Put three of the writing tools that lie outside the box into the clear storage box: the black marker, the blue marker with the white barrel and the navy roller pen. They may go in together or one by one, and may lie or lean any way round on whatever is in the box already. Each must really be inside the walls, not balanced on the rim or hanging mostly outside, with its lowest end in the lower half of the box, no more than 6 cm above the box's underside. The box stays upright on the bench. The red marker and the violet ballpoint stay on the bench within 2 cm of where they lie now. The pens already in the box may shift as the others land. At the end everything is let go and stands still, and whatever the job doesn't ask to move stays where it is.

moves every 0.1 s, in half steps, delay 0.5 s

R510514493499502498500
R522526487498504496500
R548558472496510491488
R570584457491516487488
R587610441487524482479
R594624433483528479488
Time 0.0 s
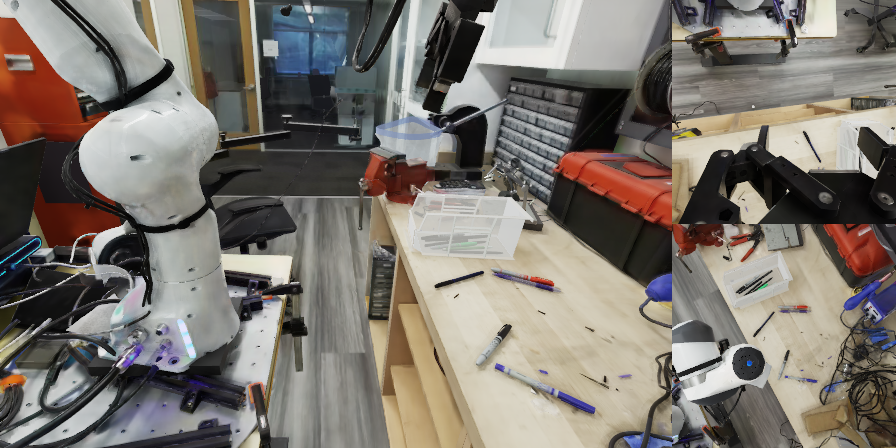C526 R533513374478595523508478597088e429446363

R597632430480534477478
R595634431477538476488
R593634432474540475479
R592634434472542476486
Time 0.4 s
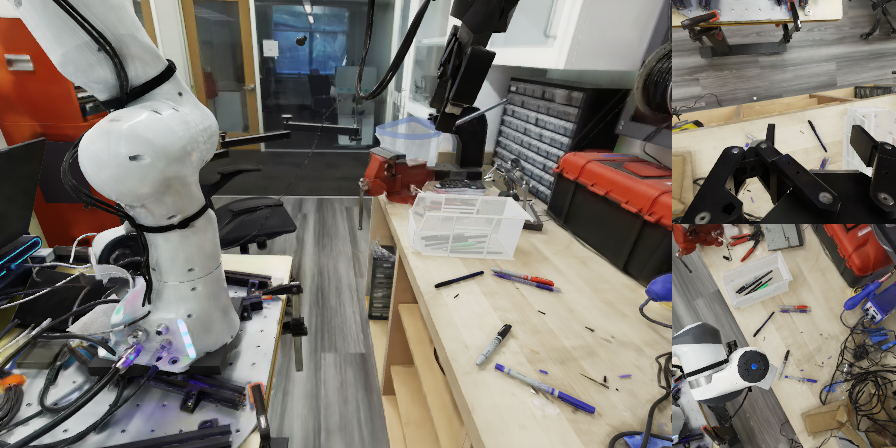C526 R540521371484596523512479597076e432445364

R590636438471542478480
R591638440472540480487
R588644443473538482491
R587650446474536484500
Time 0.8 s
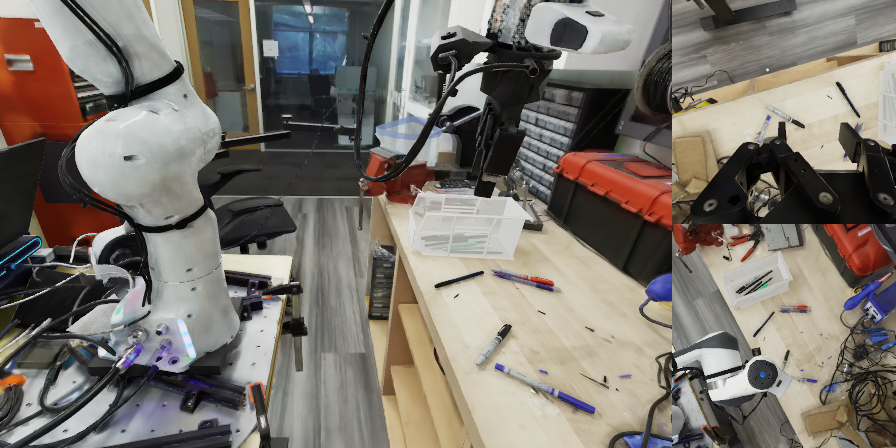C526 R557543360502599514528486595054e442444364

R576646456480528487500
R565640464487522491500
R550608475493514495500
R539580481496508496500
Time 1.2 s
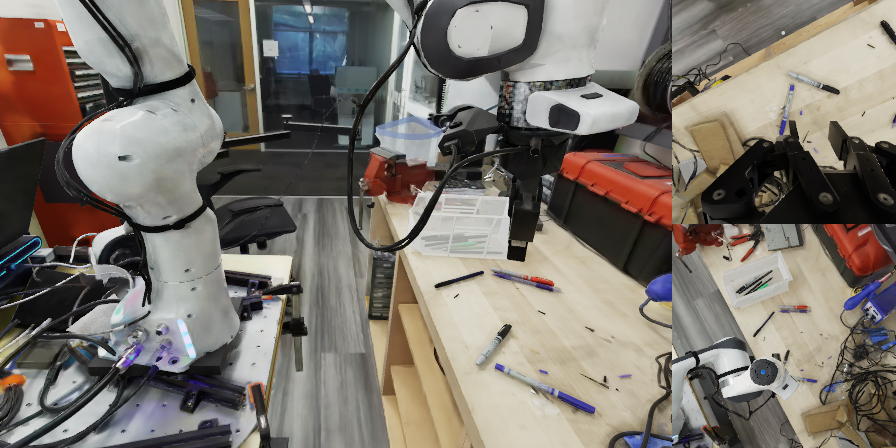C526 R570563351515599498546495589033e456446364

R530542485496506497500
R522516487
R519498488
R515492490
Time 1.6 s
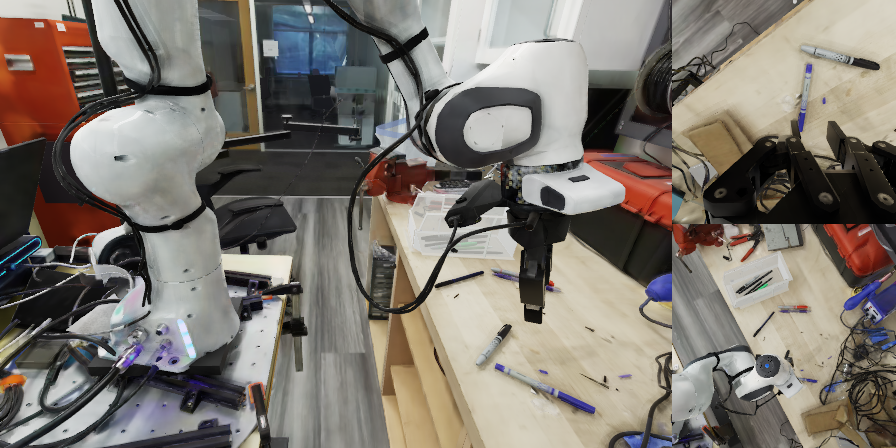C526 R578585346519598488556500583033e474450363

R512494492
R505498493
R503500496
hold
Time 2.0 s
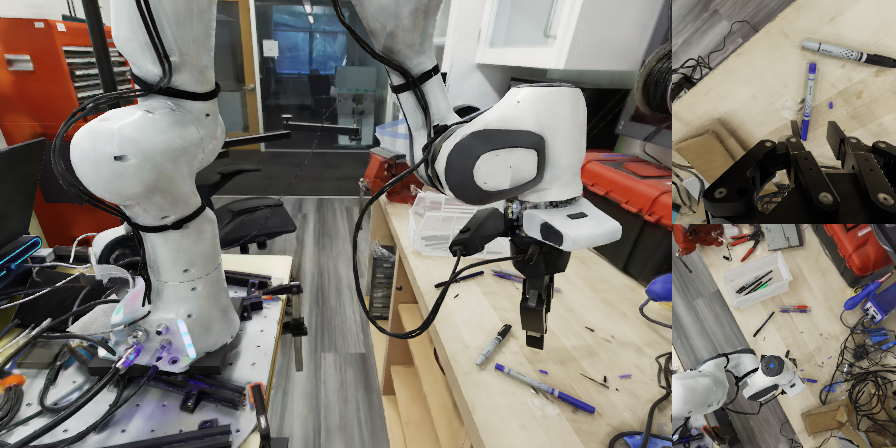C526 R580591345518597487557500582033e481453362

hold
hold
R499518507
R496534515
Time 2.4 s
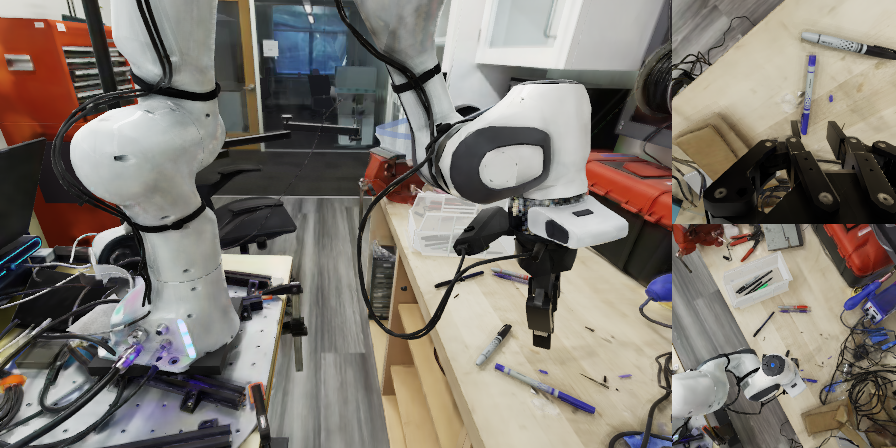C526 R582590344519597486558500582033e481453362

R495570521
R494600525
R495614521
R494616514
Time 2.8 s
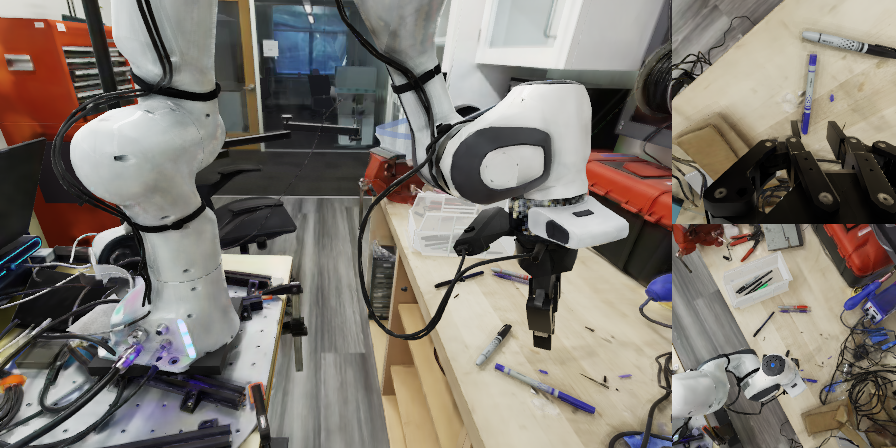C526 R582590344519597486558500581033e482454362

R499590507
R505564502
R509536500
R509520500
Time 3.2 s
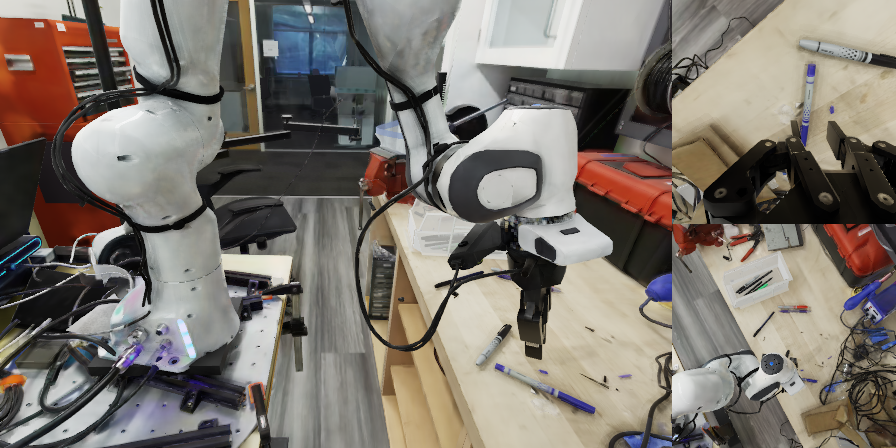C526 R581602347519597486558500582033e489458363

R507506501
R505500502
R503498501
hold
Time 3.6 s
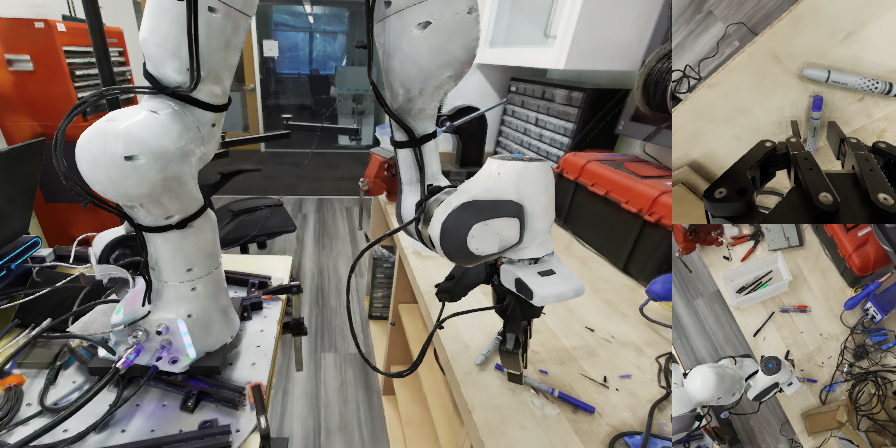C526 R580614348519597486558500582033e497464364

hold
hold
R501500502500498500467
R501500502500498500467
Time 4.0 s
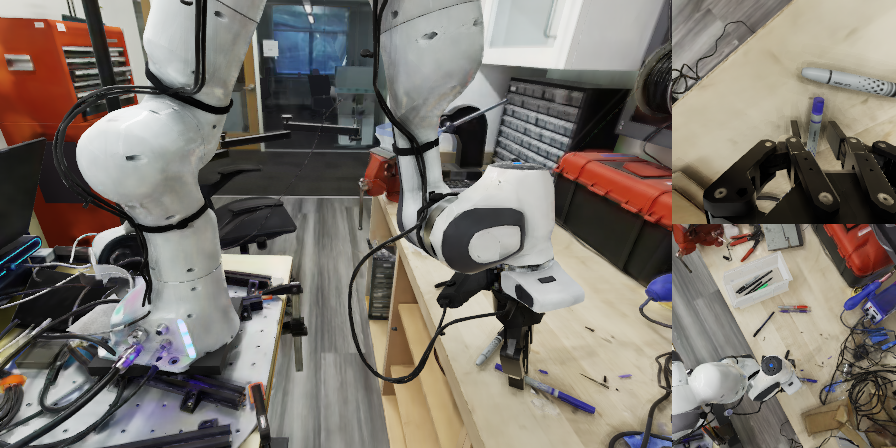C526 R581616348519597486558500582033e499465364

R500500500500500500469
R500500500500500500479
R500500500500500500489
R500500500500500500491
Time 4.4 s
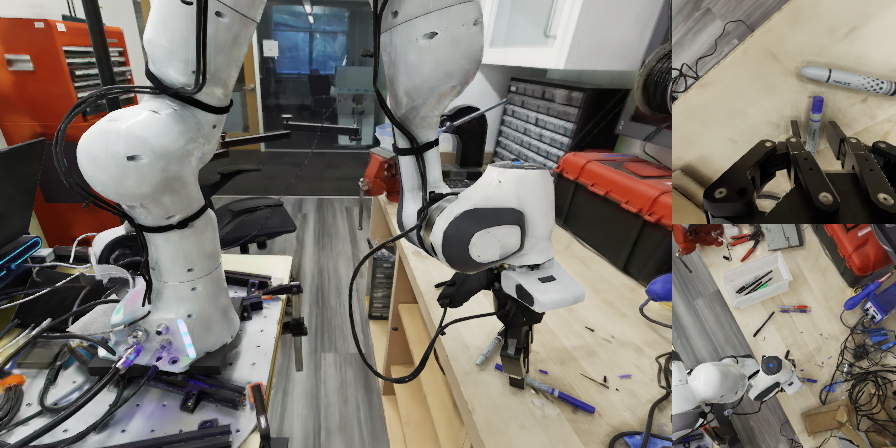C526 R581615348519597486558500582031e499465364

R500500500500500500491
R500500500500500500491
hold
hold
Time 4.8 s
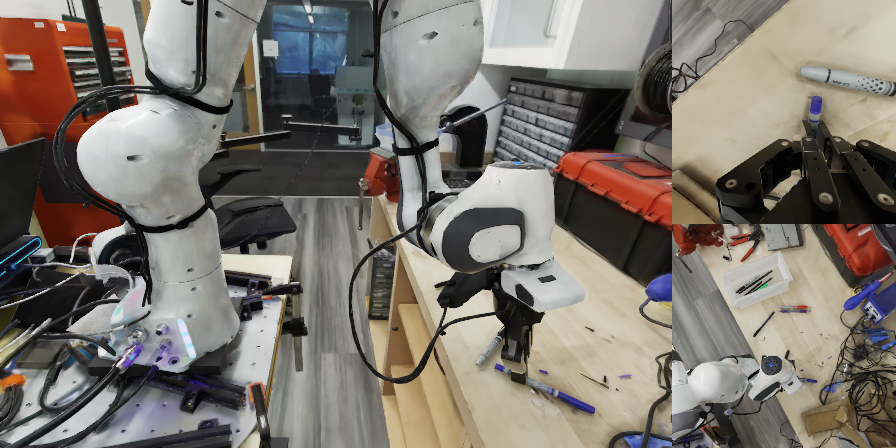C526 R581615348519597486558500582010e499465365

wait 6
R499480503
R499458503
R500414518
R497372535
R491344572
R482332603
R472346637504496509491
R465368655506490513491
R464396667508484516491
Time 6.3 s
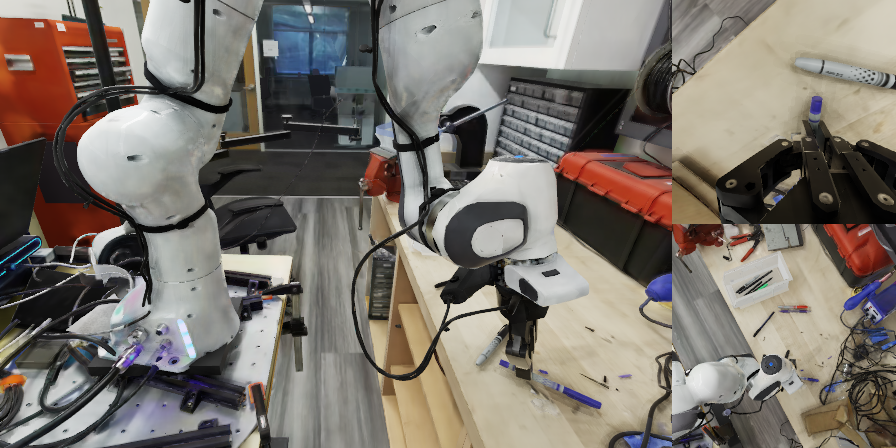C526 R584609349521597486557499582010e495462365

R470416669509478518491
R478434672509472522491
R485446673510466524491
R490458674509462527491
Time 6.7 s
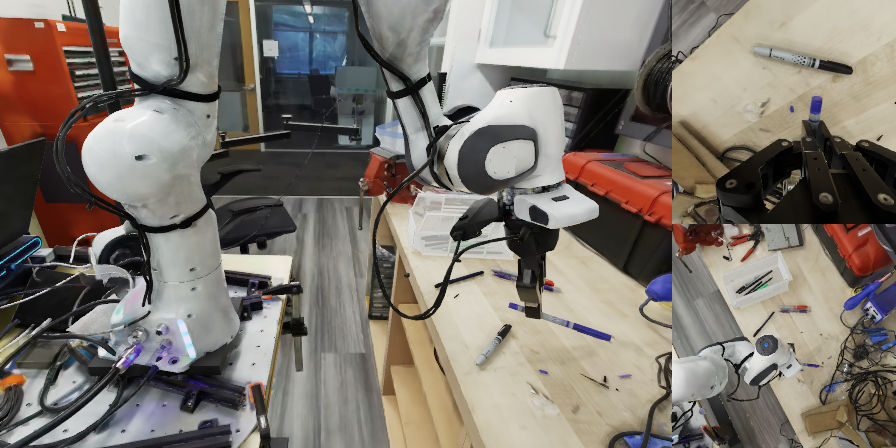C526 R586590363522597486555500583010e484454368

R495470679509460527491
R499484683507460528491
R503496686507462528491
R504506690507464528491
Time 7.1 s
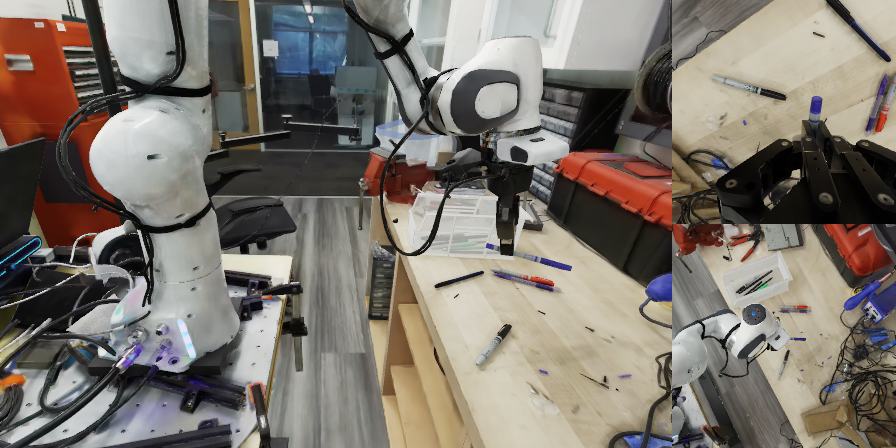C526 R584577393516598493544499590010e476451373

R507512691507464528491
R508516679506468526491
R510518669505472524491
R507516632505482520491
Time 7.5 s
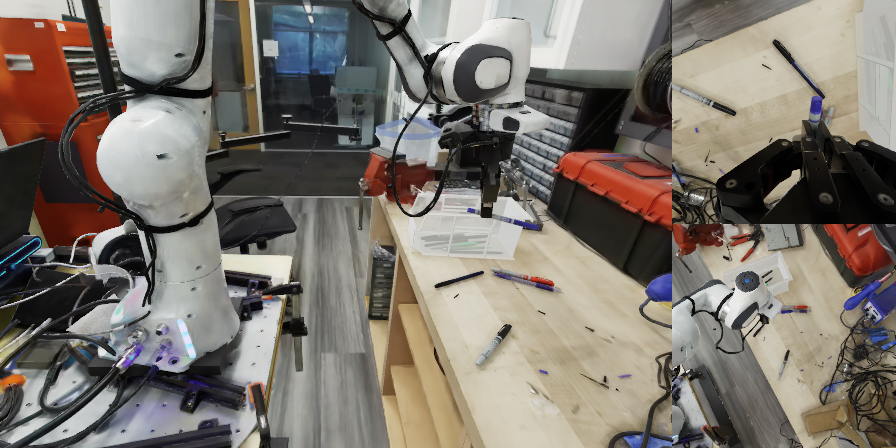C526 R583572420508600497527501596010e480454379

R508512601503488516491
R504504558504494512491
R501496529503496510491
R497490513503498510491
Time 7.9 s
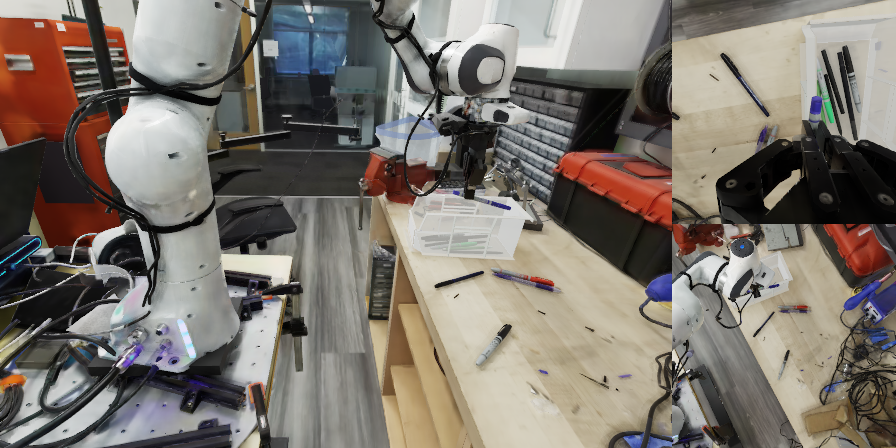C526 R583574444501600499514501599009e489460386

R492488506503498510491
R489488505502498508491
R488488504502498508491
R489490505502498508491
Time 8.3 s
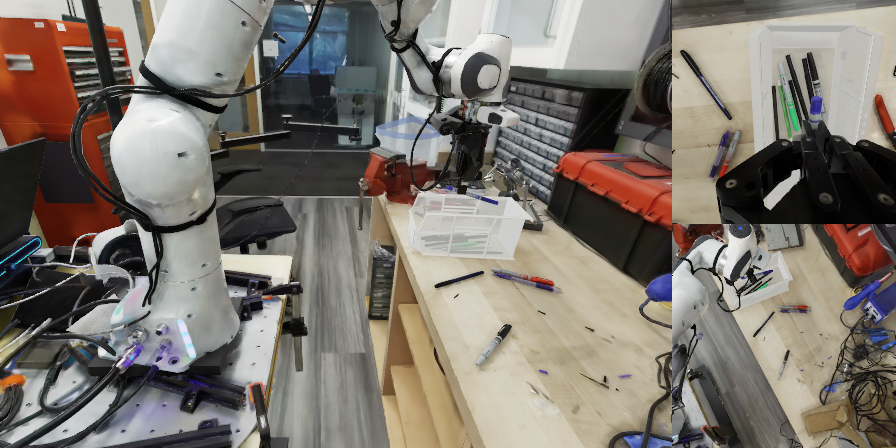C526 R585577458497600500508501600009e495468393

R493494504503498505491
R496498502
hold
hold
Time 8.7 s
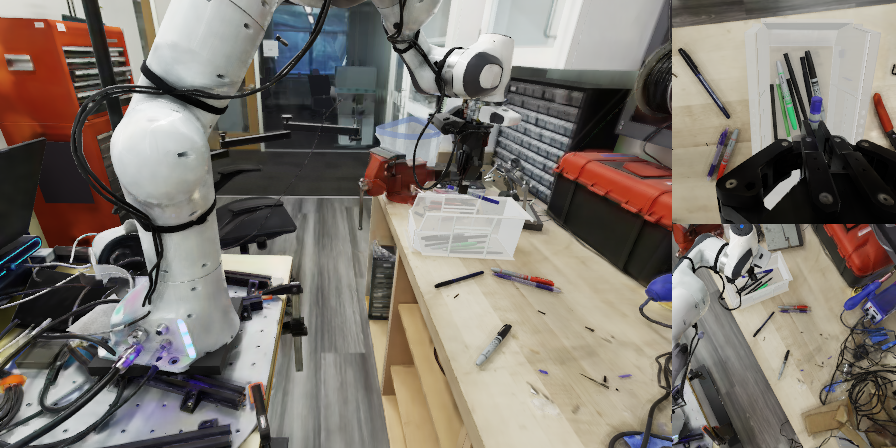C526 R585577459496600499508501600009e496469393

hold
hold
hold
hold
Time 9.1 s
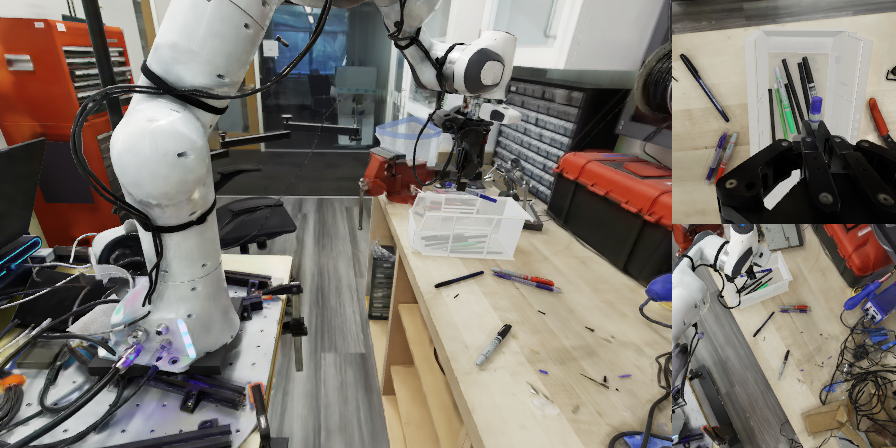C526 R584575460494600500507500600009e496469393

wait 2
R500518500
R502538499
R501580497
R504614498
R506630499499500494491
R507632496499500494491
R509604496498500492491
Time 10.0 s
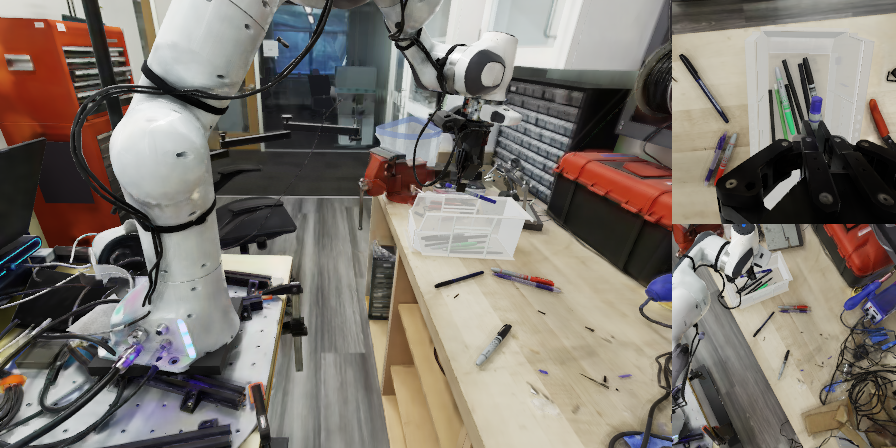C526 R584577459492600500507500600009e498470393

R511574495497498490491
R511544495497498490491
R511524495496498488491
R511512495495496489491
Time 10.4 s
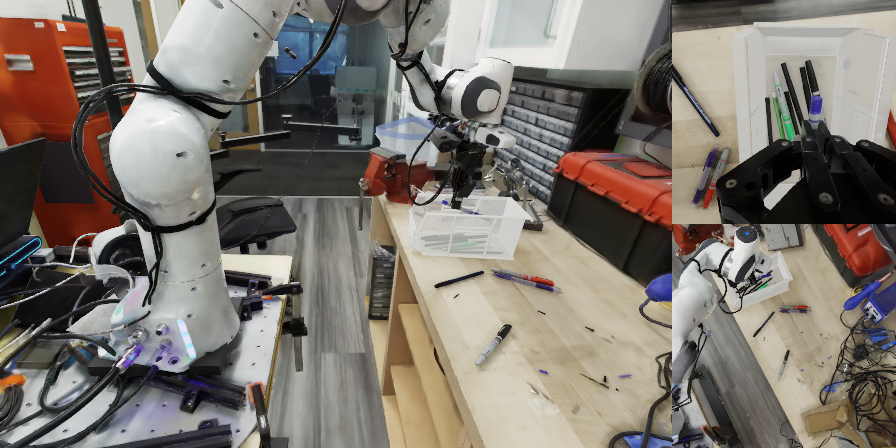C526 R583591460491600501507500600009e501474395

R508506494495496489491
R508506494496496491491
R508506494496498491491
R510506493496498491514
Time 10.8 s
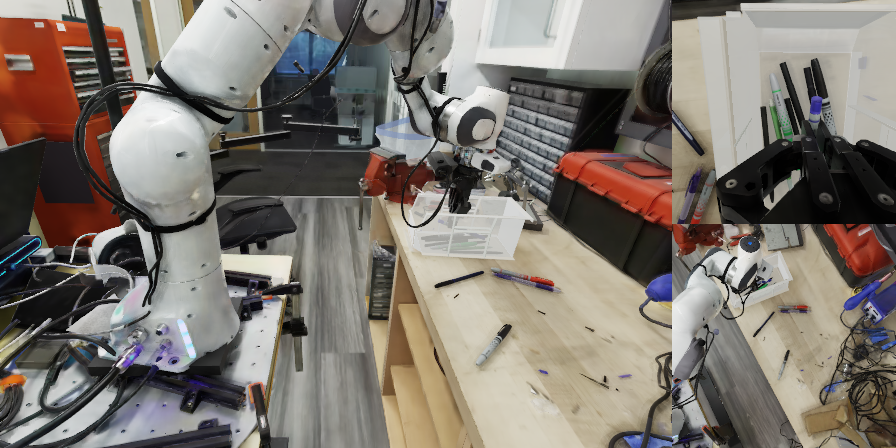C526 R583603460490599502508498600009e505480396

R510506493496498491510
R505504493496498493510
R500504496497500495500
hold
R498498496
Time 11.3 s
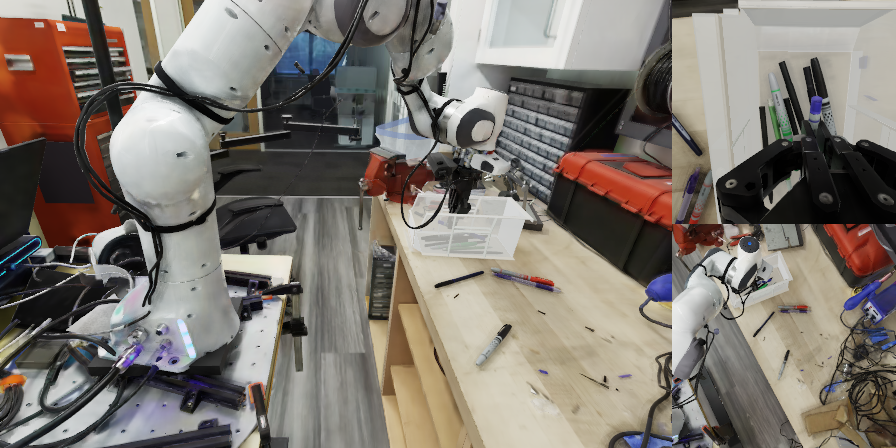C526 R584603460491600502508499600009e505480396

R498494496
R499494498
R499494498
R497494499
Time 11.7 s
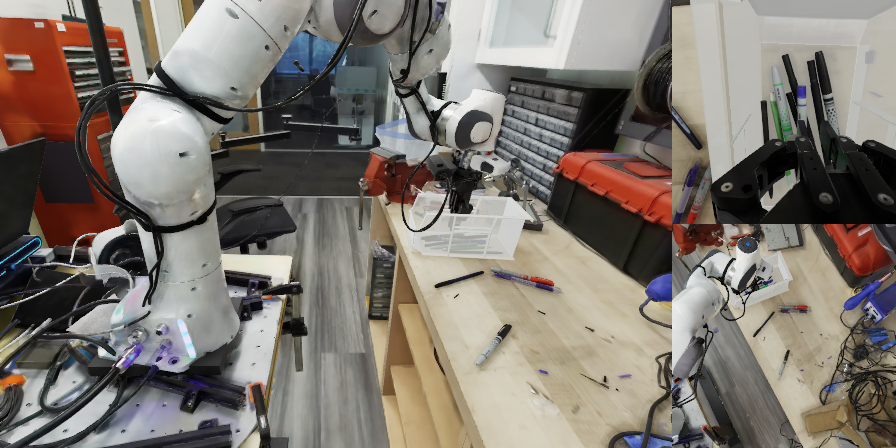C526 R584604460494600501506500600019e504480397

R497494499
R496476497
R496460497
R495420489
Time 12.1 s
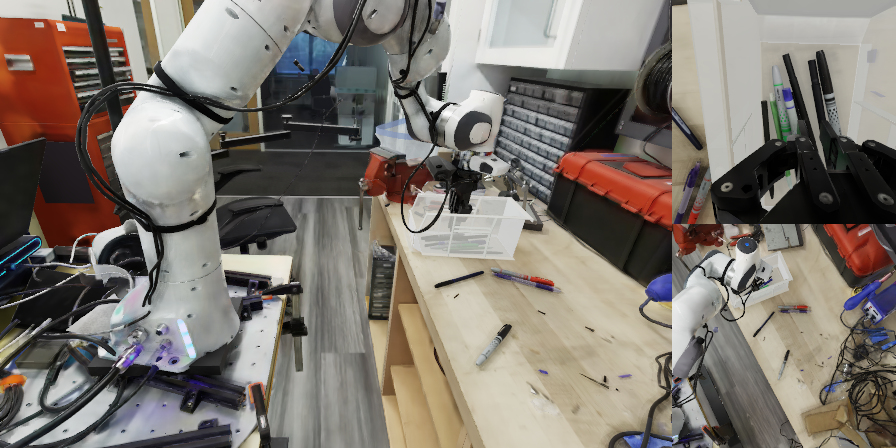C526 R585604459495600500507500600019e504480397

R492384479
R484364441
R477356409498500505500
R470384367500488504500
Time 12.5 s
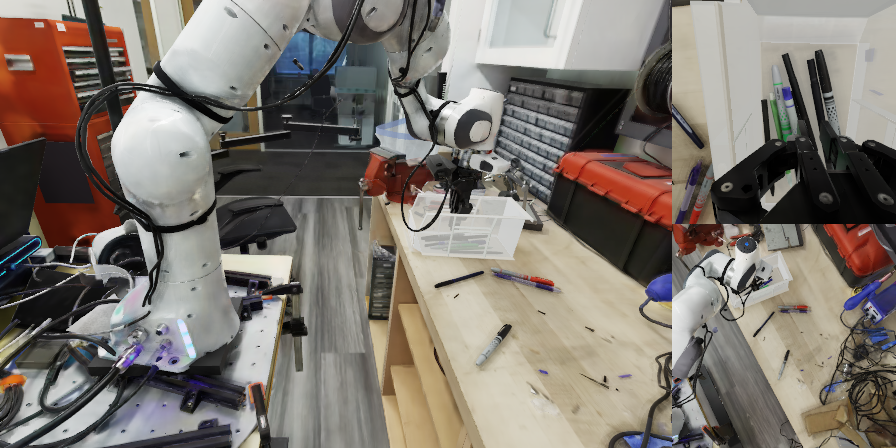C526 R585603460495600501507500600019e503478397

R462414341501478502500
R456452325502464499505
R453474323504456496505
R454494326508446489507
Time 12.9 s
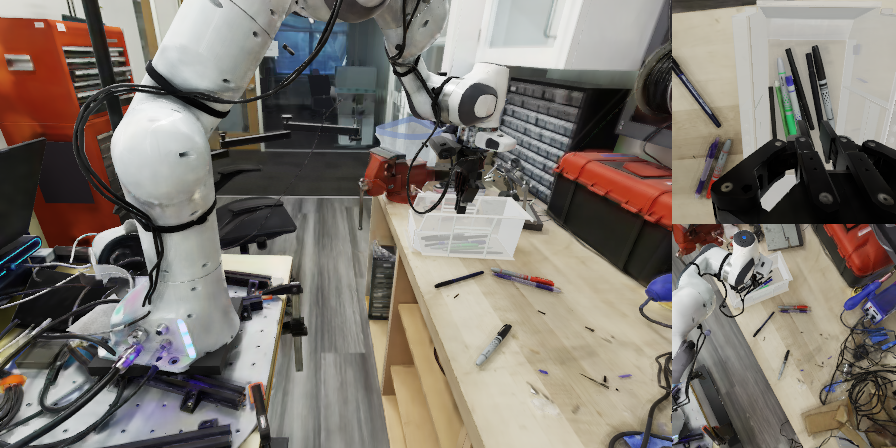C526 R586585455498600499508501600019e497470392

R456504330509442487500
R459512331511438486506
R462516333512436483500
R467524338514436482507
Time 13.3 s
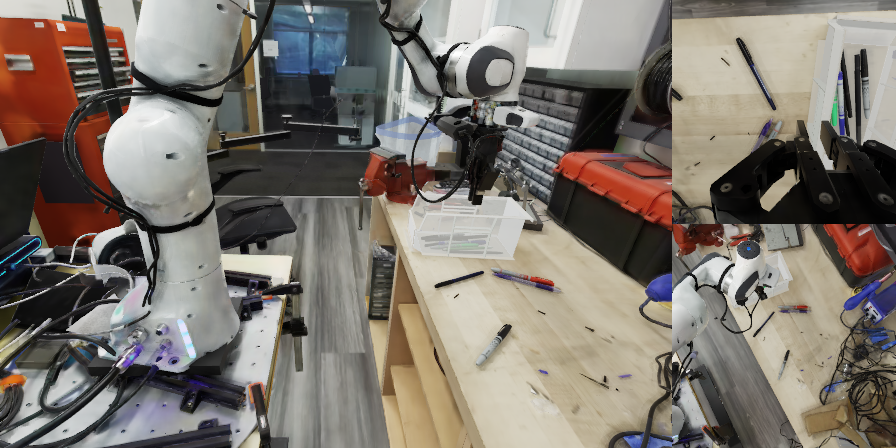C526 R585574429501600497496503600025e487458382

R470532339514438482500
R475546345514440482500
R481556349514444482500
R489574374511452486500
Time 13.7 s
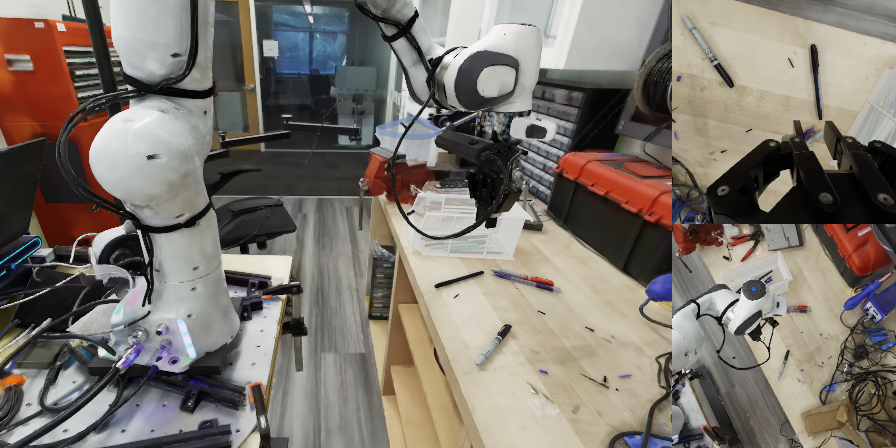C526 R581575405507600500472502596029e478452374

R498588396509462487500
R509586437505474491500
R517580471504482494500
R523554497503488496500
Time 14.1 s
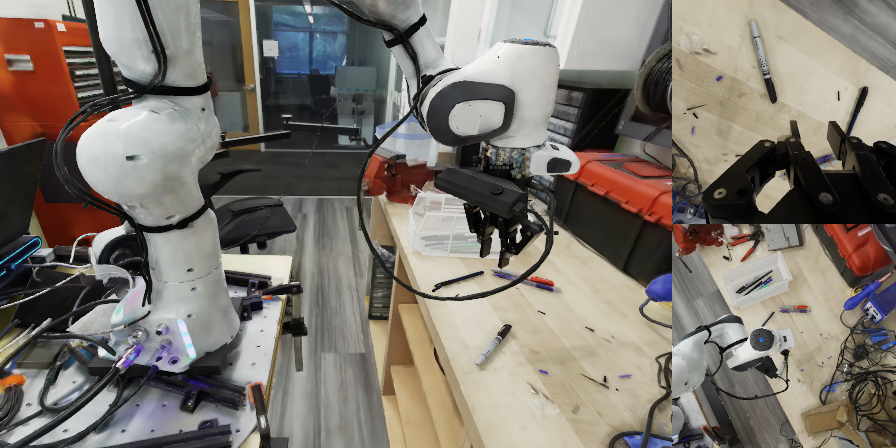C526 R575583376514598511443499582034e473449368

R528530511504492496500
R532512511504494496500
R533504508504496496500
R534502506504496496500
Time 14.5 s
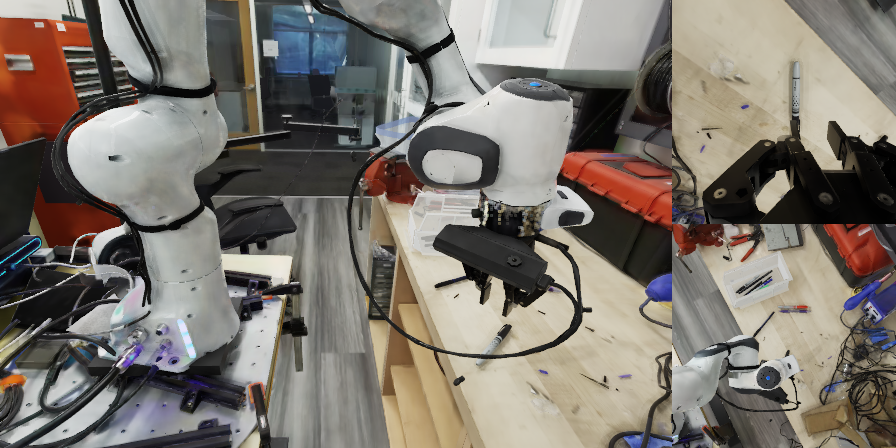C526 R571594361516598515432500574034e477451364

R531504505504496496500
R527506505503496496500
R519508502
R510506502
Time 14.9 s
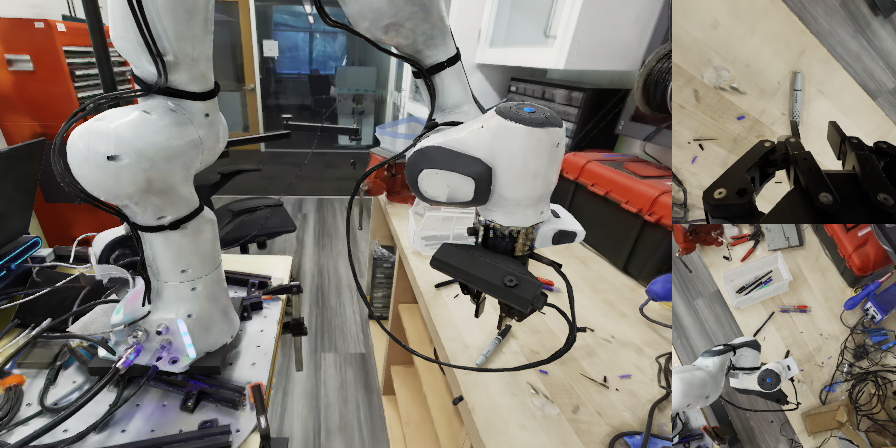C526 R570597362515598515431500573034e481453364

R504504500
hold
hold
R497496499
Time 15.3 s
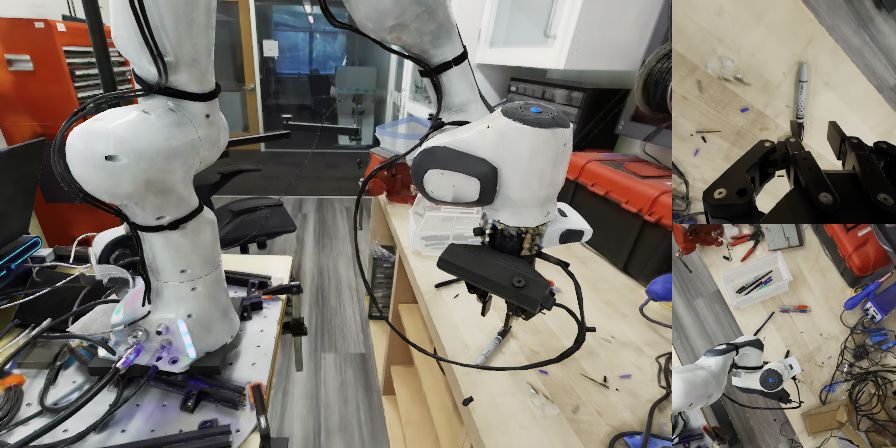C526 R574597362517597517430500572034e482453363

R497496499
R496496500
R496496500
R496496500
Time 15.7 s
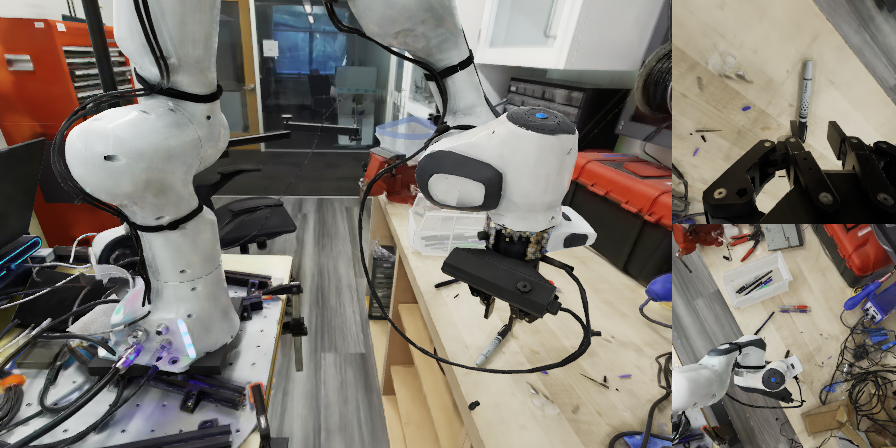C526 R575598362517597517430500571034e484454363

R496496500
R496496500
R496496500
R496496500
R496496500
R496496500
R496498500
R496498500
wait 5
R495520494
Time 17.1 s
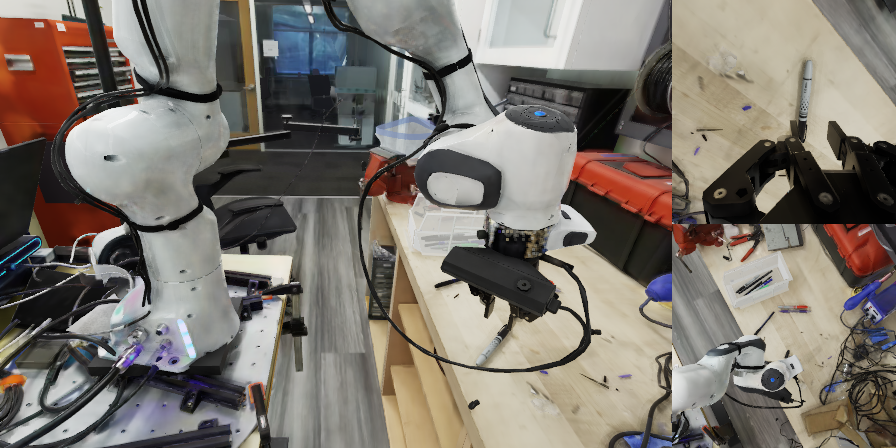C526 R574598362517597517430500571034e483454363

R489538487
R487570482
R488598481
R496600487
R503592492
R512568496
R521546501
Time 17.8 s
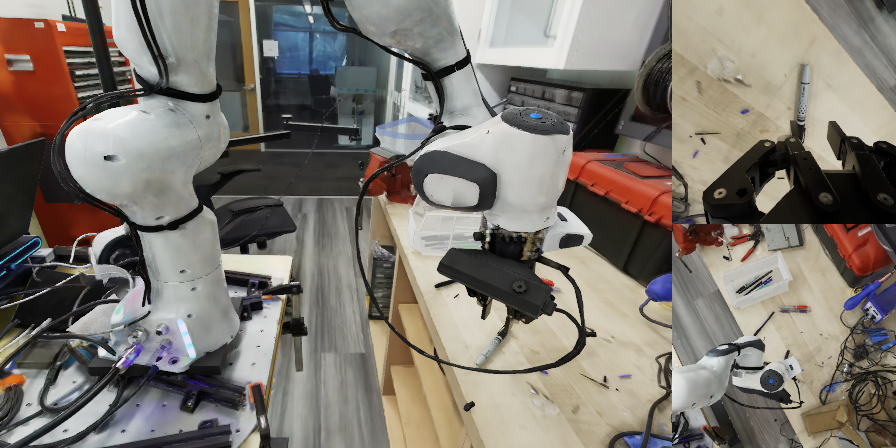C526 R573599362517597517430500572034e484454363

R525528501
R525520501
R522516500
R520516499
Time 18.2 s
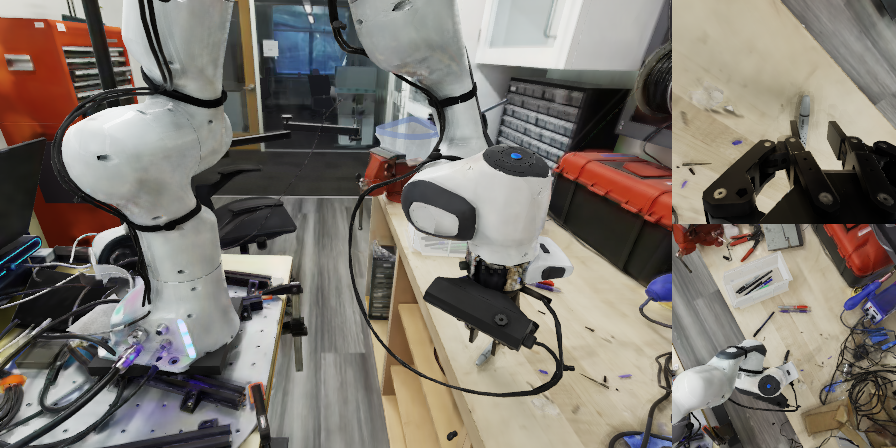C526 R569612359516597516430500572034e490459360

R518516500
R516516501
R516516501502500499466
R511512499502500499466
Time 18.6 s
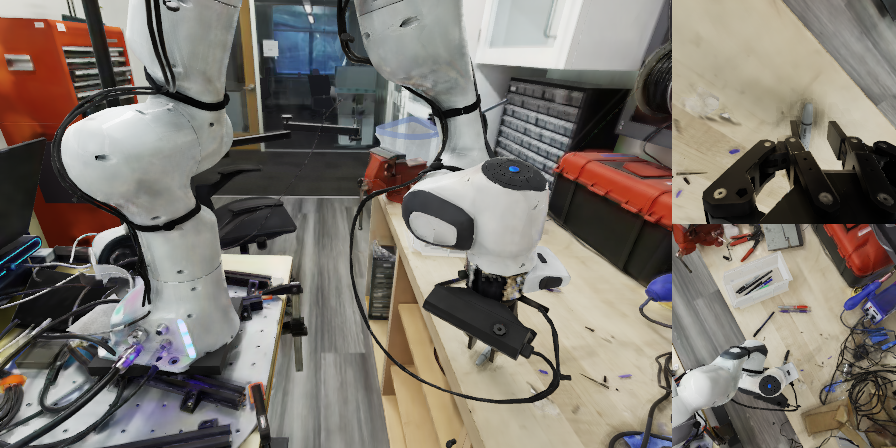C526 R570613359516597516430500572034e493460359

R506508499502500499469
R502502499500500500478
R498498501500500500488
R497500504500500500489
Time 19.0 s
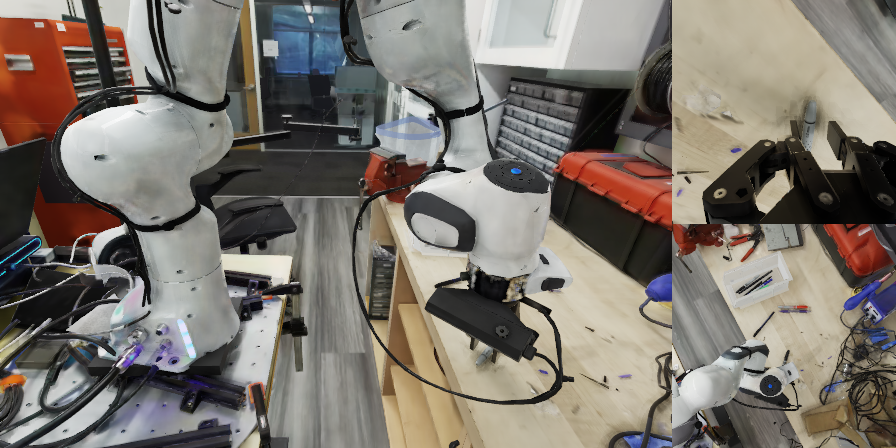C526 R571614359517597516430500571032e494461359

R497498504500500500489
R496498502500500500489
R496500502
R496500500
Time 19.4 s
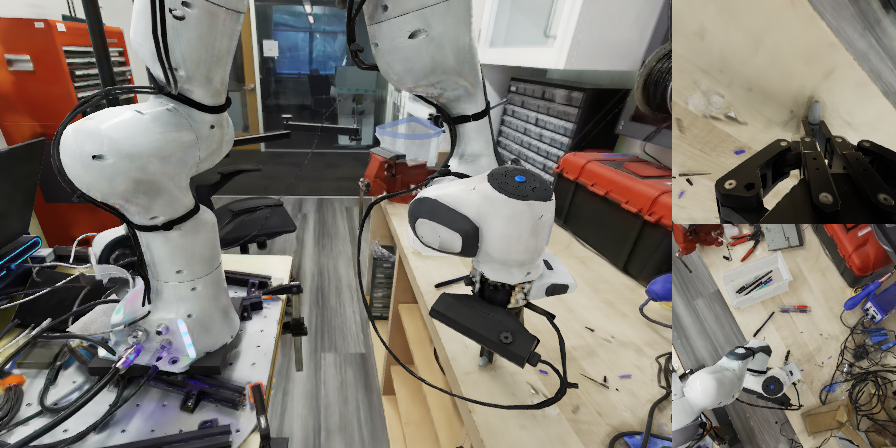C526 R572615359517597517430500572011e495462358

R496500500
R496500500
R496500500
R496500500
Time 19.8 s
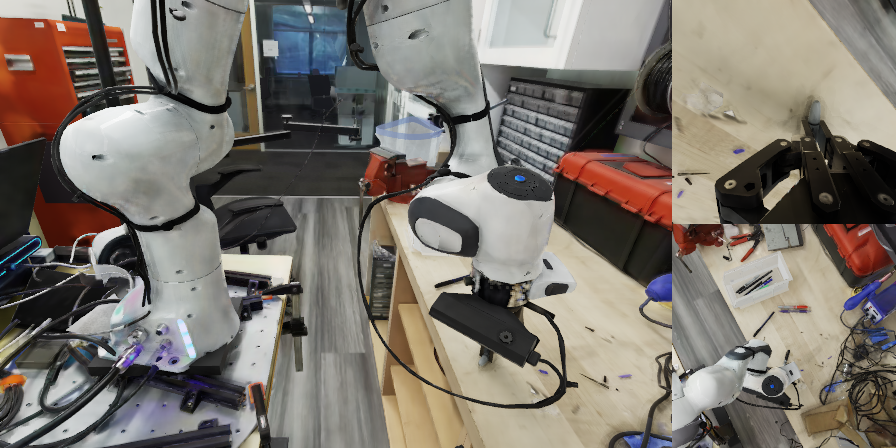C526 R572615359518597517430500572011e495462358

R496500500
R496498500
R496478502
R496458504
R499414525
R502374548
R501348589498508505490
R500338618497516508490
R496352640495528512490
R487396605495526512490
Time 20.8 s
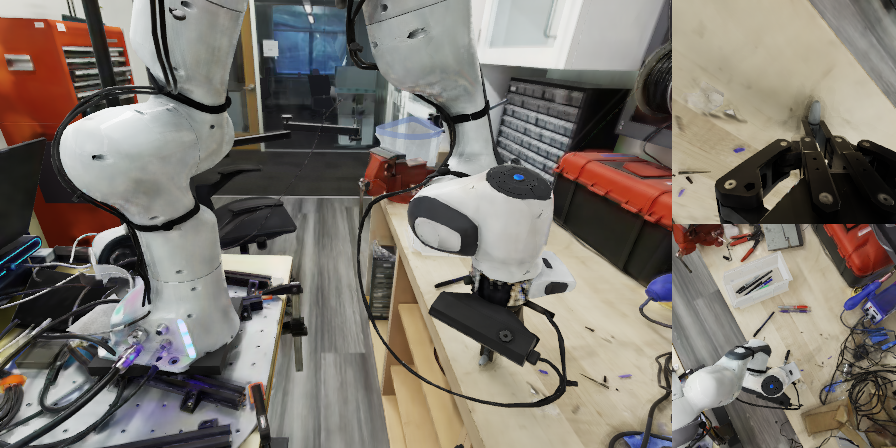C526 R573614360518597517430501571011e493460360

R487414605493534512490
R491428609491544518490
R502430631488552521490
R513432654488558521490
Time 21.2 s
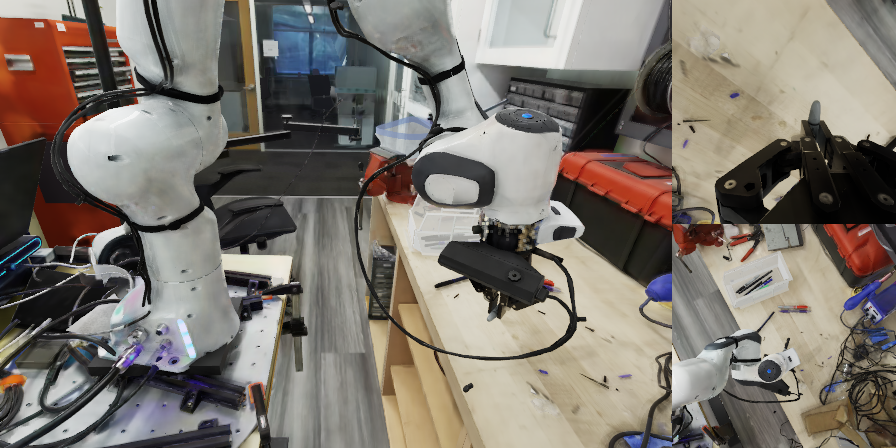C526 R577597372518597516432501573011e484454365

R522436663488562521490
R528452665486562522490
R534468664486564522490
R540488663486560522490
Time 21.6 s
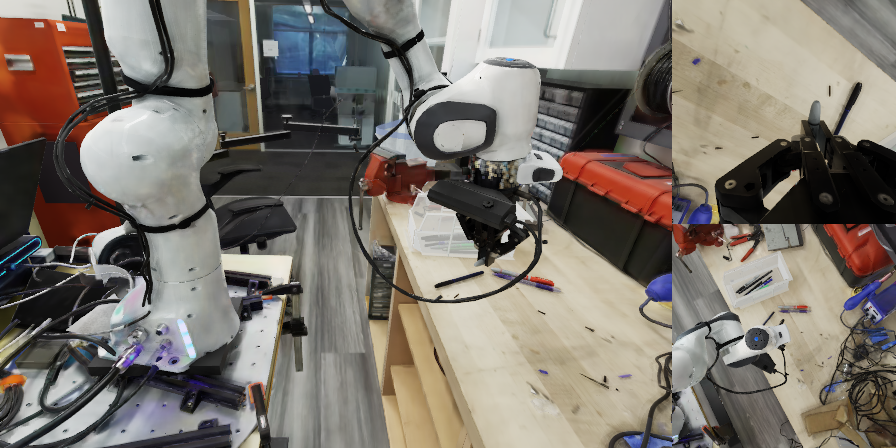C526 R576585392515598511445499583011e475450371

R546500665486558522490
R547512655487552520490
R549518645488546517490
R545518609487532511490
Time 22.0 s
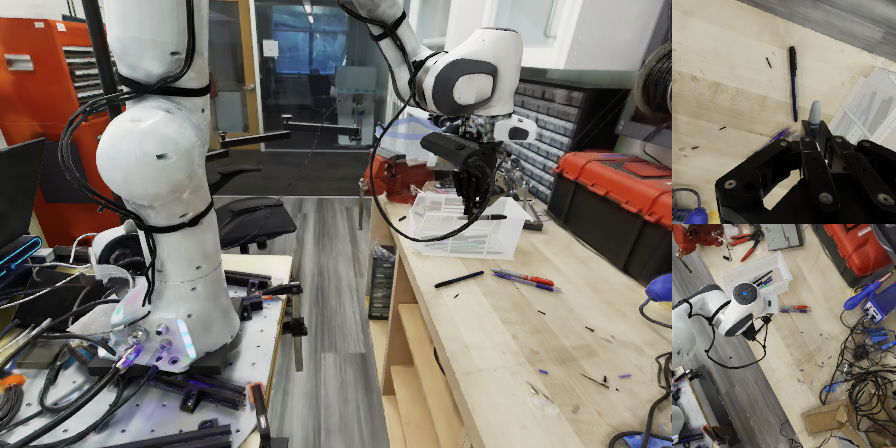C526 R577574423506600506473496596011e477452379

R541516578488522508490
R532508538488514504490
R525500510487512502490
R519494493487510502490
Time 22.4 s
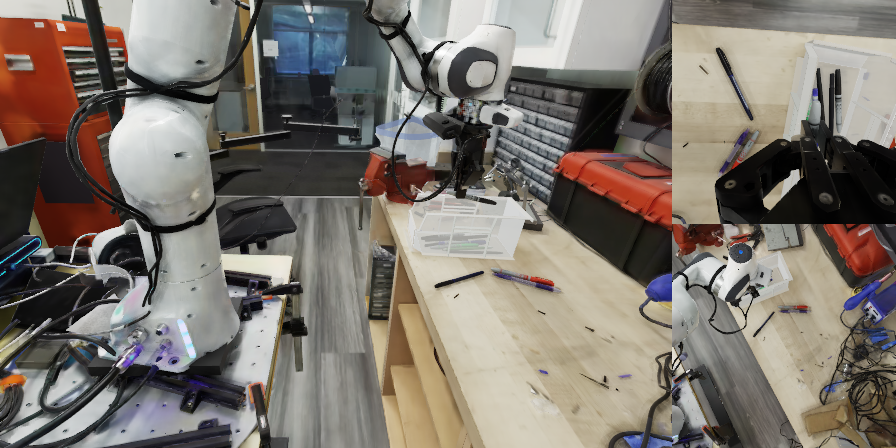C526 R579574446498600505495495600011e486459386

R513490487487508502490
R510490484487506502490
R508492485487506500490
R509496487488506499490
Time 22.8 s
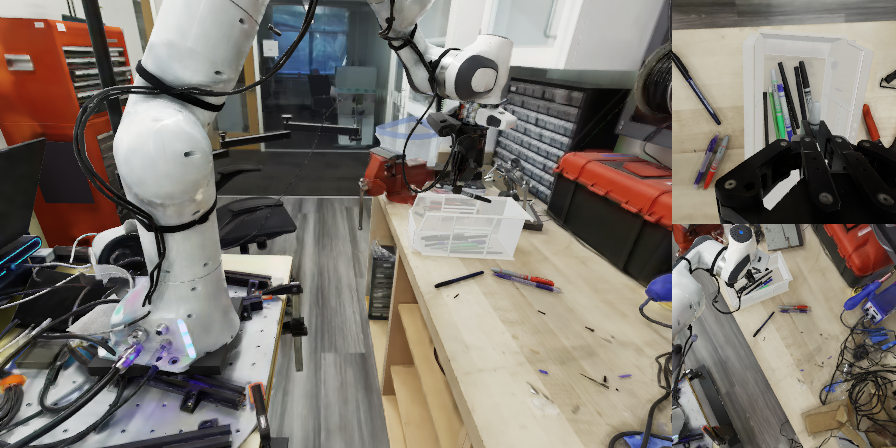C526 R582577461495600505503495600011e493467394

R506500490493504499490
R502502495
hold
hold
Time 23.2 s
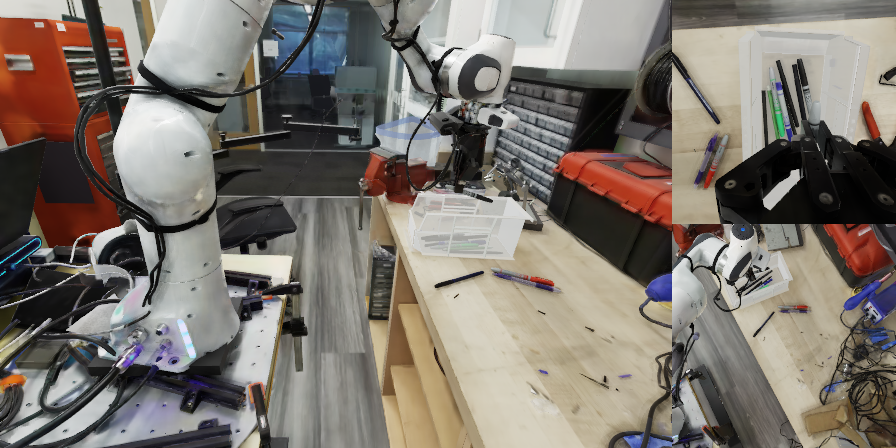C526 R583576460494600503505497600011e495468394

hold
hold
hold
R500518500
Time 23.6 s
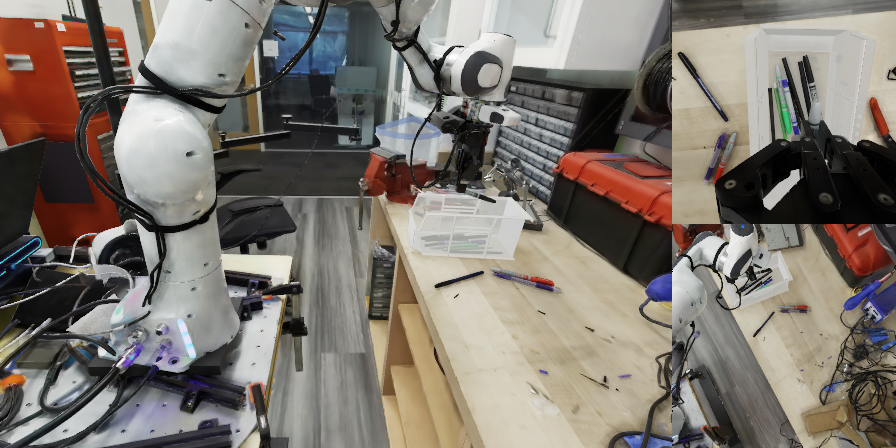C526 R584576459495600500507500600011e495469395

R500536500
R500576500
R503610501500500496490
R504626503501500493490
R504630503503500492490
R502602504504500494490
R504572503504500496490
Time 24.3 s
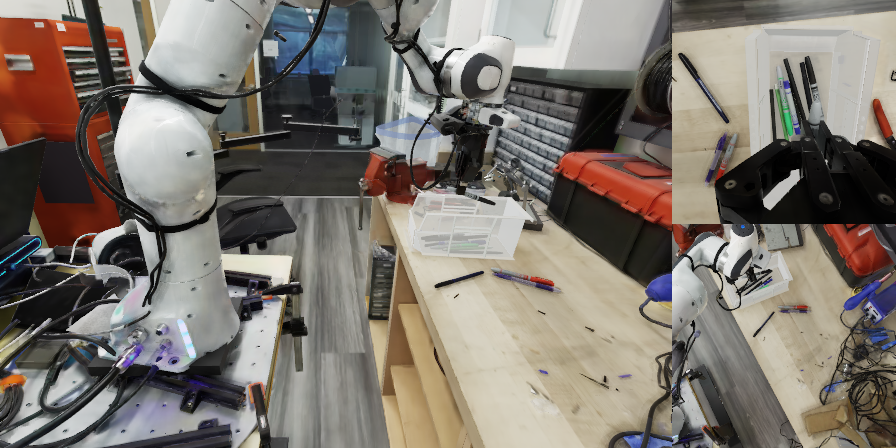C526 R584580459493600499507501600011e496470396

R505540502504500496490
R506520504504500494490
R506508504504500494490
R506504504504500494490
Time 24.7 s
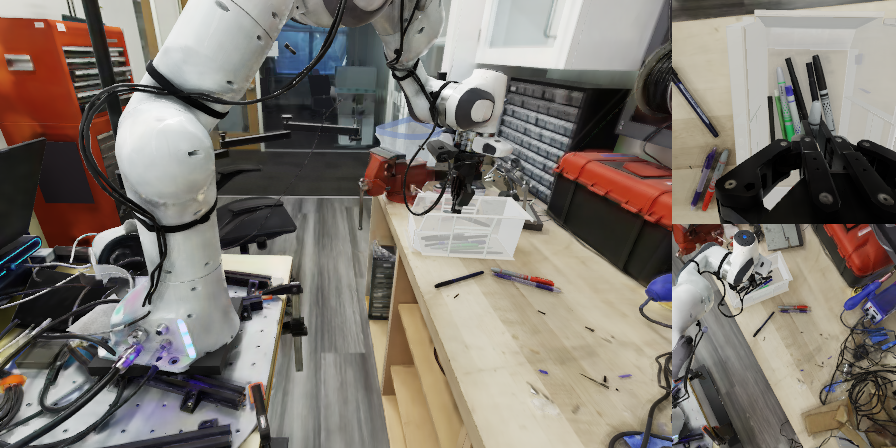C526 R584596459494600498507502600011e500475398

R504502504
R504502503
R504504503503500496514
R504504503503500496510
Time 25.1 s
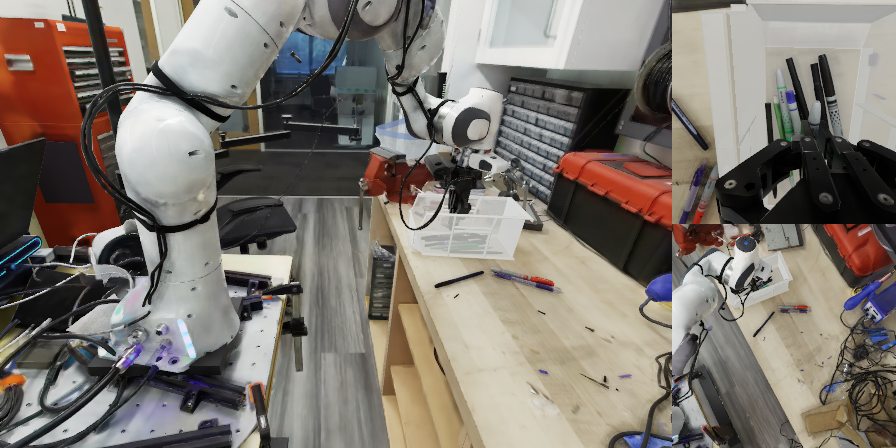C526 R584603459494600499507502600011e502479400

R503504501503500496510
hold
R497502499
R496500497
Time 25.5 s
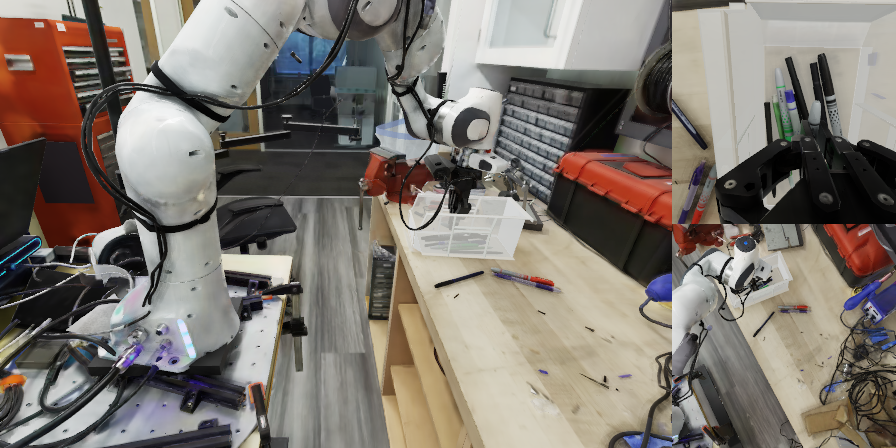C526 R584603459495600499506501600011e502479400

hold
R499496498
R499496498
R499496498
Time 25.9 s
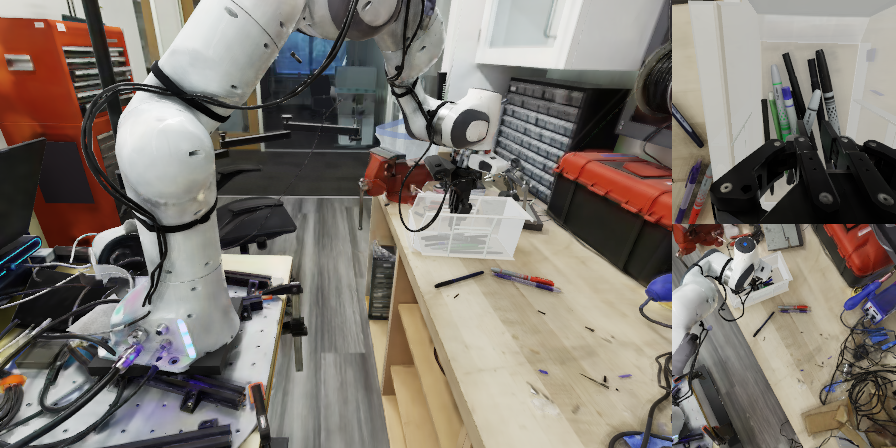C526 R585604459496600500507500600021e502479400

R499496498
R499476498
R499456498
R497414490
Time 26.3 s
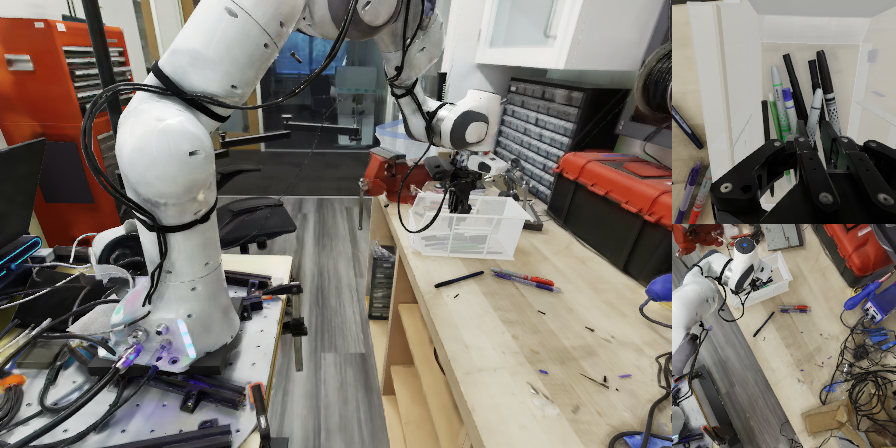C526 R584604459496600500507500600021e502479400

R493378481
R488360448497490508500
R484356419498478514500
R482398373497460521507
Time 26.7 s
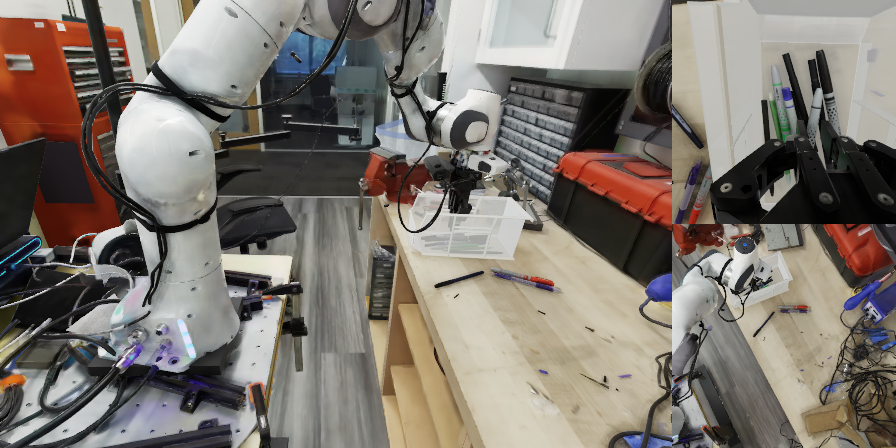C526 R585603460497600500507500600021e501477399

R481440344500448527507
R479506334500440531509
R478552342499438534500
R475590381500442531500
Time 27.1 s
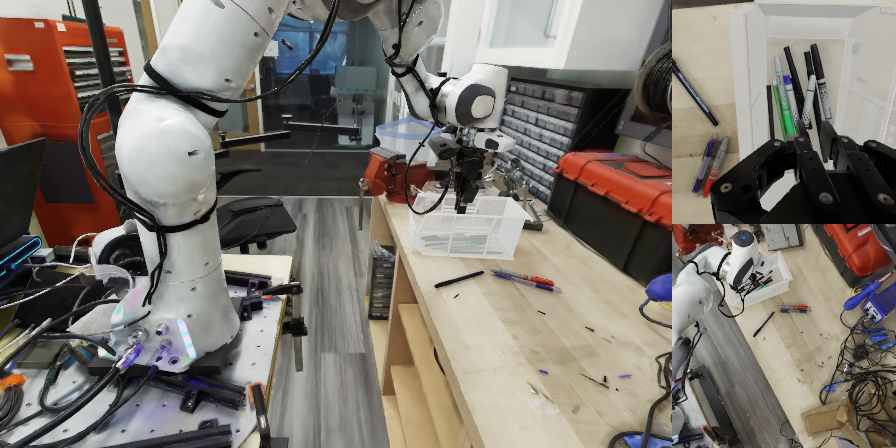C526 R587588457498600500505500600021e498472396

R479612417498448528500
R485604461499464521500
R493588490502476513500
R503554505504486507500
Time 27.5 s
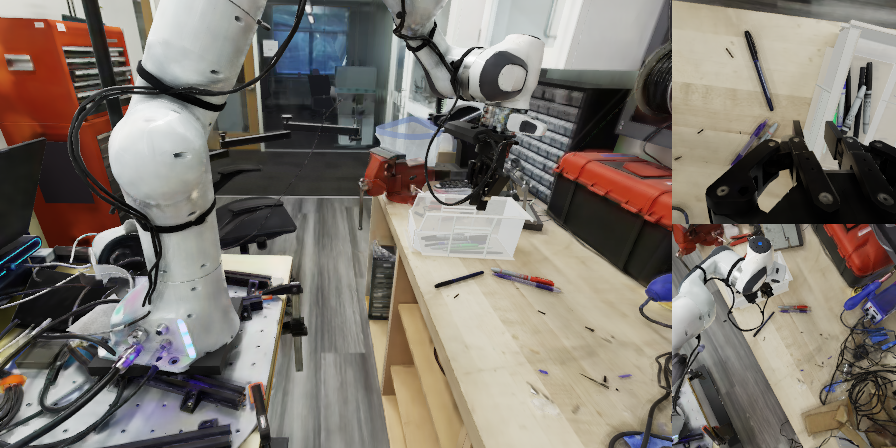C526 R587580430488599494478503598031e496466387

R510526511504490503500
R512508512505492502500
R515500513504492500500
R513500513504494500500
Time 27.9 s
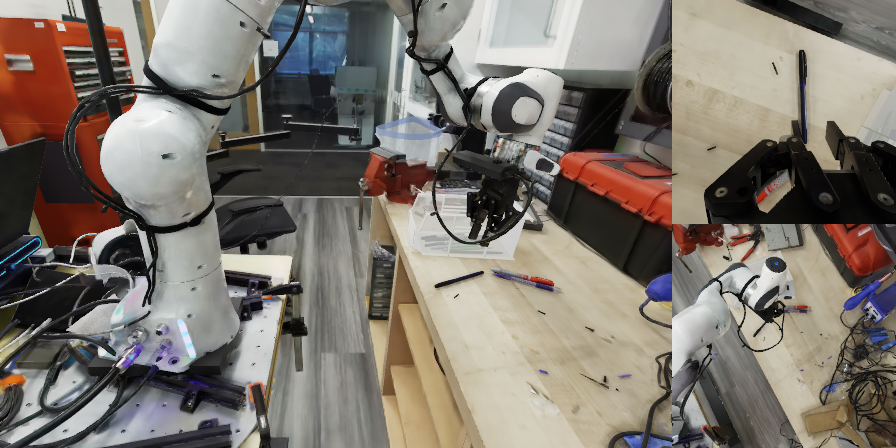C526 R584593418479597489462502592031e500469385

R513502513504494500500
R512502510503494501500
R508506507
R505506502
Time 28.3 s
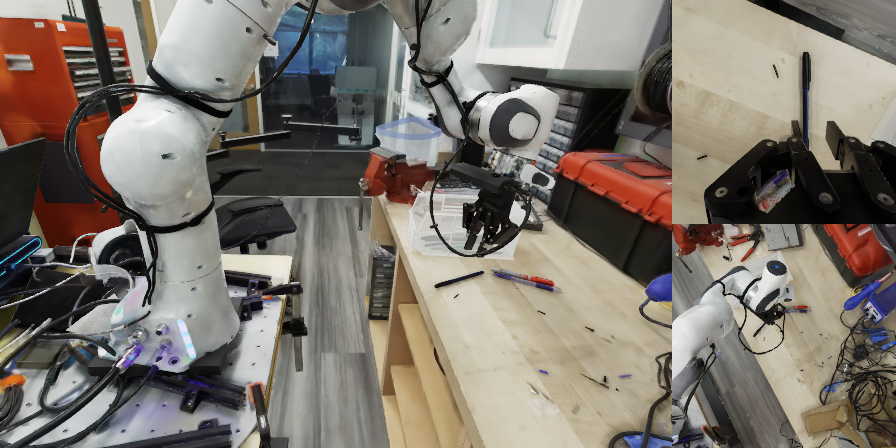C526 R583598417478597488459502591031e502472385

R502506499
hold
hold
R497496499
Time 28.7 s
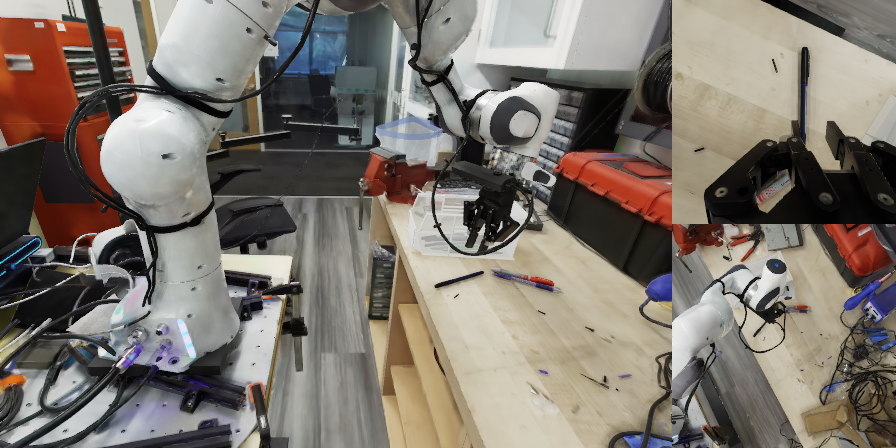C526 R584597419479597489457501590031e503472385

R496496500
R496496500
R495496498
R495496498
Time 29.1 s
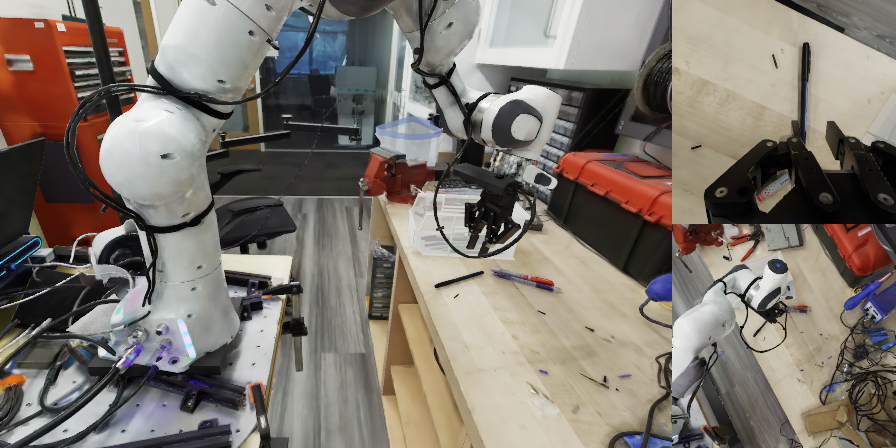C526 R585598419479597489456500590031e504473385

R496496497
R496496497
R497496499
hold
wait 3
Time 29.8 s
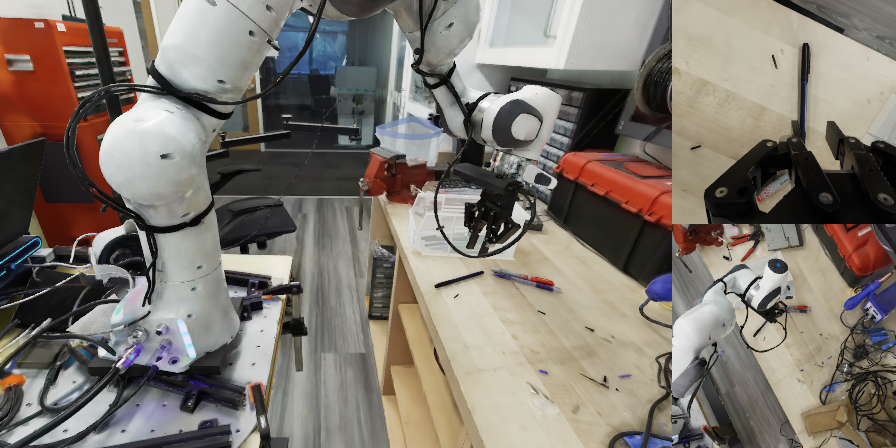C526 R585598419478597489456500590031e504473385

hold
R499518498
R501538497
R501570497
R503600496
R506604499
R512594501
R514568502
R517546503502500495500
R520528504502500495500
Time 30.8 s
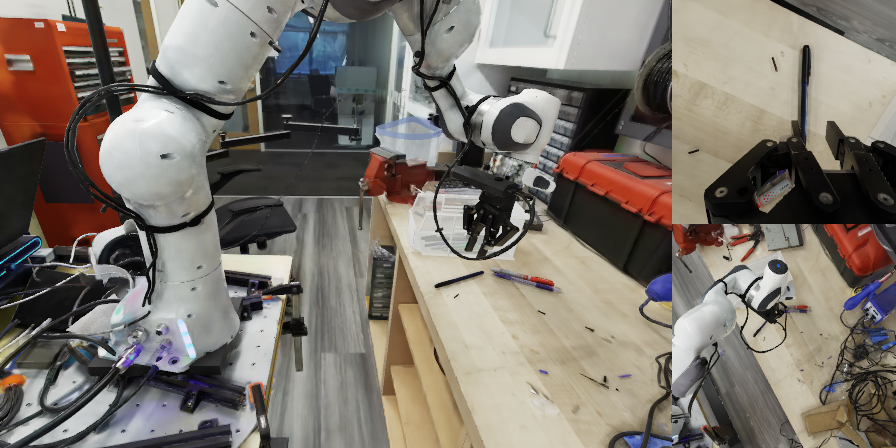C526 R583603419477597488456500590031e505475386

R520520504502500495500
R520518504502500495500
R518518505502500495500
R517520503502500495500
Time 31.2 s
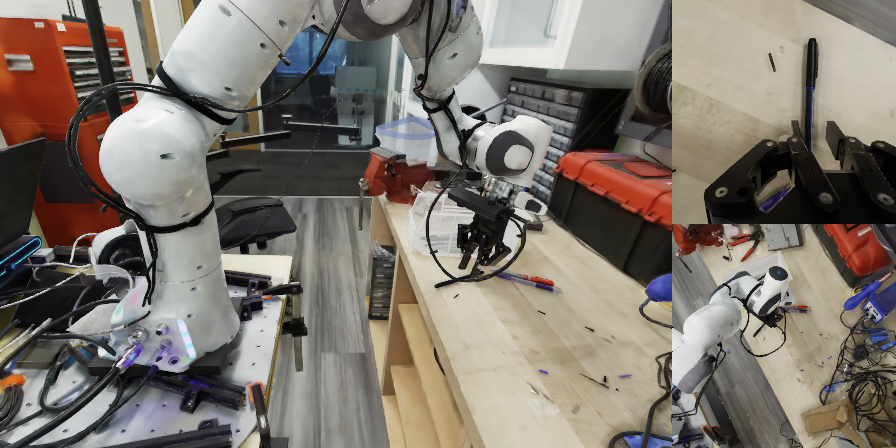C526 R582612418475596488456500590031e508479387

R514518502
R510514502501500497469
R505508502501500497469
R504502503499500498472
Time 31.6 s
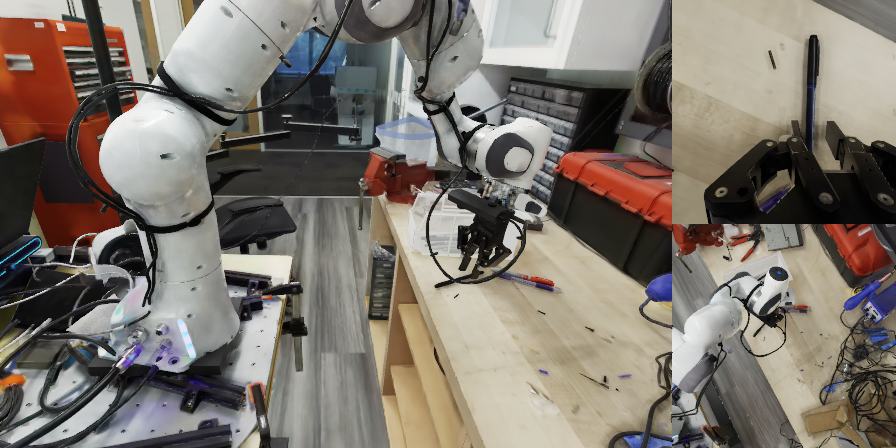C526 R583613419476596488456500590031e509480387

R499500503500500500481
R496500502500500500491
R496500502500500500492
R498500501500500500492
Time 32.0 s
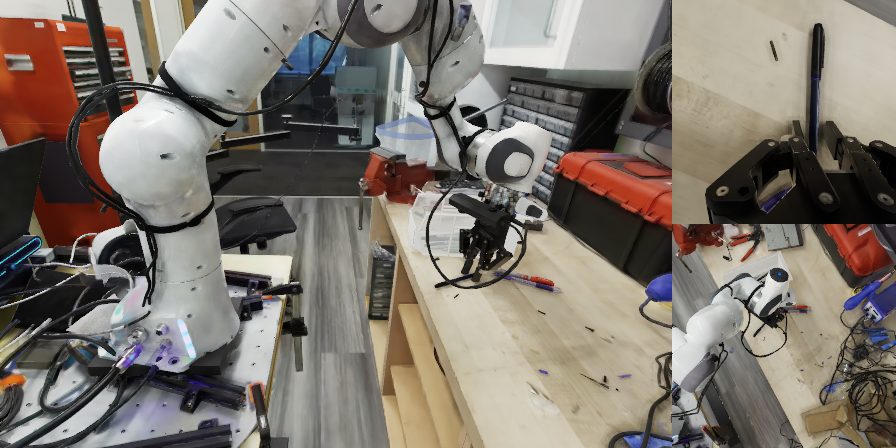C526 R585615418478597489456500590019e510481387

R498500501500500500492
hold
hold
hold
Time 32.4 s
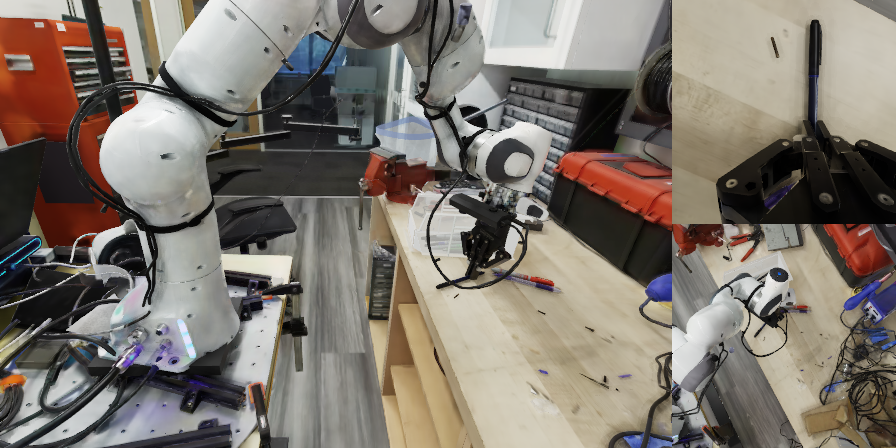C526 R585615419478597489456500590009e509481387

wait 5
R498482501
R498462501
R498420505
R501376511
R503336523503512496492
R502312537504524494492
R505314564507542488492
R509326587508554485492
R518368614508560480492
R525404633505562479492
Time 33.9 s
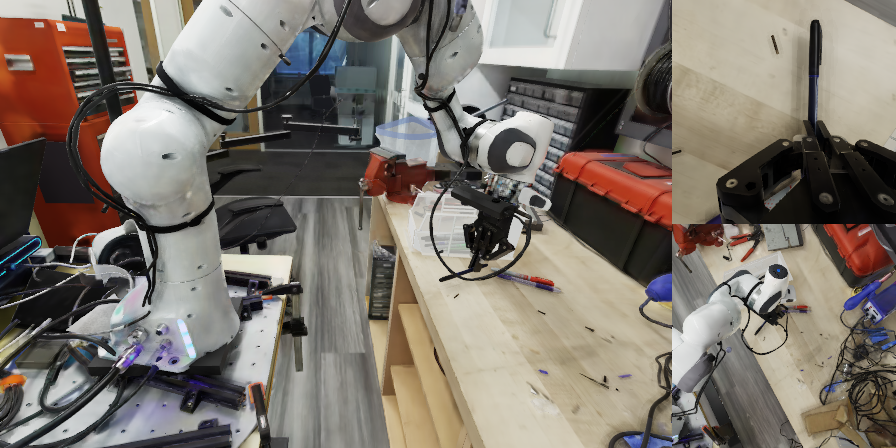C526 R587608420481597489455501589008e507478387

R531452636505556482492
R539488633503550483492
R541510602501536488492
R543524573501524493492
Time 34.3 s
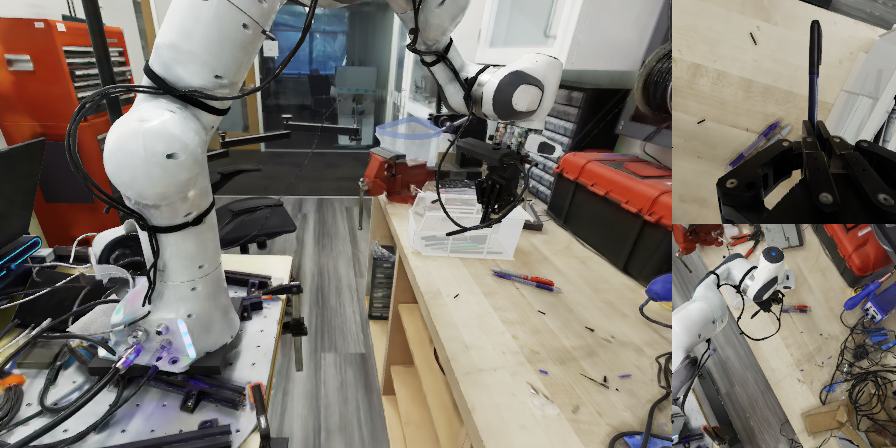C526 R592580433491600497476501597008e499469388

R539520534498516496492
R534510510499510498492
R526498498499506498492
R520492495
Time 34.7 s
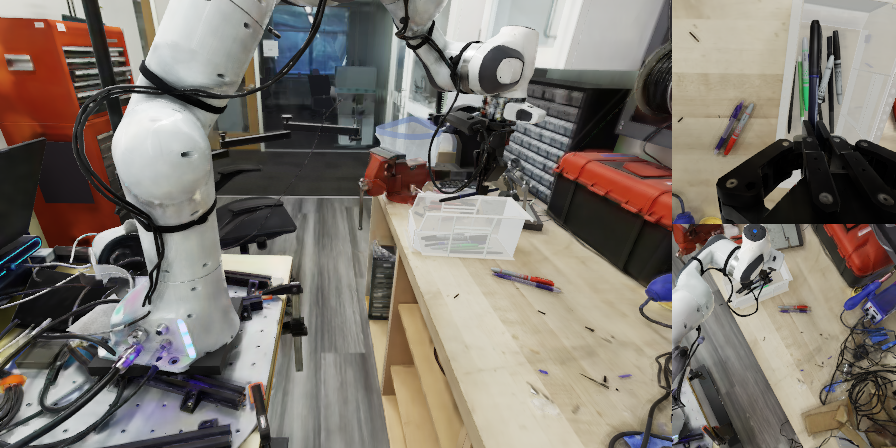C526 R594574452499600500498500600008e497469393

R513490496
R511492495
R506494495
R504498494
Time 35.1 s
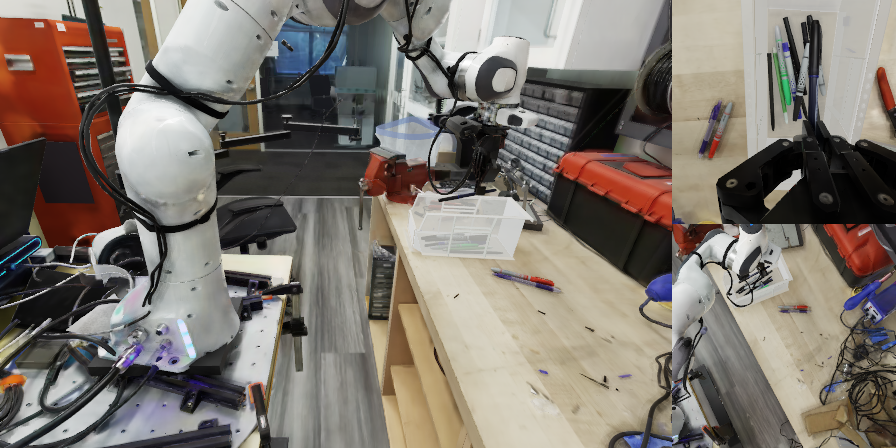C526 R597578459501600500505499600008e500475398

R499500494
R497500495
R496500496
R496498497
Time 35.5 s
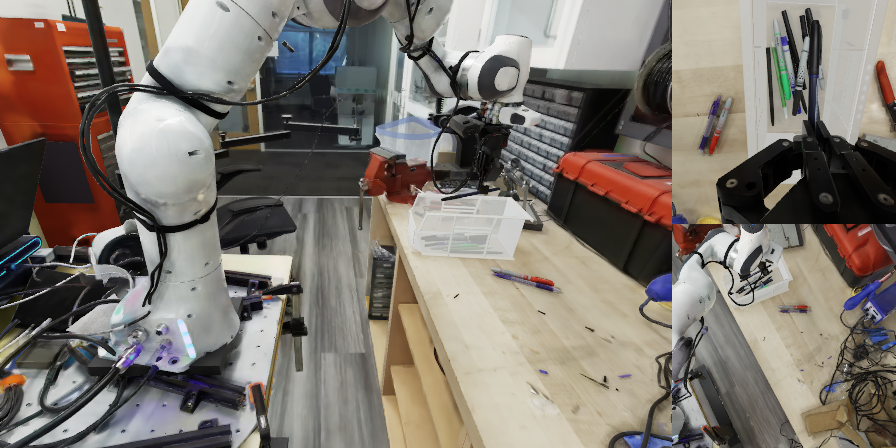C526 R599577459502600501506499600008e500475398

hold
hold
R496500502
hold
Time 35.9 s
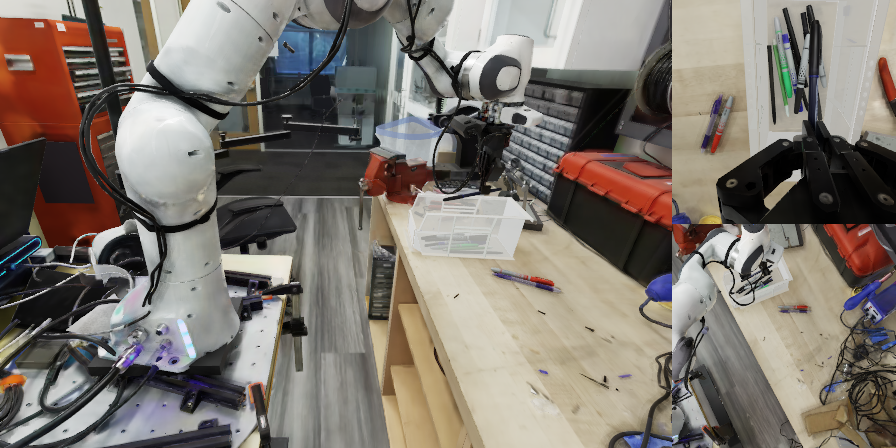C526 R600577458502600500506500600008e500476398

hold
hold
hold
hold
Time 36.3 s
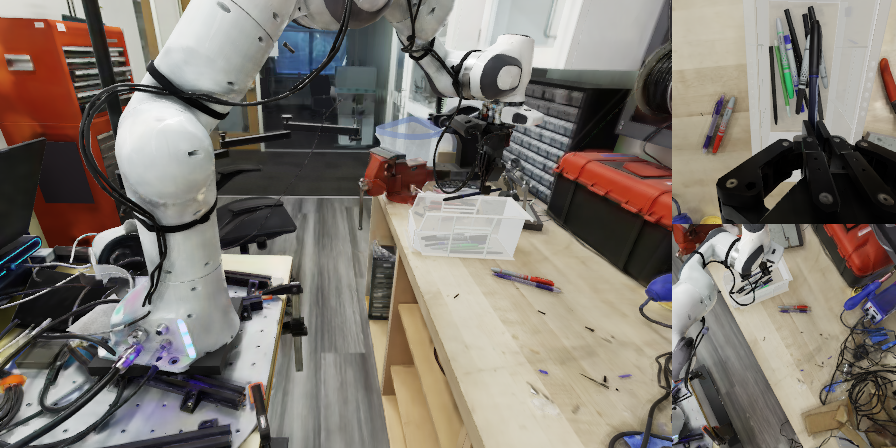C526 R600577458502600500506500600008e501476398

R500518500
R500538500
R501578502
R504610503501500502492
R506624504
R509626505
R510598506
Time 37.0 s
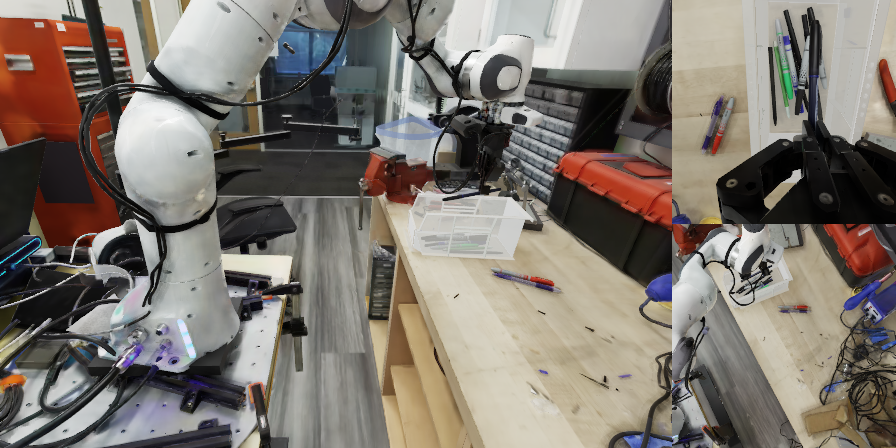C526 R599578458501600500506500600008e501477398

R511570508
R512538507
R514518506502500495492
R514506506502500495492
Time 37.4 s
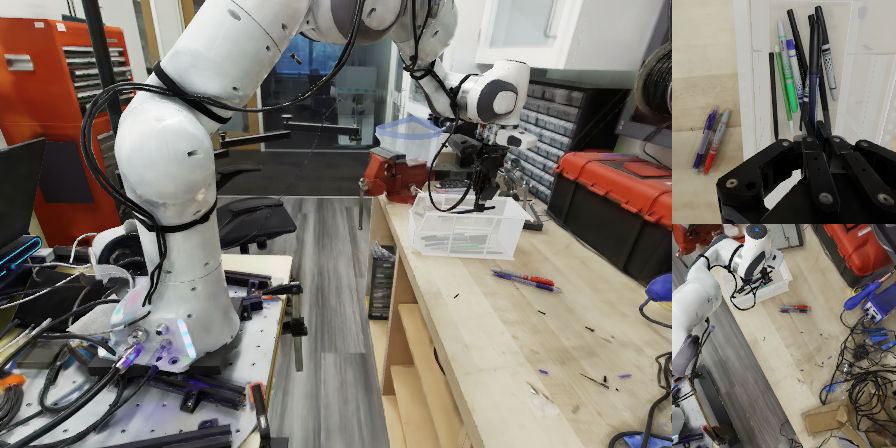C526 R598594458498600499506502600008e505482400

R515502508502500495492
R514502506502500495492
R514504506502500495492
R512504505502500495514
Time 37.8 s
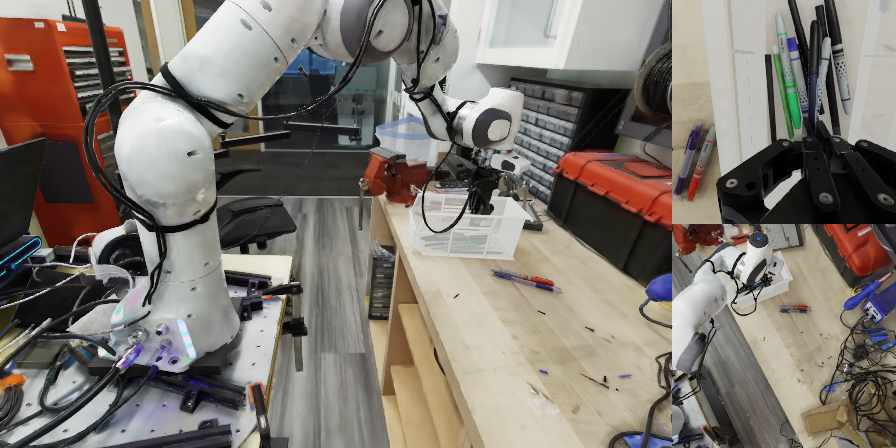C526 R598603458497600499506501600008e507487401

R512504505502500495510
R512504505502500495510
R508504503
R505502502
hold
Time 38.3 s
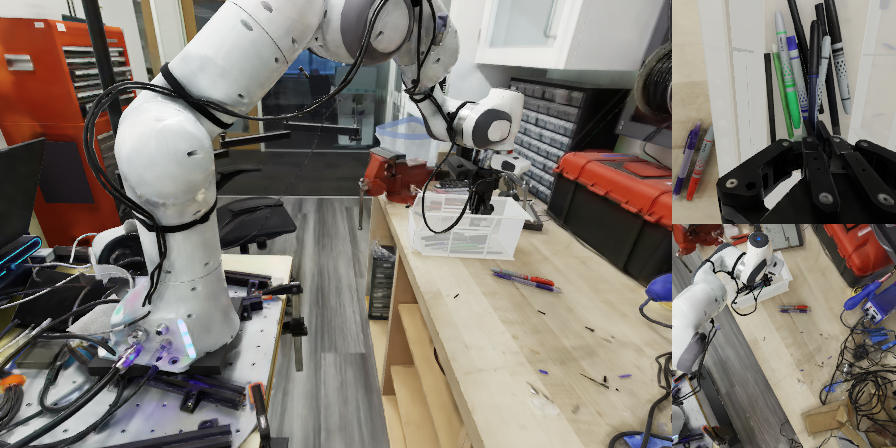C526 R598603458498600499506501600008e507487401

hold
hold
hold
hold
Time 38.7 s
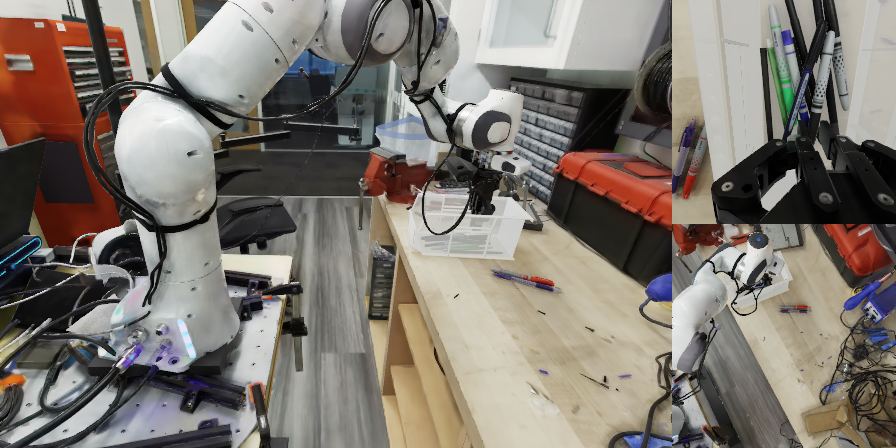C526 R599604459499600500506500600018e507487401

hold
R500482500
R499466498
R499432498
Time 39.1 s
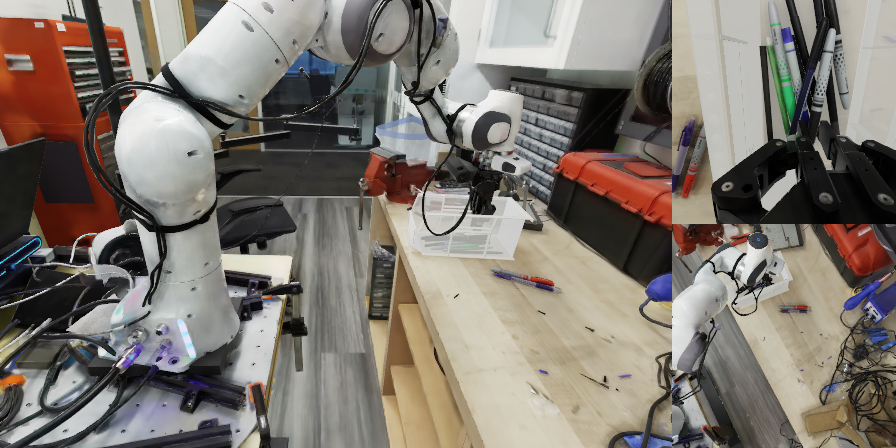C526 R600604458500600500506500600018e507487401

R493400495
R487362491498500505531
R481336489498500505531
R477338489498498505540
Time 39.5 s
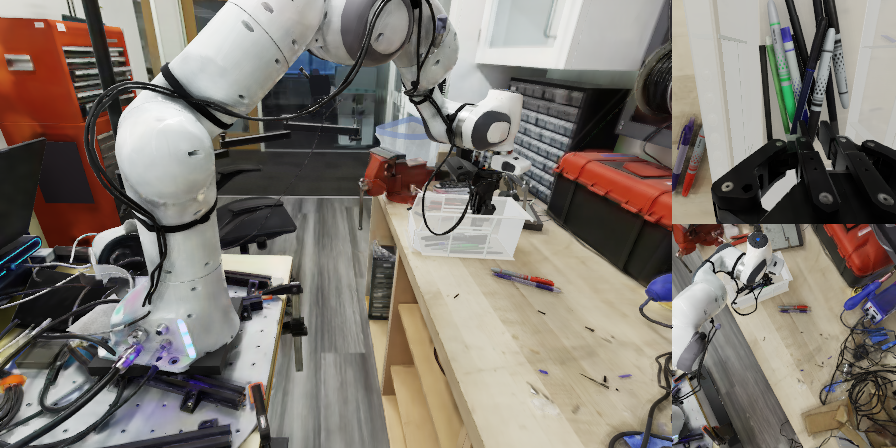C526 R600603459501600500506500600018e507487401

R475352490499498507540
R472392489497498508540
R473424491497498508540
R476462492500498509532
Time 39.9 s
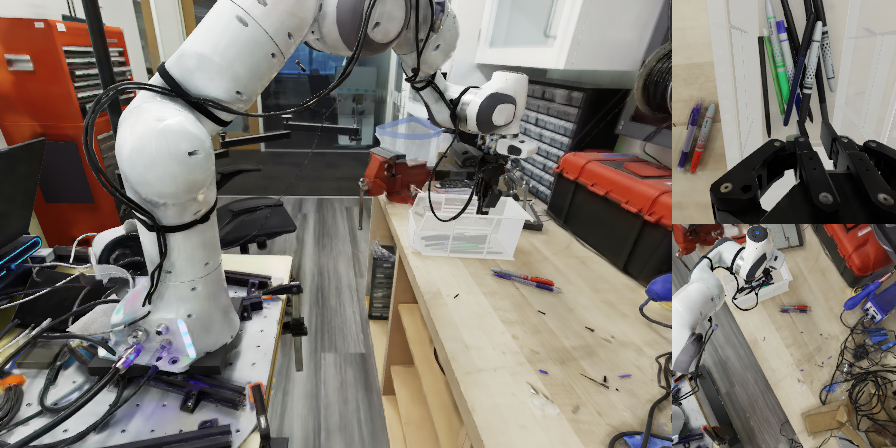C526 R603588460503600501507499600030e504482400

R477484494500498509523
R479494493500498509514
R479494495499498507505
R479494495499498507500
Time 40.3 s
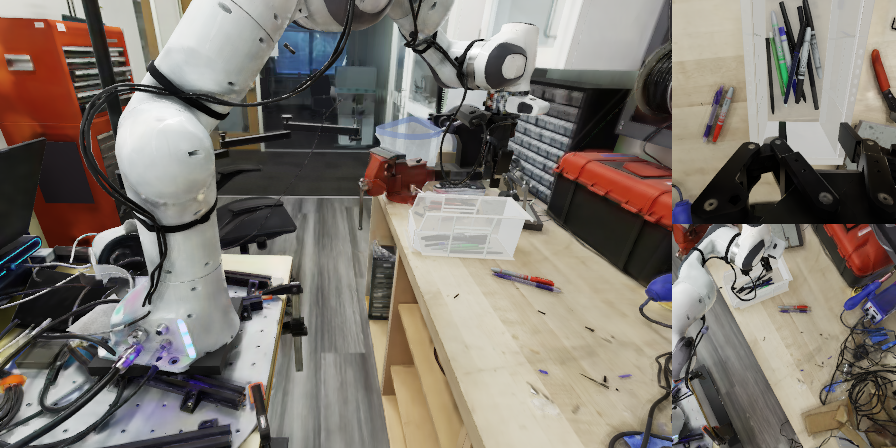C526 R603570459503600500507500600060e501476398

R479494495499498507500
R482494495501498506500
R486492498
R489492501
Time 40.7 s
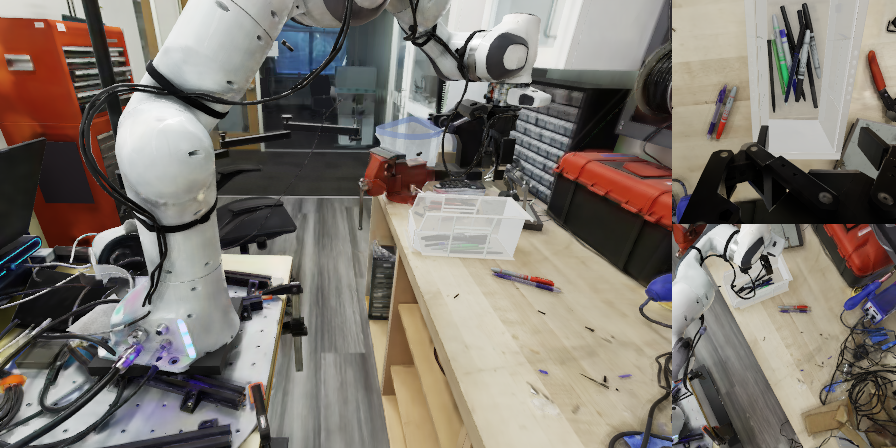C526 R602567459503600500507500600088e500475398

R492494502
R494498501
hold
R497504499
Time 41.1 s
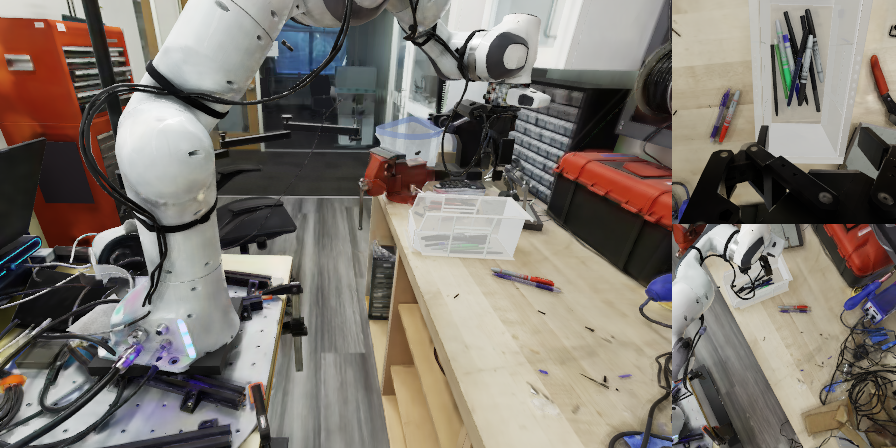C526 R601567458501600499507501600088e500475397

R499504498
hold
hold
hold
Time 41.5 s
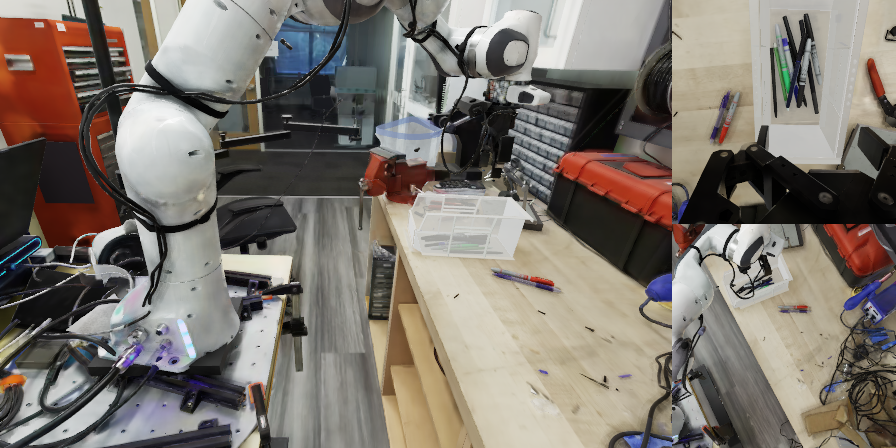C526 R600566459500600499506501600088e499474397

hold
hold
hold
hold
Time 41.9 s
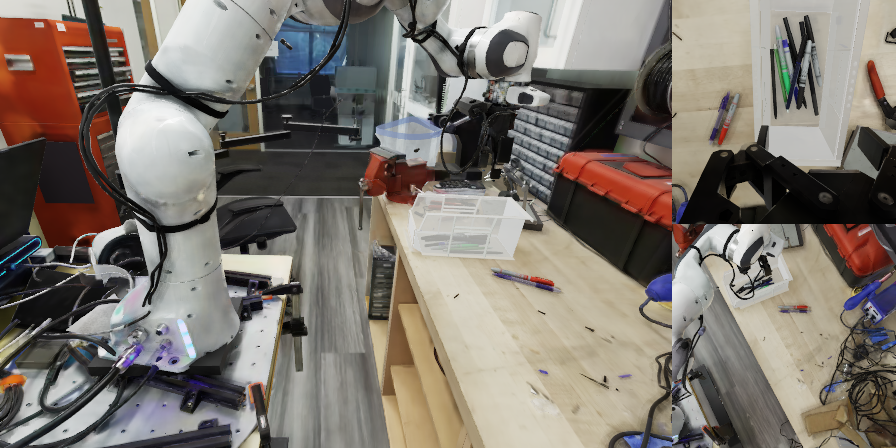C526 R600566458500600500506500600088e499474397

hold
hold
hold
hold
hold
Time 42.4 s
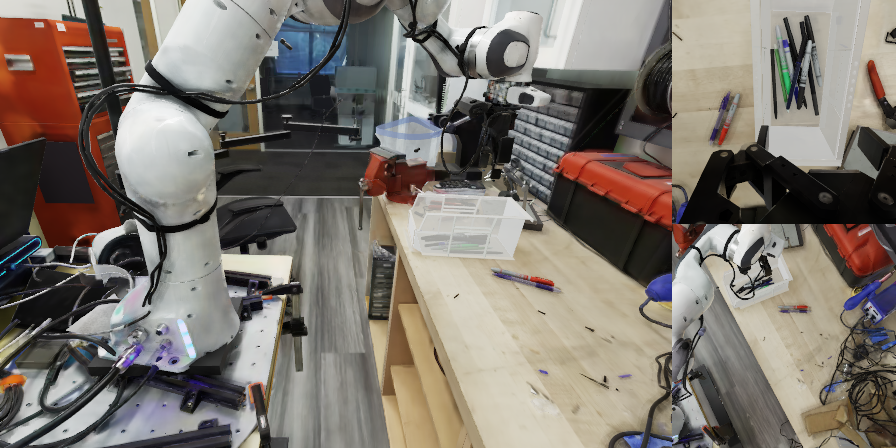C526 R600566458500600500506500600088e499474397

hold
hold
hold
hold
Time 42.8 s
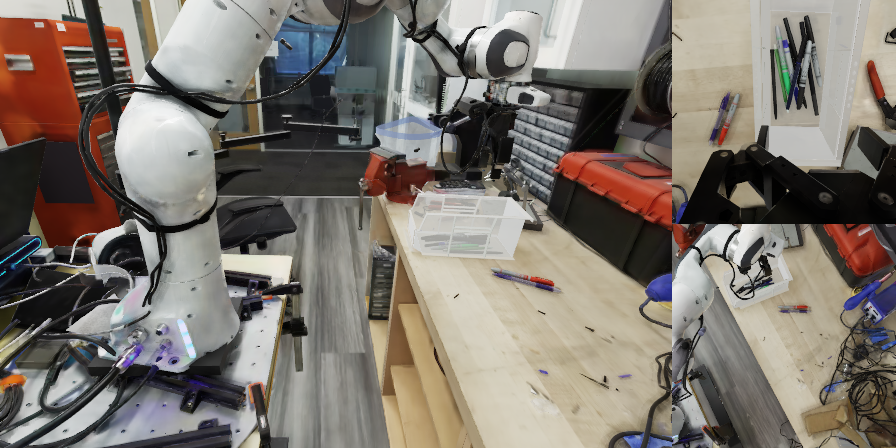C526 R599566458499600500506500600088e499474397

hold
hold
hold
hold
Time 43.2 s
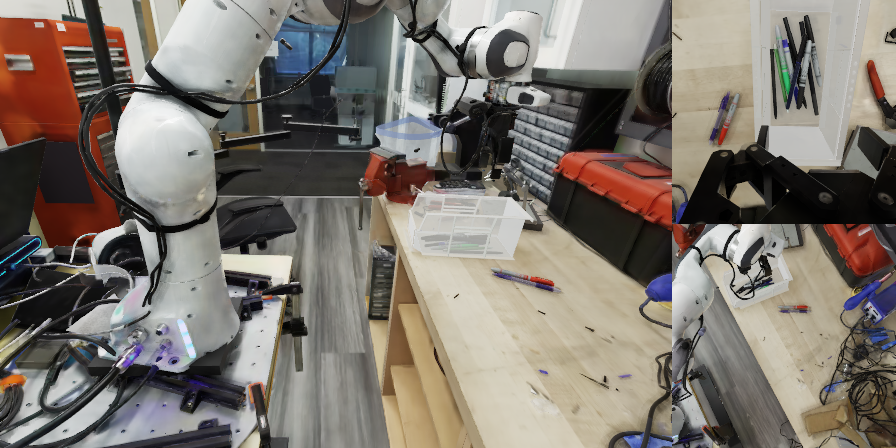C526 R600566458500600500506500600088e499474397

done
